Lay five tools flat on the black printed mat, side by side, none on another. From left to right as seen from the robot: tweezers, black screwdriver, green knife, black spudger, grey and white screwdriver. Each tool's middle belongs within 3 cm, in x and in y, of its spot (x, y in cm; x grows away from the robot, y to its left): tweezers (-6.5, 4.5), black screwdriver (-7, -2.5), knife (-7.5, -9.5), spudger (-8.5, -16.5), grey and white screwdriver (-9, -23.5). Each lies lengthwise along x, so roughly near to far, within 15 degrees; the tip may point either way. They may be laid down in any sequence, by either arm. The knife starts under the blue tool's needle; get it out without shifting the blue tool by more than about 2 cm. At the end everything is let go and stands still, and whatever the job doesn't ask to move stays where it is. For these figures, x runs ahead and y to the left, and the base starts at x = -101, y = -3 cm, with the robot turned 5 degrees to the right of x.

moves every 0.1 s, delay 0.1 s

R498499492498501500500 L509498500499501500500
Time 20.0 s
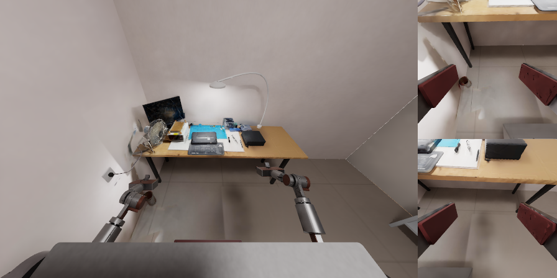C538 R608691394501565576600497501084e612656255 L393705378498566575600502501084e390658239 E500539

R496499484496501500500 L519492504
R493498469494502501487 L536489505499503500490
R490496456492503501487 L550486505497505500490
R487495448490503500485 L556484506497506500489
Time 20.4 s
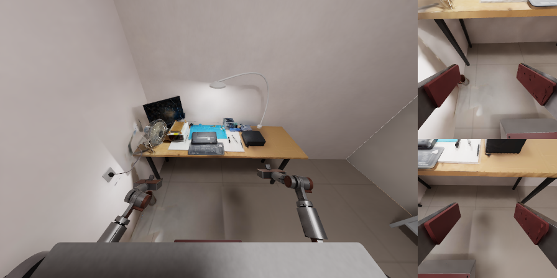C538 R605689384502570572600499499073e610657251 L404705377500569572600502498076e395659241 E500539

R487495445489503501489 L559484506497506500491
R487496445489503501486 L560484506497506500489
R486494445489504501489 L560483506497506500492e517497524
R486493445490504501486 L559483506497505500489e512496527
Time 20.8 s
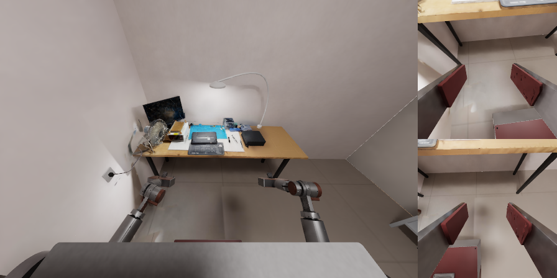C538 R599686361504580560600500494051e605658241 L429699378507573568599501489060e407659248 E500539

R487494445490503501489 L560482506497506501491
R488495448490503501487 L560483505497506501489
R488496452490503501490 L560482506497505500492e514491533
R492498466493502500494 L560482506497505500490e508489537
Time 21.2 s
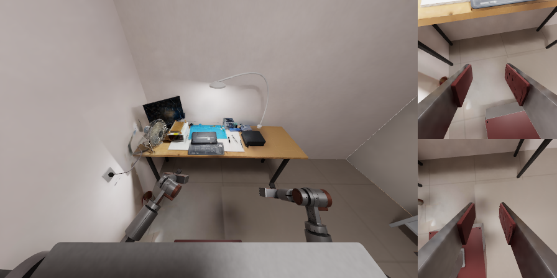C538 R593684338505588547599501489031e600659233 L455694379511578562598501481043e416656259 E500539

R495499480496502500500 L560482506497507500492
R498499491 L556484505497506500490
R500500498 L553484505498505500492e516484533
L538487505499503499495e501487531
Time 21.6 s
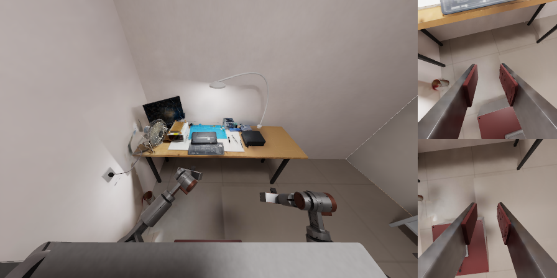C538 R591683331505590543599501487027e598659231 L479690379515582556596500473028e423651271 E500539

L523489506500503500500
L512492504
Re505500501 L504494503e496497507
Re505500501 L501496502e494499506
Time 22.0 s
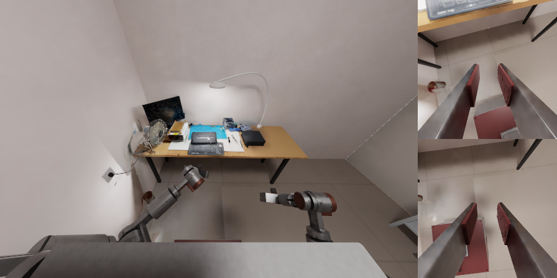C538 R592683330505590542599500486027e598659231 L488687380517583554596500471024e425647279 E500539

L500496503
L501496503
L501496503
L501496502
L501495502
L501496503
L502496503
L502496502
L501496503
L501496503
L501496502
L501496502
L501496503
L501496503
L501495502
L501495502
L502496503
L502496503
L501496502
L501496503
L501496503
L501496502
L501496502 B505500502
L501496502 B510499504
L502495503 B515498506
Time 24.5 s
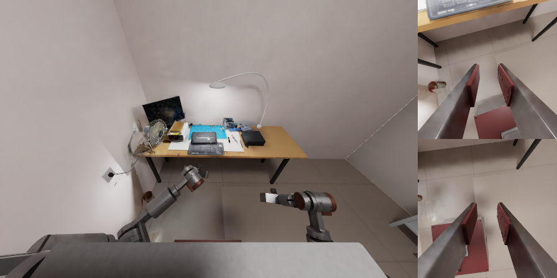C538 R592683330506591542599500486027e599659231 L487688380516583554596500470024e423647280 E500539

L501496503 B519498506
L500498502 B520497507
L500498502 B520497507
L501497501 B520497507
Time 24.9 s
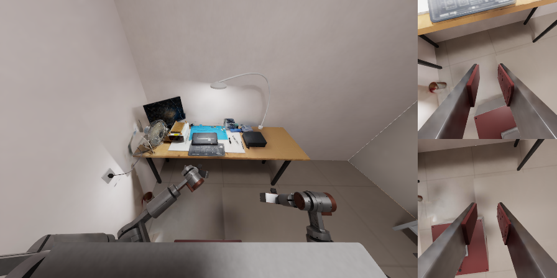C540 R587685326506591542599500486027e594660226 L483689376516583554595500470024e419649276 E500539

L501497501 B520497507
L500498501 B520497507
B520497507
B520497507
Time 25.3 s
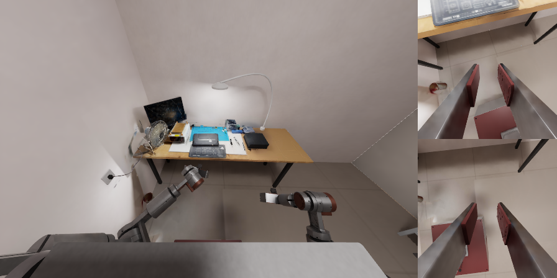C539 R592684332505591542599500487027e600659233 L487688381516583554596500471024e423648280 E500539

B520497507
B521497507
B521496507
B521496507
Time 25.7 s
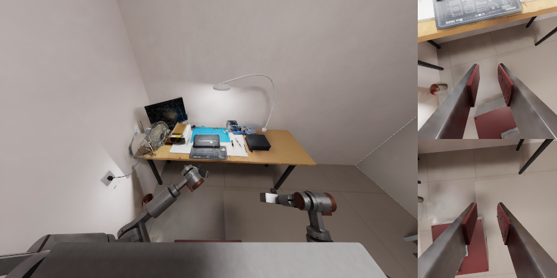C539 R591683330505591542599500487027e599659230 L486687379516583554596500471024e423647278 E500539

B520496507
B520497507
B520497507
B520497507
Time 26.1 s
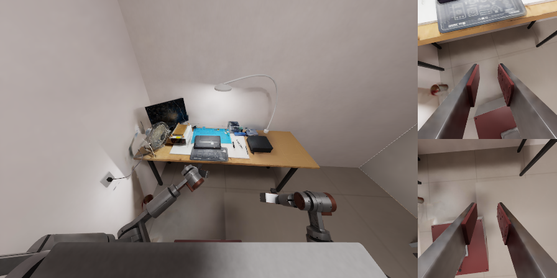C539 R596682330505591542599500488027e605658231 L490686379516583554596500472024e428646277 E500539

B520497507
B520497507
B520497507
B520497507
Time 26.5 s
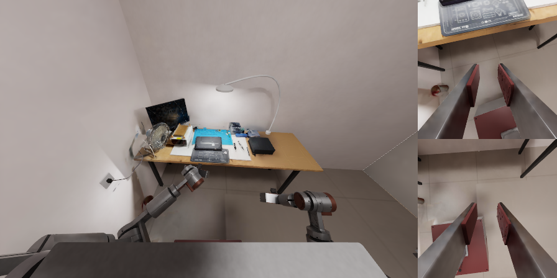C539 R591681328505591542599500487027e599657229 L487685378516582554596500471024e423645278 E500539

B521496507
B521496507
B521496507
B520497507
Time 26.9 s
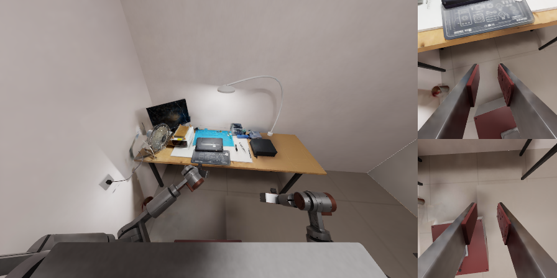C539 R591681333506591542599500486027e598656233 L487684383517582554595500470024e422645283 E500539

B520497507
B520497507
B520497507
B520497507
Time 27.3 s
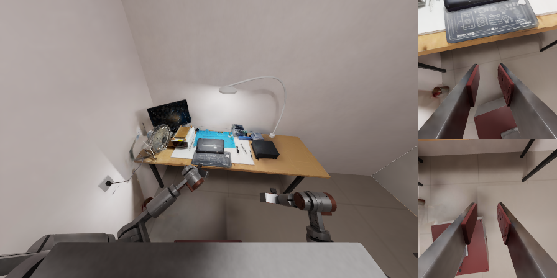C539 R595682330505591542599500488027e604658231 L490686379516582554596500472024e427646278 E500539

B520496507
B520496507
B520496507
B520497507
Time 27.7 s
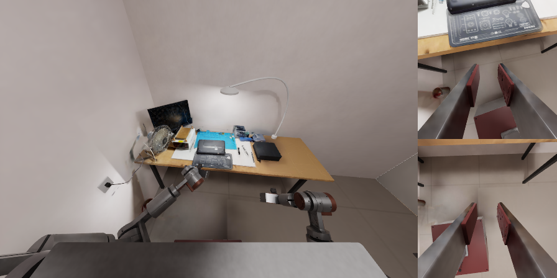C539 R587681334505591542599500488027e596656235 L483685383516582554596500471024e419645282 E500539

B521497507
B521497507
B521497507
B520497507
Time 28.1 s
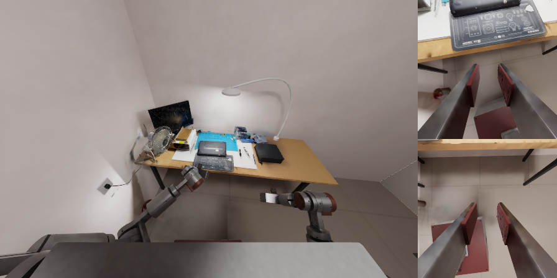C539 R589682332505591542599500487027e597657233 L485685382516582554596500471024e421646281 E500539

B520497507
B520497507
B520497507
B520496507
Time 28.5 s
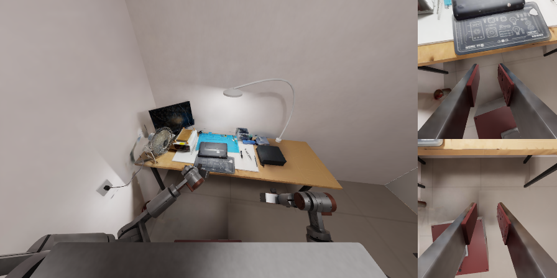C539 R589682330505591542599500487027e597657231 L485685380516582554596500471024e421646280 E500539

B520496507
B520496507
B520497507
B520497507
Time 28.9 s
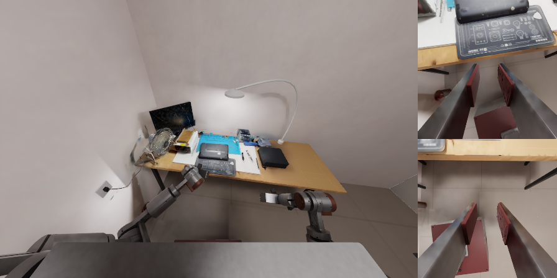C539 R593682333505591542599500487027e601658234 L489686383516582554596500471024e425646282 E500539

B520497507
B520497507
B521497507
B521497507
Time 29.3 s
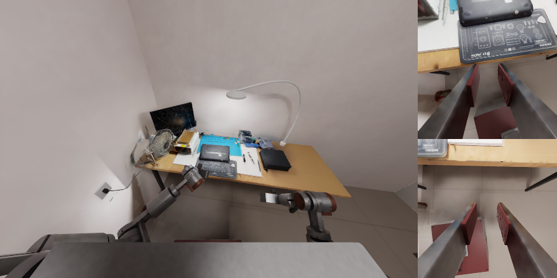C539 R592680332505591542599500487027e600656232 L487684381516582554596500471024e424644281 E500539

B521497507
B520497507
B520497507
B520498507
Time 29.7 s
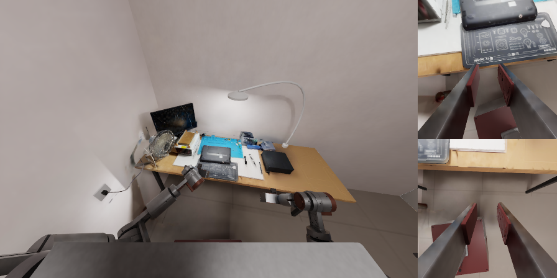C538 R594682332505591542599500488027e603657233 L489685381516582554596500472024e426646280 E500539

B520498507
B520498507
B521498507
B521498508
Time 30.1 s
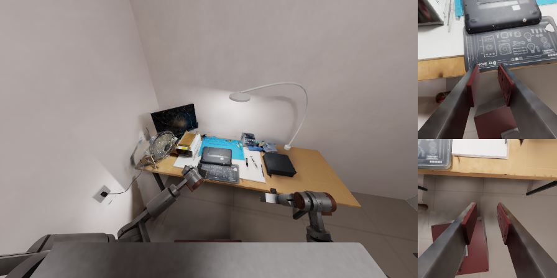C539 R588682331505591542599500487027e596658232 L484686381516582554596500471024e420646281 E500539

B521498507
B521498507
B520498507
B520498507
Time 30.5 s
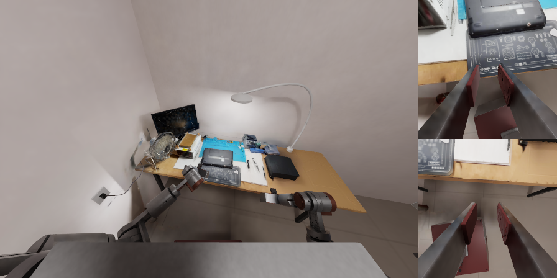C539 R592681336505591542599500487027e600656237 L488684385516582554596500471024e424645285 E500539

B520498507
B520498507
B520498507
B521498507
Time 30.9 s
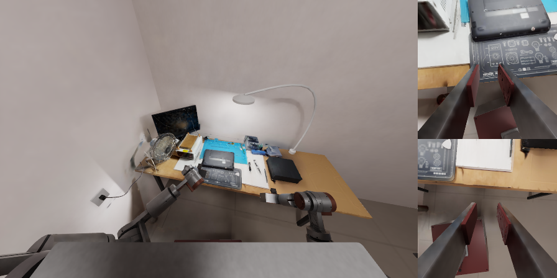C539 R591682331506591542599500486027e599658232 L487686382517582554596500470024e423646282 E500539

B521498507
B521498508
B521498507
B520498507
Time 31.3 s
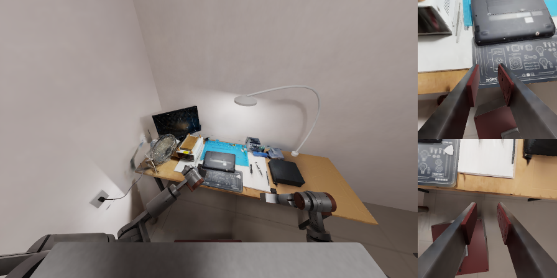C540 R591684332505591542599500487027e599660232 L486688381516582554596500471024e423648280 E500539

B520498507
B520498507
B520499507
B521499507
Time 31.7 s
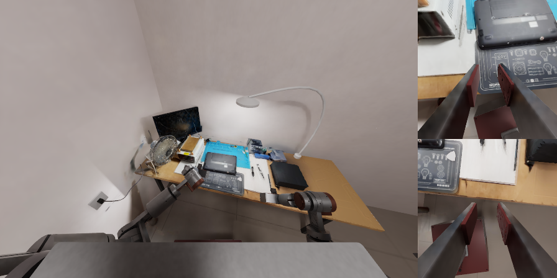C539 R590681334506591542599500486027e597656235 L486684384517582554595500470024e421645284 E500539

B521498507
B521498507
B521498507
B520498507
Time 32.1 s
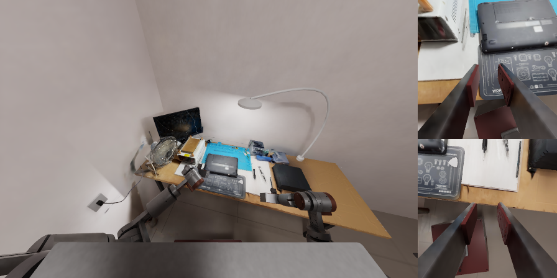C539 R591683330505591542599500487027e598659231 L486687380516582554596500471024e422647280 E500539

B520498507
B520498508
B520498507
B521498507
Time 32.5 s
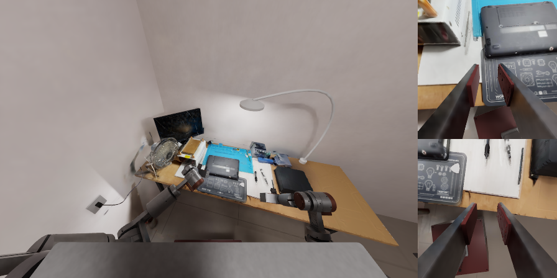C539 R593681331505591542599500487027e601656231 L488685380516582554596500471024e425645279 E500539

B521498507
B521498507
B520498507
B520498507
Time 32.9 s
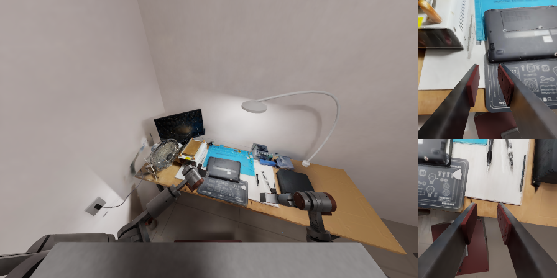C539 R589677334505591542599500488027e598652235 L485681383516582554596500472024e421641282 E500539

B520498507
B520498507
B521498507
B521498507
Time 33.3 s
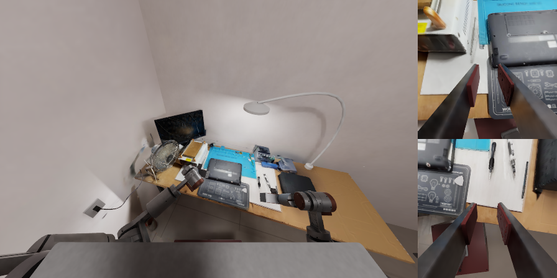C539 R595680333505591542599500487027e603655234 L490683383516582554596500471024e427644282 E500539

B521498507
B521498507
B520498507
B520498507
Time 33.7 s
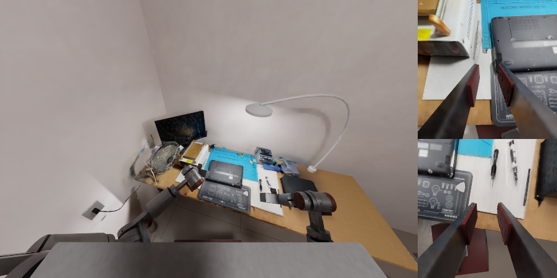C539 R590679330505591542599500487027e598655230 L485683379516582554596500471024e422643278 E500539

B520498507
B515499506
B511499504
B506500502
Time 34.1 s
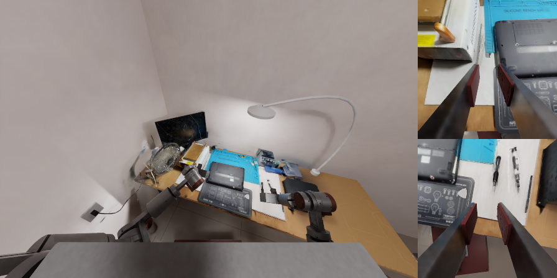C539 R596680332505591542599500488027e604656233 L491684381516582554596500472024e428644280 E500539

hold
hold
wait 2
L499510504500501500500
L498519508500503500500
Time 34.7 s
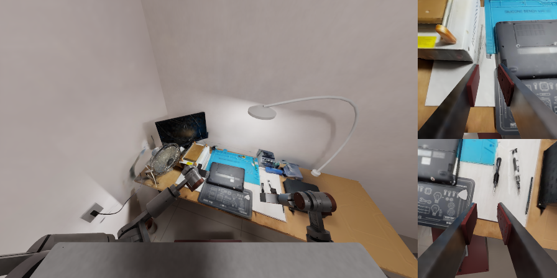C539 R590684331506591542599500486027e596660232 L486688383517582554595500469024e419648283 E500539

L495534515500506500495e473496518
L492546521500509500495e468492524
L491544520500508500500
L492538516500506500500
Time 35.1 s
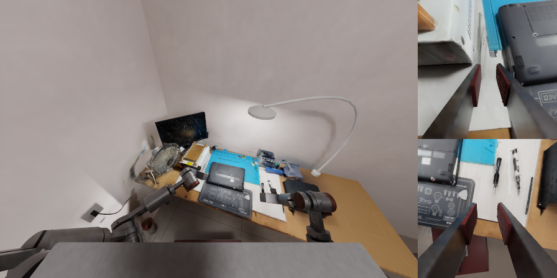C539 R590684331506591542599500486027e596660232 L484704389523582552592500460019e411646289 E500539

L496528510500503500500
L497521506e496494510
L499510503e495495508
hold
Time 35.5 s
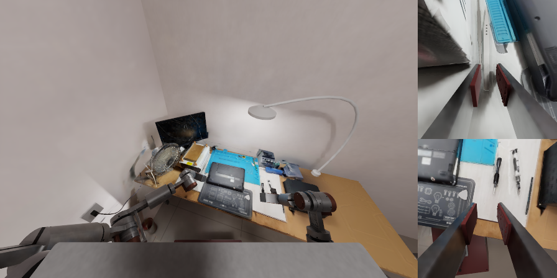C539 R590684331506591542599500486027e596660232 L482715393525582551590500456019e409644293 E500539

hold
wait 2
L500500499
L500501498
L500502498
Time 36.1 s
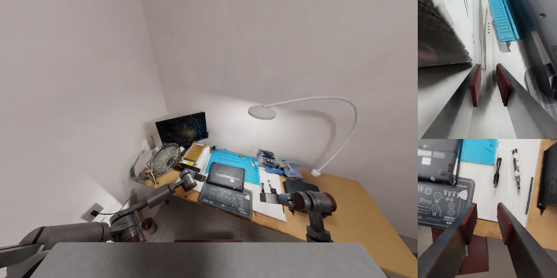C539 R590684331506591542599500486027e596660232 L482715393525582551590500456019e409644294 E500539

L500502498
L500501498e494498504
L500501497e493498505
L500500500
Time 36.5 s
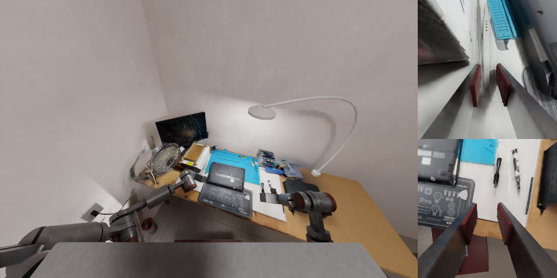C539 R590684331506591542599500486027e596660232 L483716392525582551590500456019e408644294 E500539

L500500500
hold
hold
L500501499
L499502498
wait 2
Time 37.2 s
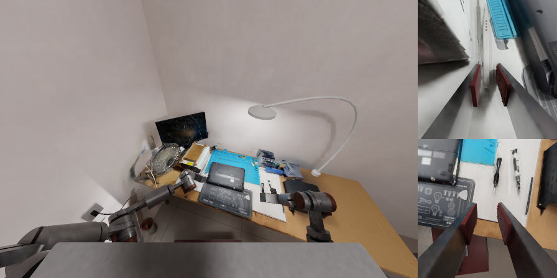C539 R590684331506591542599500486027e596660232 L483716392525582551590500456019e407644294 E500539

L499501499
L499502498
L499502498
L500500500
hold
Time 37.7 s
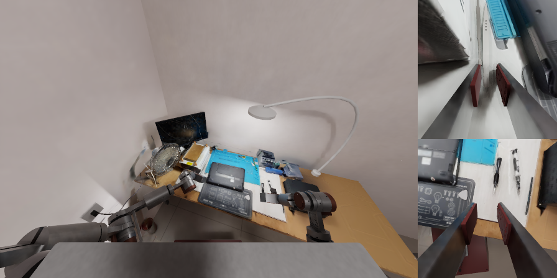C539 R590684331506591542599500486027e596660232 L482716392525582552590500456019e407644294 E500539

L499499499
L499499499
hold
L500500500500500500480
L500500500500500500480
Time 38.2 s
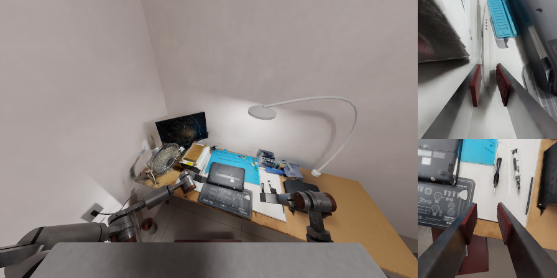C539 R590684331506591542599500486027e596660232 L482716392525582551590500456013e406644294 E500539

L500500500500500500494
L500500500500500500494
L500500500500500500494
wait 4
L499491498
L499483496
L500471488
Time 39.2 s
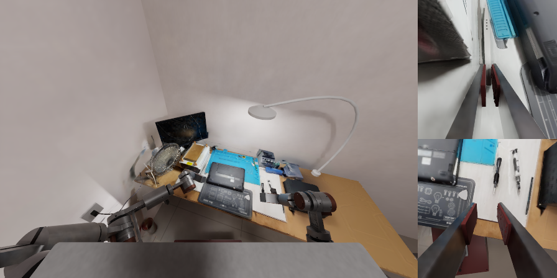C539 R590684331506591542599500486027e596660232 L482713391525582551590500456006e405645293 E500539

L500461481
L506474464500496500494
L511491449500492500494e514523458
L513498443500493500494e519524450
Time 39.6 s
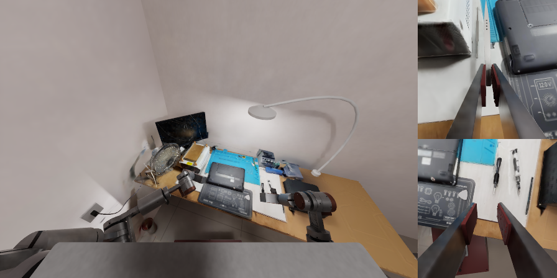C539 R590684331506591542599500486027e596660232 L483702379522582552592500461006e404649286 E500539

L513502441500493500494
L512503441500493500494
L513502441499493500494
L511511449499494500494e520510450
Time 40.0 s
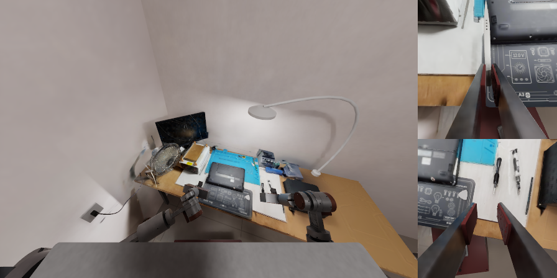C539 R590684331506591542599500486027e596660232 L488702354516582555596500471006e411656266 E500539

L510520456500495500494e517507450
L506525475500497500494
L501527493
L499518500
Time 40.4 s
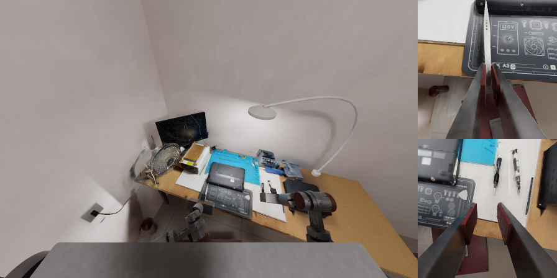C539 R590684331506591542599500486027e596660232 L492709339513582555597500477006e416659250 E500539

L499511500e505500493
L500505500e506500493
hold
hold
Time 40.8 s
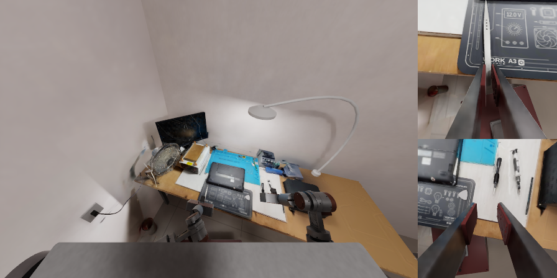C539 R590684331506591542599500486027e596660232 L491714339513582555597500477006e416659249 E500539

hold
hold
L500500501500500500514
L500500500500500500514
L500500500500500500508
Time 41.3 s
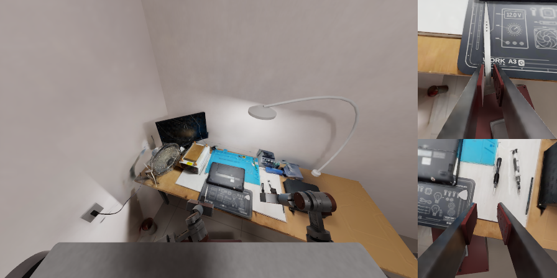C539 R590684331506591542599500486027e596660232 L491714339513582555597500477015e416659249 E500539

hold
hold
hold
L500490500
L500480500
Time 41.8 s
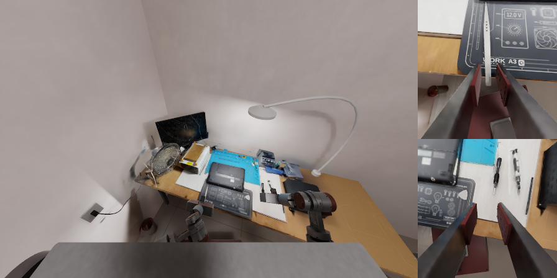C539 R590684331506591542599500486027e596660232 L491713339513582555597500477019e416659249 E500539

R505503505499499500500 L488470504500500500509
R509505510 L476463508500500500509
R518509521497499500500 L459474513500499500521
R525514529496498500500 L446487517500499500519e467504500
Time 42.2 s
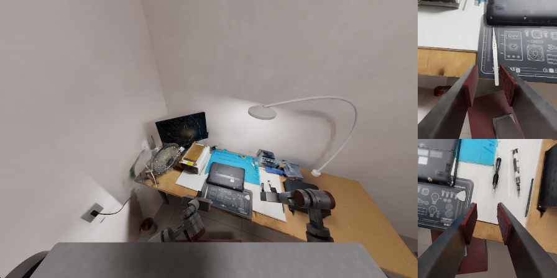C539 R592686334505591540599500487027e598660235 L484700342513582555597500477035e413659250 E500539

R530516535495498500507 L445492517500500500522e465503500
R532517538495498501507 L447494516500500500517
R533517539495498501506 L462496512500500500511
R533517539495498500500 L476497507500499500506
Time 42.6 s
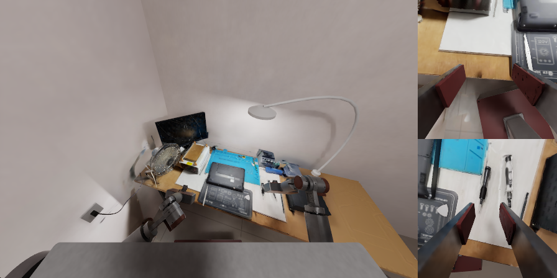C539 R605694349503594533600500491034e605658250 L462697349513582555597501477065e400660251 E500539

R530516535495498500500 L489498503
R527513533496498501500 L497500501
R519508523
R512505514498499500500
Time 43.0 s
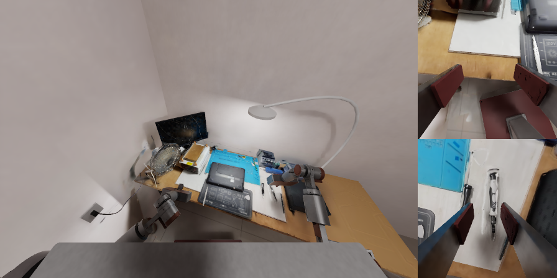C539 R618700363502596527600500494036e612654265 L457697351512582555597501477069e396660251 E500539

R505502507
R501499502
hold
hold
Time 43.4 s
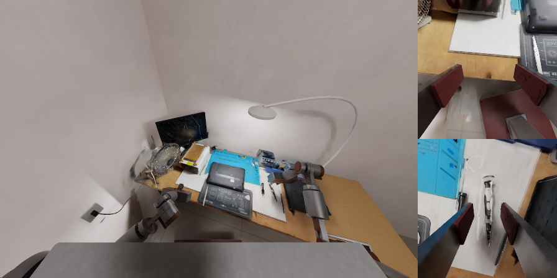C539 R620701366501597526600500494036e613652269 L457697351512582555597501477069e396660251 E500539

R501510497499500500500
R502520494497500500500
R501525494497500500500
R501528495497500500500
R500524497
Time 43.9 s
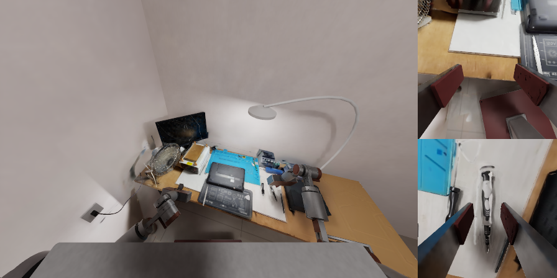C539 R621709364501597523600500494036e613653268 L457697351512582555597501477069e396660251 E500539

R500519499
R500510500500500500464
R500502500500500500464
R500500500500500500483
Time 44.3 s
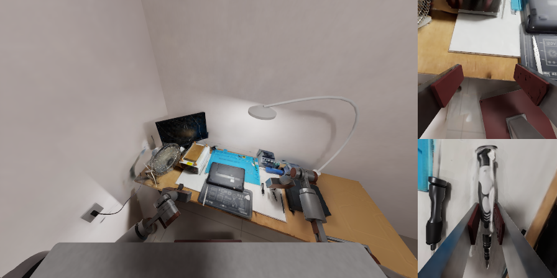C539 R621716363501598521600500494018e612653267 L457697351512582555597501477069e396660251 E500539

R500500500500500500483
R500500500500500500483
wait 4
R500491500
R500483500
R493471497
R485462494500501500490
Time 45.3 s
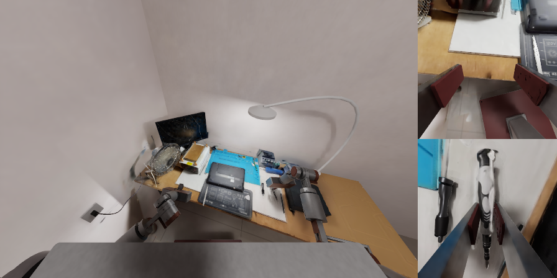C539 R620711362501598521600500494018e612653267 L457697351512582555597501477069e396660251 E500539

R468477485500503500490
R453493478500504500490
R447499476500504500490
R446501477500504501490
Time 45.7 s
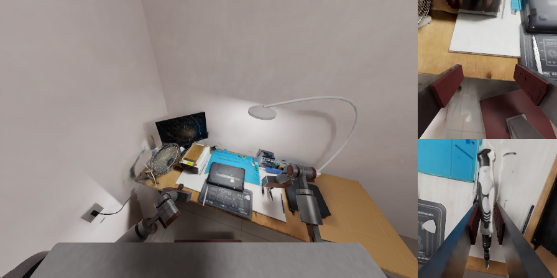C539 R605702356502598521599500489018e604655264 L457697351512582555597501477069e396660251 E500539

R447501476500504501490
R446500476500504500490
R446501476500504500490
R447501475500504500490
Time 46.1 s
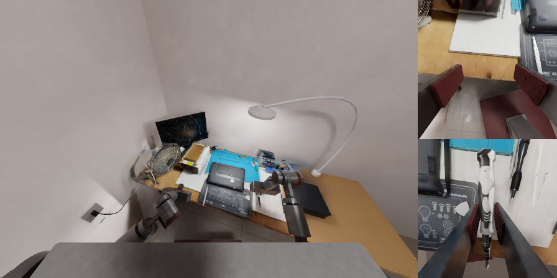C539 R582702347504598521598500482018e590658255 L457697351512582555597501477069e396660251 E500539

R453510478500504500490
R459520482500503501490
R478524490
R495525497
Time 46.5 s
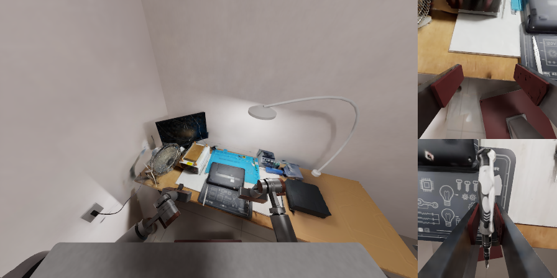C539 R564708339504598521597501477018e579658247 L457697351512582555597501477069e396660251 E500539

R500519499
R500511499
R500505500e507501502
Re507501503
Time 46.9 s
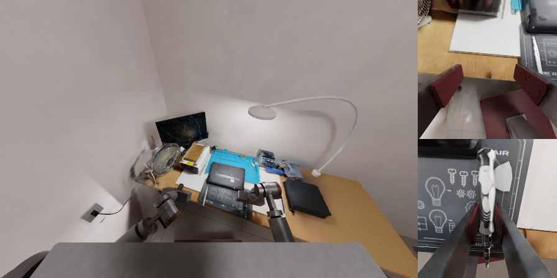C539 R563715338504598521597501477018e579658245 L457697351512582555597501477069e396660251 E500539

hold
hold
hold
R500500499500500500514
R500500500500500500514
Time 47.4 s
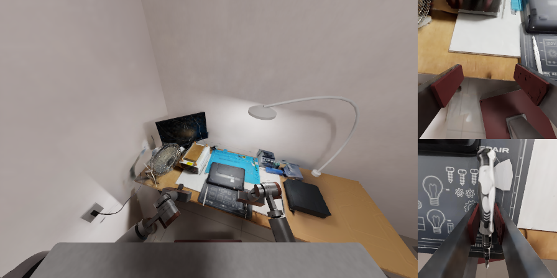C539 R563715338504598521597501477020e580658245 L457697351512582555597501477069e396660251 E500539

R500500500500500500509
hold
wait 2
R500491500
R500483500
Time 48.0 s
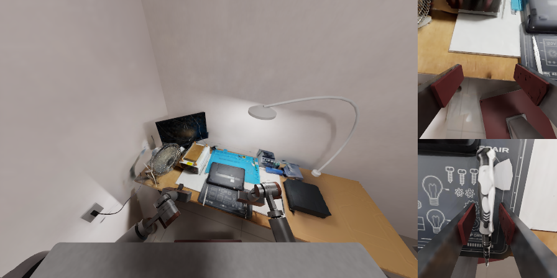C539 R563715338504598521597501477031e581658245 L457697351512582555597501477069e396660251 E500539

R508473505
R517465510500501500500
R533477520501502499500
R545493527502502499500
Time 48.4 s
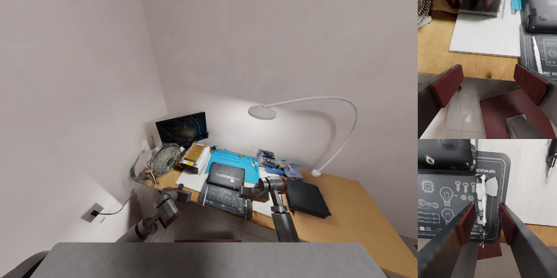C539 R568703340505598521597500476031e582658250 L457697351512582555597501477069e396660251 E500539

R550497529502503499505
R550497529502503499505
R546497527
R543498525502502500500
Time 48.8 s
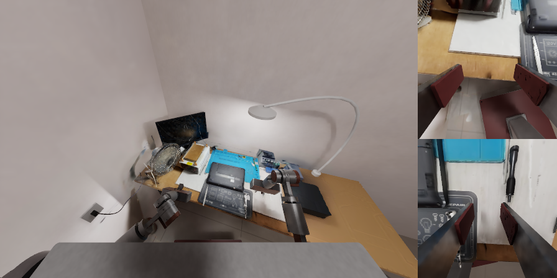C539 R589702352507597523596500473035e592657259 L457697351512582555597501477069e396660251 E500539

R531498518
R520498511
R509499505
R502500501
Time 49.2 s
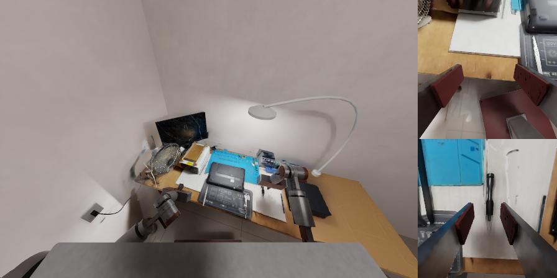C539 R601701359507597524596500471035e599656263 L457697351512582555597501477069e396660251 E500539

hold
hold
R500510499499501500500
R501520497497501501500
R501525497497501501500
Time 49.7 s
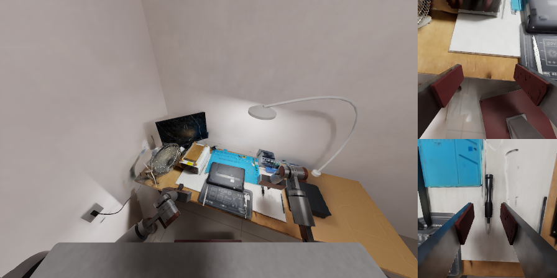C539 R601704359507597524596500471035e599656264 L457697351512582555597501477069e396660251 E500539

R500527497497501500500
R500523498
R500518500
R500510500500500500464
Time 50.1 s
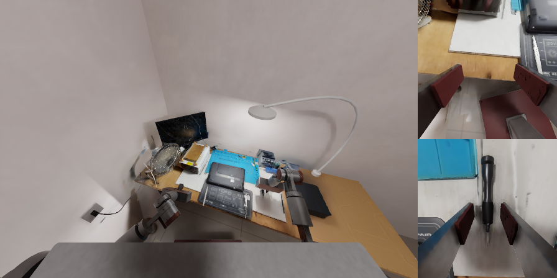C539 R602714358507598520595500470035e599656263 L457697351512582555597501477069e396660251 E500539

R500502500500500500464
R500500500500500500484
R500500500500500500485
R500500500500500500485
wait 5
R500490500
R500479500
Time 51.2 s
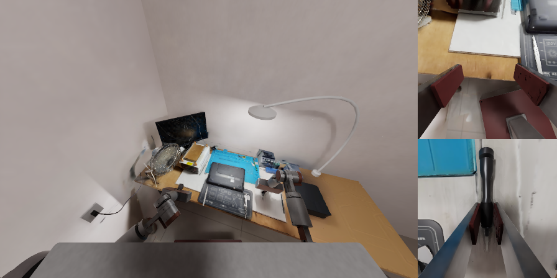C539 R601715358507598520595500470016e598656263 L457697351512582555597501477069e396660251 E500539

R486469499
R472463498
R454478496501499501490
R440496494
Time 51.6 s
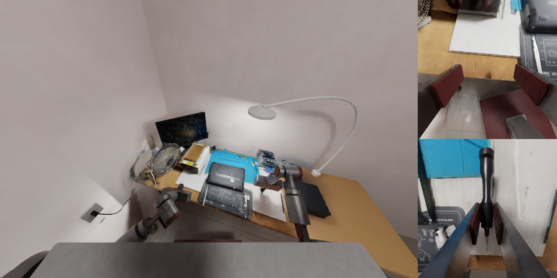C539 R593703357506598520595500470016e594655265 L457697351512582555597501477069e396660251 E500539

R435500493500498500490
R433499493
R435499493500498500490
R434499493
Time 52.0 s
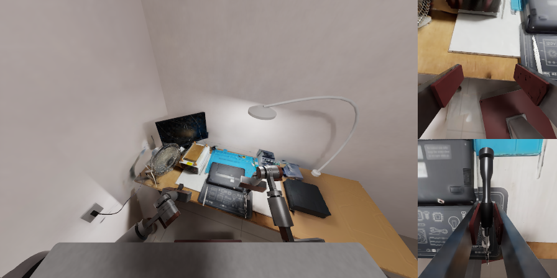C539 R566703354506598520596500472016e579654264 L457697351512582555597501477069e396660251 E500539

R434499493500498501490
R435499494e476492506
R435499494500498500490e479491509
R435499493500497500490
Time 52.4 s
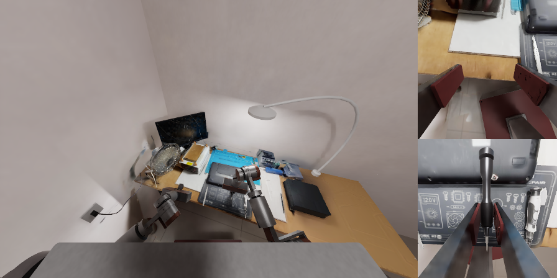C539 R538703351505598520596500473016e566651265 L457697351512582555597501477069e396660251 E500539

R437504494
R439509494500498500490e479487511
R464521496e498496511
R490531499
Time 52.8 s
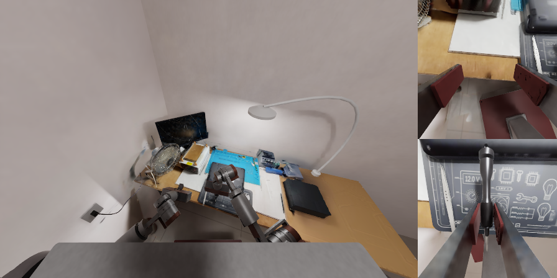C539 R512706349504598520597501476016e556646268 L457697351512582555597501478069e396660251 E500539

R499523501
R500513500
R500506500e510503505
Re509502506
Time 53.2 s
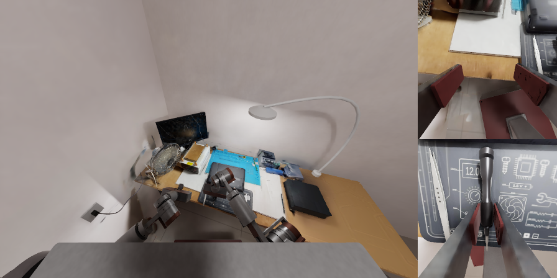C539 R511715349504598520597501476016e557646270 L457697351512582555597501477069e396660251 E500539

hold
hold
hold
R500500500500500501514
R500500500500500500514
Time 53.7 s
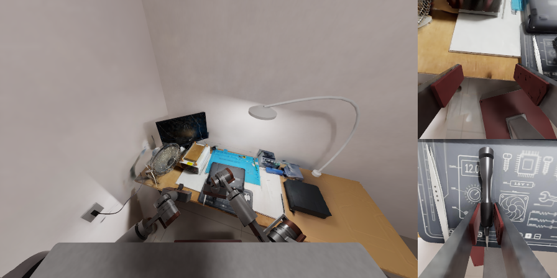C539 R511715349504598520597501476018e559647271 L457697351512582555597501477069e396660251 E500539

R500501499500500500509
R500500500
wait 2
R500490500
R500480500
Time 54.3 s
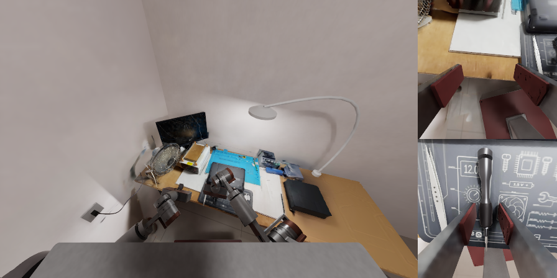C539 R511714349504598520597501476029e560647271 L457697351512582555597501477069e396660251 E500539

R513472499
R527467498e525508507
R545479499501501500500e540513504
R560496497501502499500
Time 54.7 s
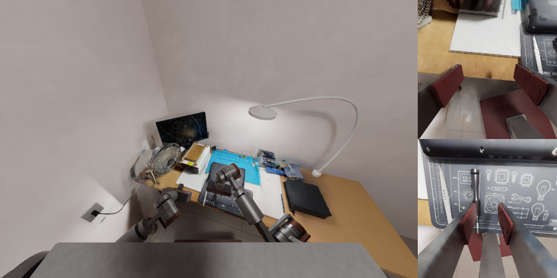C539 R519703349504598520597501476029e566649271 L457697351512582555597501477069e396660251 E500539

R563500496
R563501496501501499500
R565502497501502499500
R564500496
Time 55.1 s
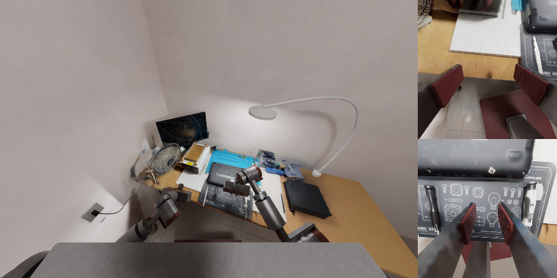C539 R546702347505597522597501475029e585655267 L457697351512582555597501477069e396660251 E500539

R565501496501502499500
R565501496
R564500496500502500500
R565500496
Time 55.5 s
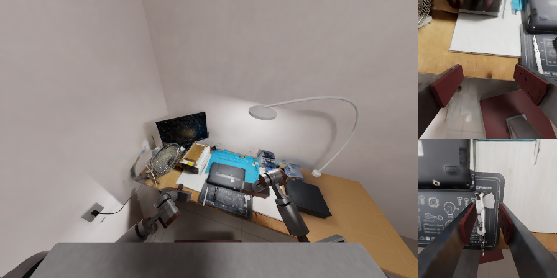C539 R573702345506597523596501473029e603657260 L457697351512582555597501477069e396660251 E500539

R563500496501501499500
R564500496501502499500
R564500496
R564499496501502500500
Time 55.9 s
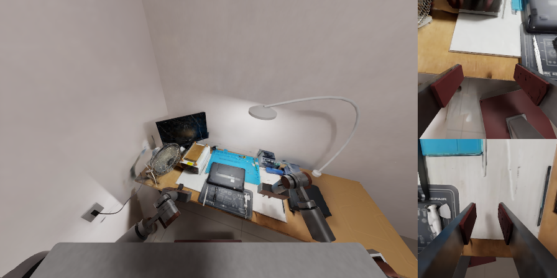C539 R600701343507597524596500471029e620655253 L457697351512582555597501477069e396660251 E500539

R561499496501502500495e531492482
R558500496501501499495
R541500497
R526499498
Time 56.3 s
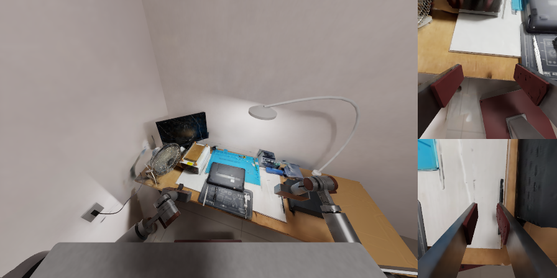C539 R624701342508596526595501469025e633652246 L457697351512582555597501477069e396660251 E500539

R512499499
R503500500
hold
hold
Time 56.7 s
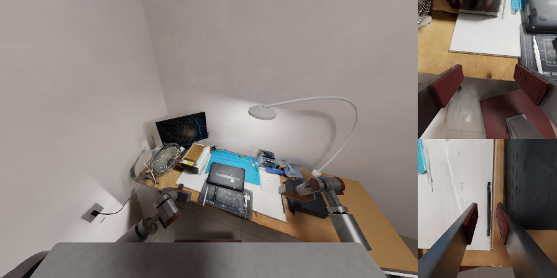C539 R629701341508596525595500469025e636651245 L457697351512582555597501477069e396660251 E500539

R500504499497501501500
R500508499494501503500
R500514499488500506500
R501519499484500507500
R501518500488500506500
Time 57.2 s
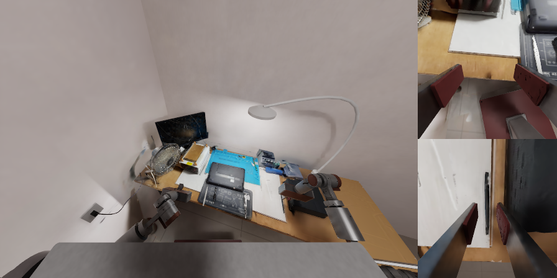C539 R630706340502599512595502468025e636650251 L457697351512582555597501477069e396660251 E500539

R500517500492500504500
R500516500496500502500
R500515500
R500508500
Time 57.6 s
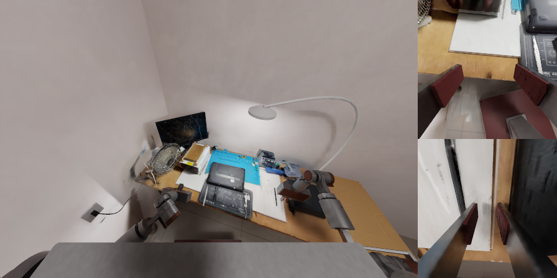C539 R630713340496600502595504468025e634649258 L457697351512582555597501477069e396660251 E500539

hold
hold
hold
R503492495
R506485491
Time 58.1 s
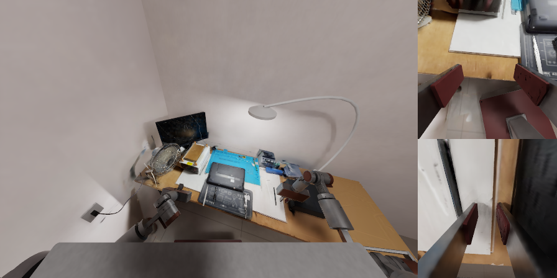C539 R630714340496600502595504468025e634649258 L457697351512582555597501477069e396660251 E500539

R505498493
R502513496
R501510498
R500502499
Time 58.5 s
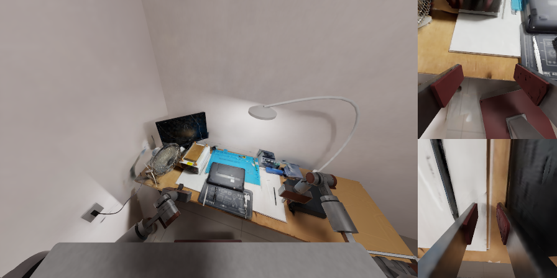C539 R631714338496600502595504468025e636649256 L457697351512582555597501477069e396660251 E500539

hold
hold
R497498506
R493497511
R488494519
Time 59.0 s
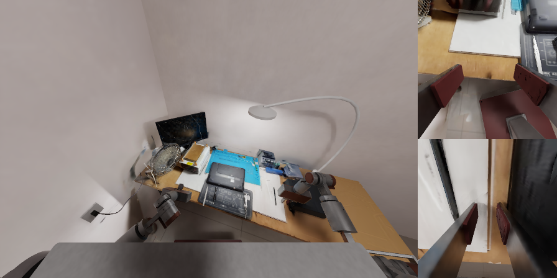C539 R630714339496600502595504468025e635649257 L457697351512582555597501477069e396660251 E500539

R483491526
R484497525
R487503521
R490505516
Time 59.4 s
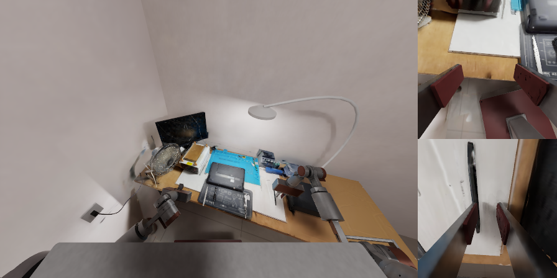C539 R624713348496600501595504468025e630649266 L457697351512582555597501477069e396660251 E500539

R493506511
R497504506
R499501502
hold
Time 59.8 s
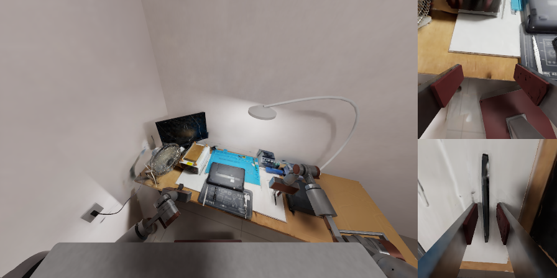C539 R622715352496600501595504468025e628648270 L457697351512582555597501477069e396660251 E500539

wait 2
R500502501
R499502501
R499502501
R500502501
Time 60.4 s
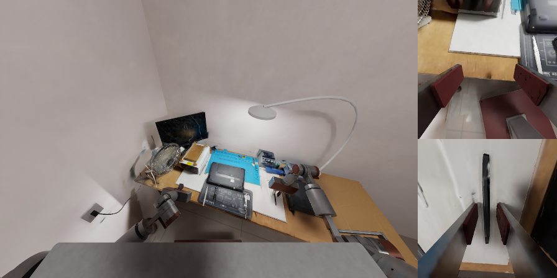C539 R622716352496600501595504468025e627648270 L457697351512582555597501477069e396660251 E500539

hold
R500502500
R500503500
R500502500
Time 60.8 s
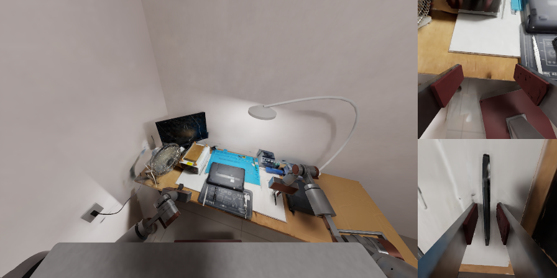C539 R622716353496600501595504468025e627648270 L457697351512582555597501477069e396660251 E500539

R500502500
R499503500
R499502500
R500500500
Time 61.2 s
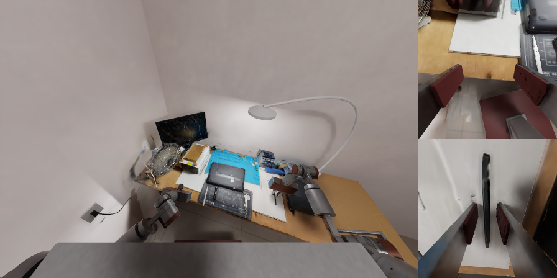C539 R622717353496600502595504468025e627648270 L457697351512582555597501477069e396660251 E500539

hold
R500499500
hold
R500500500
R500501500
R500501500500500500475
R500500500500500500476
R500500500500500500494
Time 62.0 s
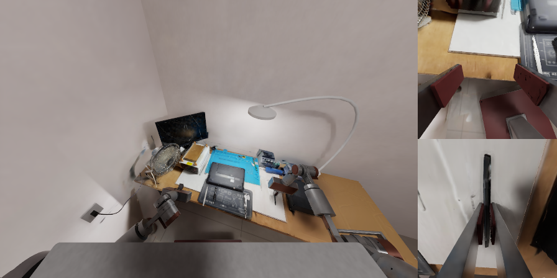C539 R622717353496600502595504468006e627648270 L457697351512582555597501477069e396660251 E500539

hold
hold
hold
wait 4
R500491500
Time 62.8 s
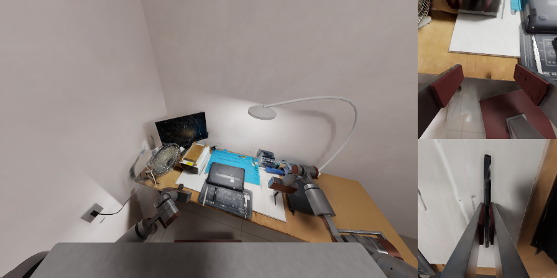C539 R622717353496600502595505468005e627648271 L457697351512582555597501477069e396660251 E500539

R500483500
R492470499
R484460498
R465475496500499498500
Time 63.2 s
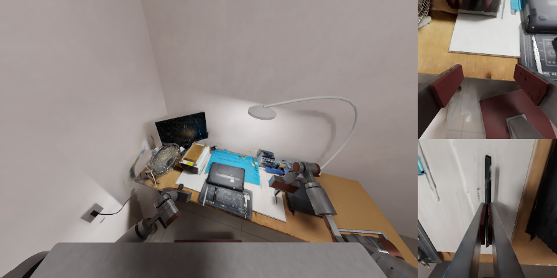C539 R620708352497600501595503468002e626648271 L457697351512582555597501477069e396660251 E500539

R448493493499498497499
R441499491499497498499
R441500491499497498499
R441500492499497498499
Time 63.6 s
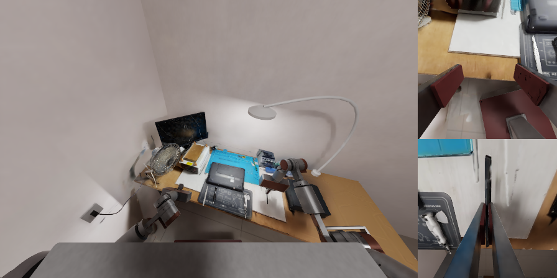C539 R598703349500600500595500470002e616650273 L457697351512582555597501477069e396660251 E500539

R441499492500498498499
R440499492500498498499
R442500492499497497499
R440499492499497497499
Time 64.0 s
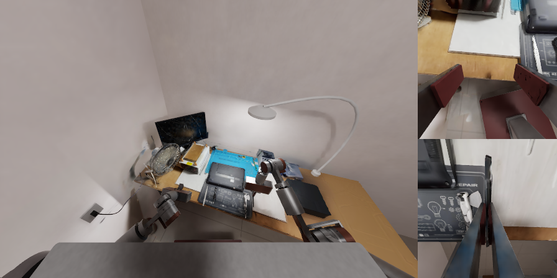C539 R573704346503600499596496473002e601652275 L457697351512582555597501477069e396660251 E500539

R441499491500498498499
R446508492500498499499
R452518493499498498499
R474523496
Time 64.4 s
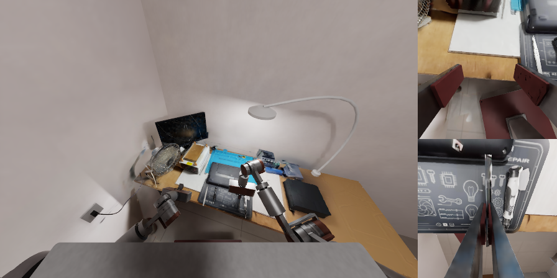C539 R550706342507600498597493476002e586651276 L457697351512582555597501477069e396660251 E500539

R493525499
R500519500
R500512500
R500505500
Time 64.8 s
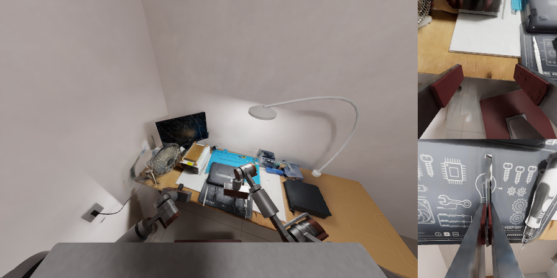C539 R545715342508600498597492477002e582651276 L457697351512582555597501477069e396660251 E500539

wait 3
R500501500500500500506
R500502500
R500502500
R500500500
hold
hold
R500499500
R500498500
hold
R500499500500500500514
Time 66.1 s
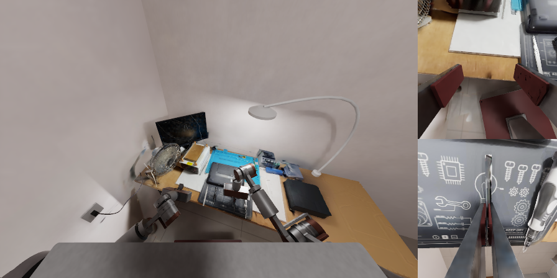C539 R545716342508600498597492476002e582651275 L457697351512582555597501477069e396660251 E500539

R501500500500500500507
hold
hold
hold
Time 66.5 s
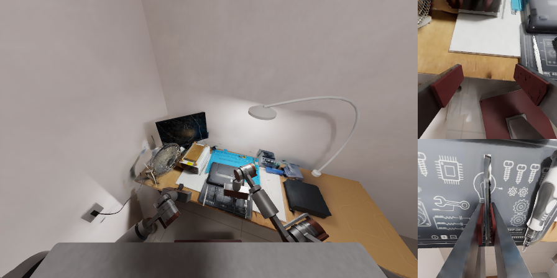C539 R545716342508600498597492476006e582651275 L457697351512582555597501477069e396660251 E500539

hold
hold
R500500500500500500509
R500500500500500500509
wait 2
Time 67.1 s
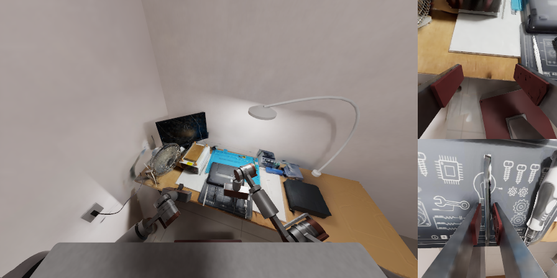C539 R545716342508600498597492476015e582651275 L457697351512582555597501477069e396660251 E500539

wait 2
R499490500
R500481500
R509472510502499500500
R517466520504498500500
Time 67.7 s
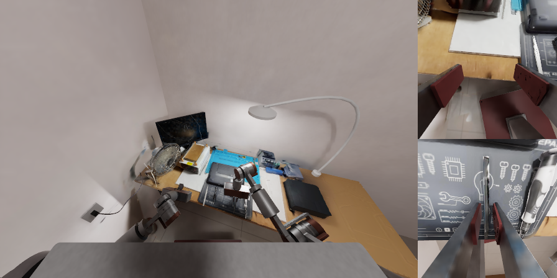C539 R546710342508600498597491477015e583651276 L457697351512582555597501477069e396660251 E500539

R529479534506498500500
R538494544508497501500
R541498546509497501500
R541498547509497500500
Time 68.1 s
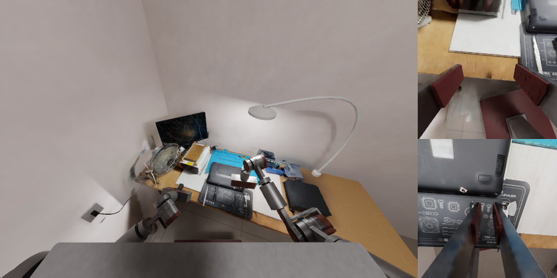C539 R559703357508599509598494481015e591649282 L457697351512582555597501477069e396660251 E500539

R542498546508497500506
R542498546509497501506
R541498547509497501500
R541498547509497500500
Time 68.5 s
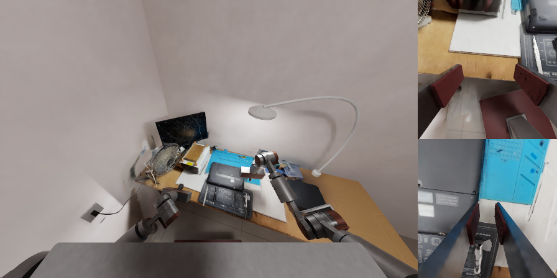C539 R577702377506597522599497486020e602646287 L457697351512582555597501477069e396660251 E500539

R541497547509496500500
R541497546509496501500
R539497543508497501505
R537498540507498500505
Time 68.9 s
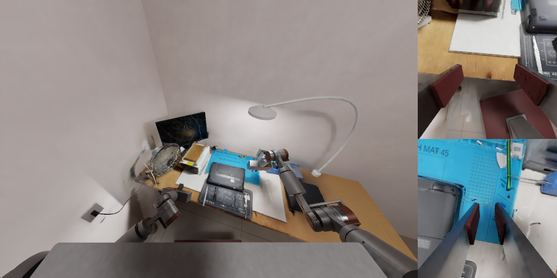C539 R595702397504594535600499492022e611642292 L457697351512582555597501477069e396660251 E500539

R526498530506499500500
R516498519504499501500
R507499508
R502499502
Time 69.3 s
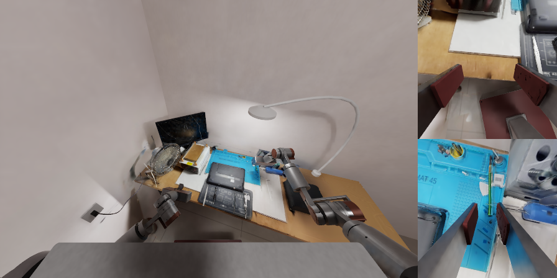C539 R605701408502591542600500494025e615638295 L457697351512582555597501477069e396660251 E500539

hold
hold
R500506498
R501513495
R501518495
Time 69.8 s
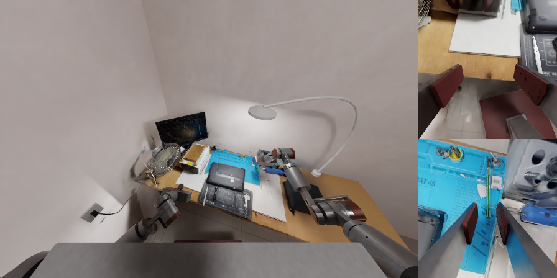C539 R605702409502590543600500494025e615638295 L457697351512582555597501477069e396660251 E500539

R501523495500501499500
R501520498
R500515501
R499507501
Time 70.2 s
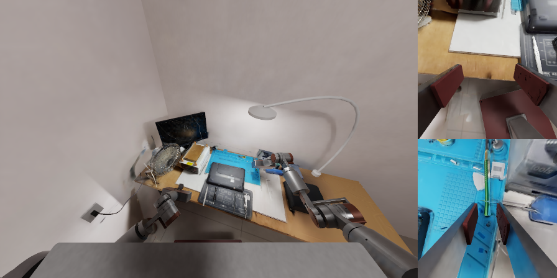C539 R606710407503590543600500493025e615640293 L457697351512582555597501477069e396660251 E500539

hold
hold
hold
R501503501
R501506502
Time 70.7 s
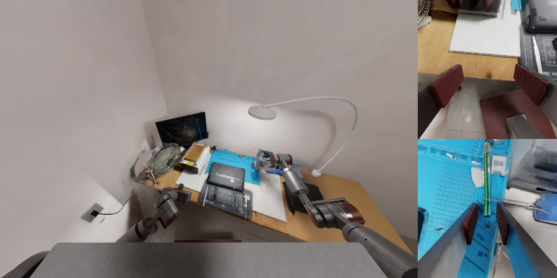C539 R606712407503591542600500493025e614640293 L457697351512582555597501477069e396660251 E500539

R500507501
R499507501
R499504500500500501475
R500501500500500500475
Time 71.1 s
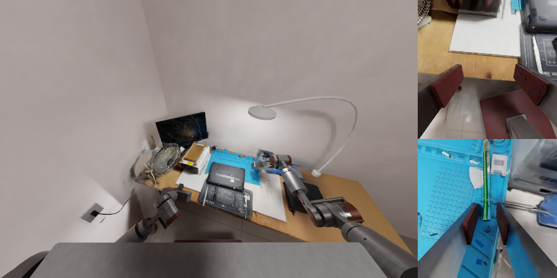C539 R606714408503590543600500493018e613640294 L457697351512582555597501477069e396660251 E500539

R501500500500500500489
R500500500500500500489
R500500500500500500489
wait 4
R494497498
R487494497
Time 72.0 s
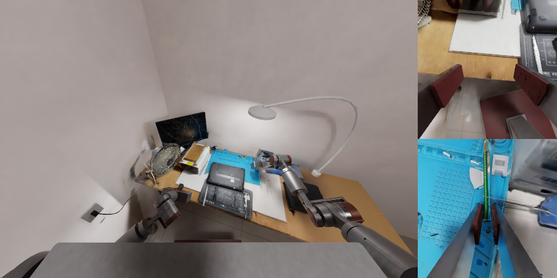C539 R605714408503590543600500493012e613640294 L457697351512582555597501477069e396660251 E500539

R483488493
R481482490
R477473480
R473465471
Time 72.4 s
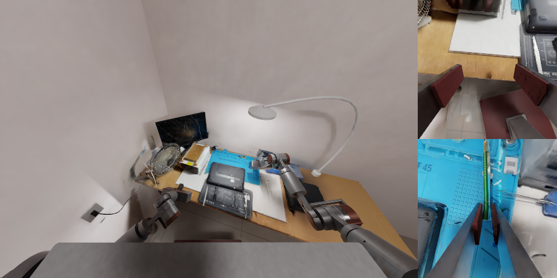C539 R598707404503590543600501493012e612642291 L457697351512582555597501477069e396660251 E500539

R465478463500502500490
R459497455499503500490
R455502454500502500490
R456503454500503500490
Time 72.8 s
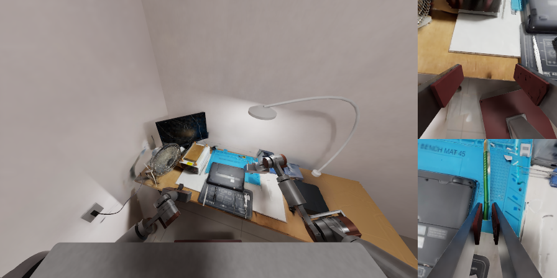C539 R582700387504590542599501489012e607649281 L457697351512582555597501477069e396660251 E500539

R456502454
R455502454499502500490
R455502454499503500490
R455501454500503500490
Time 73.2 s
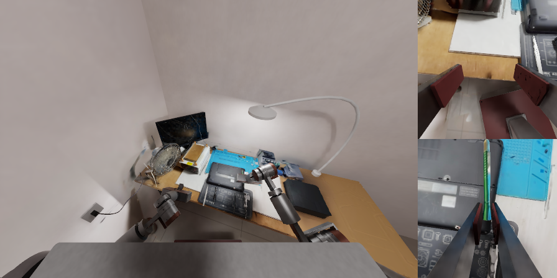C539 R563701368506591542599500485012e598655268 L457697351512582555597501477069e396660251 E500539

R456502454
R455501454500502500490
R456501454500503500490e466504468
R455501455500503501490e467502469
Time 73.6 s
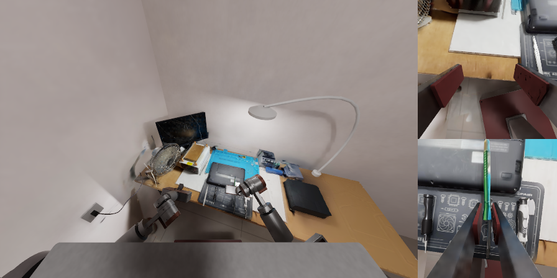C539 R544702348508591542598500481012e586658256 L457697351512582555597501477069e396660251 E500539

R457507456499503501490
R459513458499502500490
R476523476
R493530494
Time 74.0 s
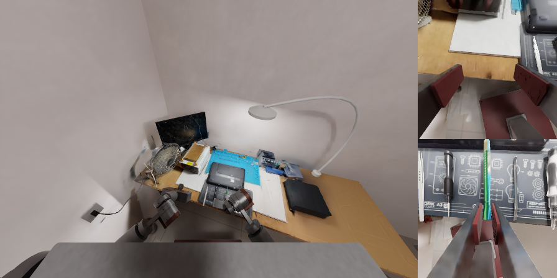C539 R526706331509591540597501477012e575658245 L457697351512582555597501477069e396660251 E500539

R501523499
R500513499e508502504
R500506500e507501505
hold
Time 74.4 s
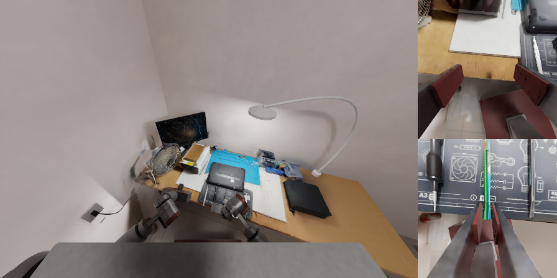C539 R525714330509591540597501477012e576659243 L457697351512582555597501477069e396660251 E500539

hold
hold
R500500500500500500514
R500500500500500500514
R500500500500500500509
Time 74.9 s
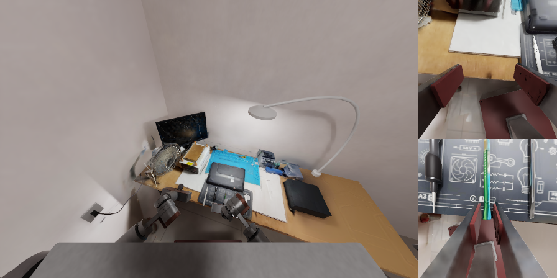C539 R525714330509591540597501477020e577659244 L457697351512582555597501477069e396660251 E500539

hold
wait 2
R500490500
R500479500
R501462503501500500514
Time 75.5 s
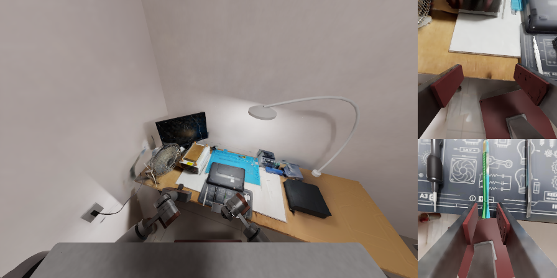C539 R526712329509591540597500477025e576658244 L457697351512582555597501477069e396660251 E500539

R501448505501500500514
R502444509500499500537
R504445514501499500533e495493533
R503460511501499500527e499494529
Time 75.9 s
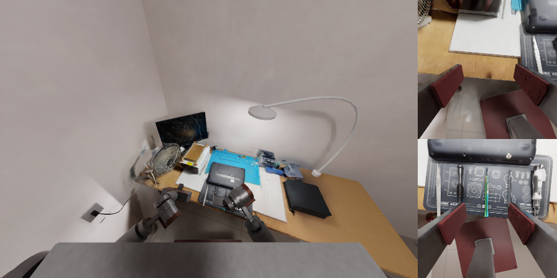C539 R527691332509591541598500478064e573657250 L457697351512582555597501477069e396660251 E500539

R502474508501499500513
R501487504
R500497501
hold
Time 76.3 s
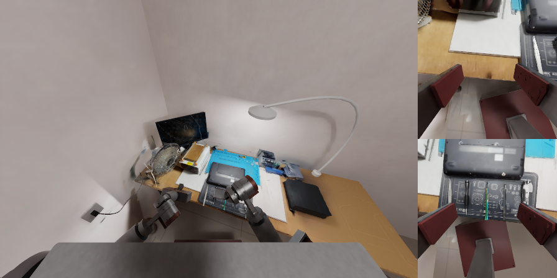C539 R527681335509590542598500479084e572655258 L457697351512582555597501477069e396660251 E500539

hold
hold
hold
hold
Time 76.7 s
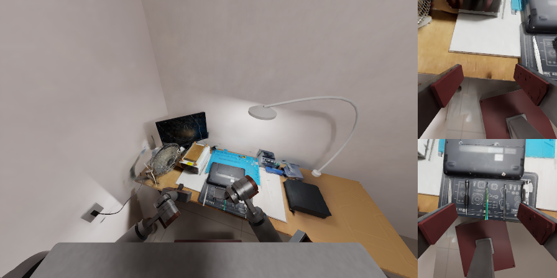C539 R527681335509590542598500479084e572655258 L457697351512582555597501477069e396660251 E500539

hold
hold
hold
hold
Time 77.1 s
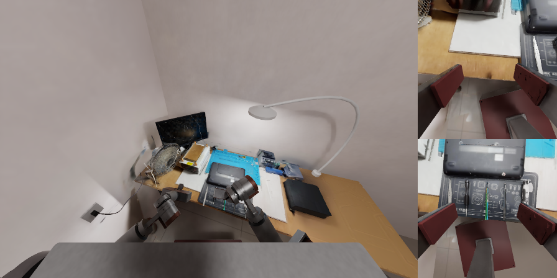C539 R527681335509590542598500479084e572655258 L457697351512582555597501477069e396660251 E500539

hold
hold
hold
hold
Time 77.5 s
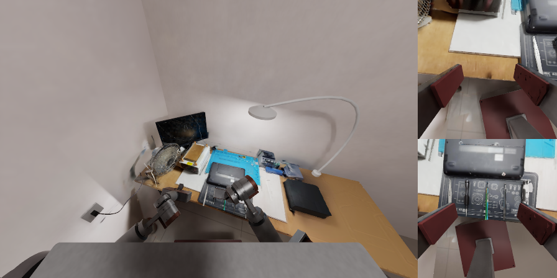C539 R527681335509590542598500479084e572655258 L457697351512582555597501477069e396660251 E500539

done
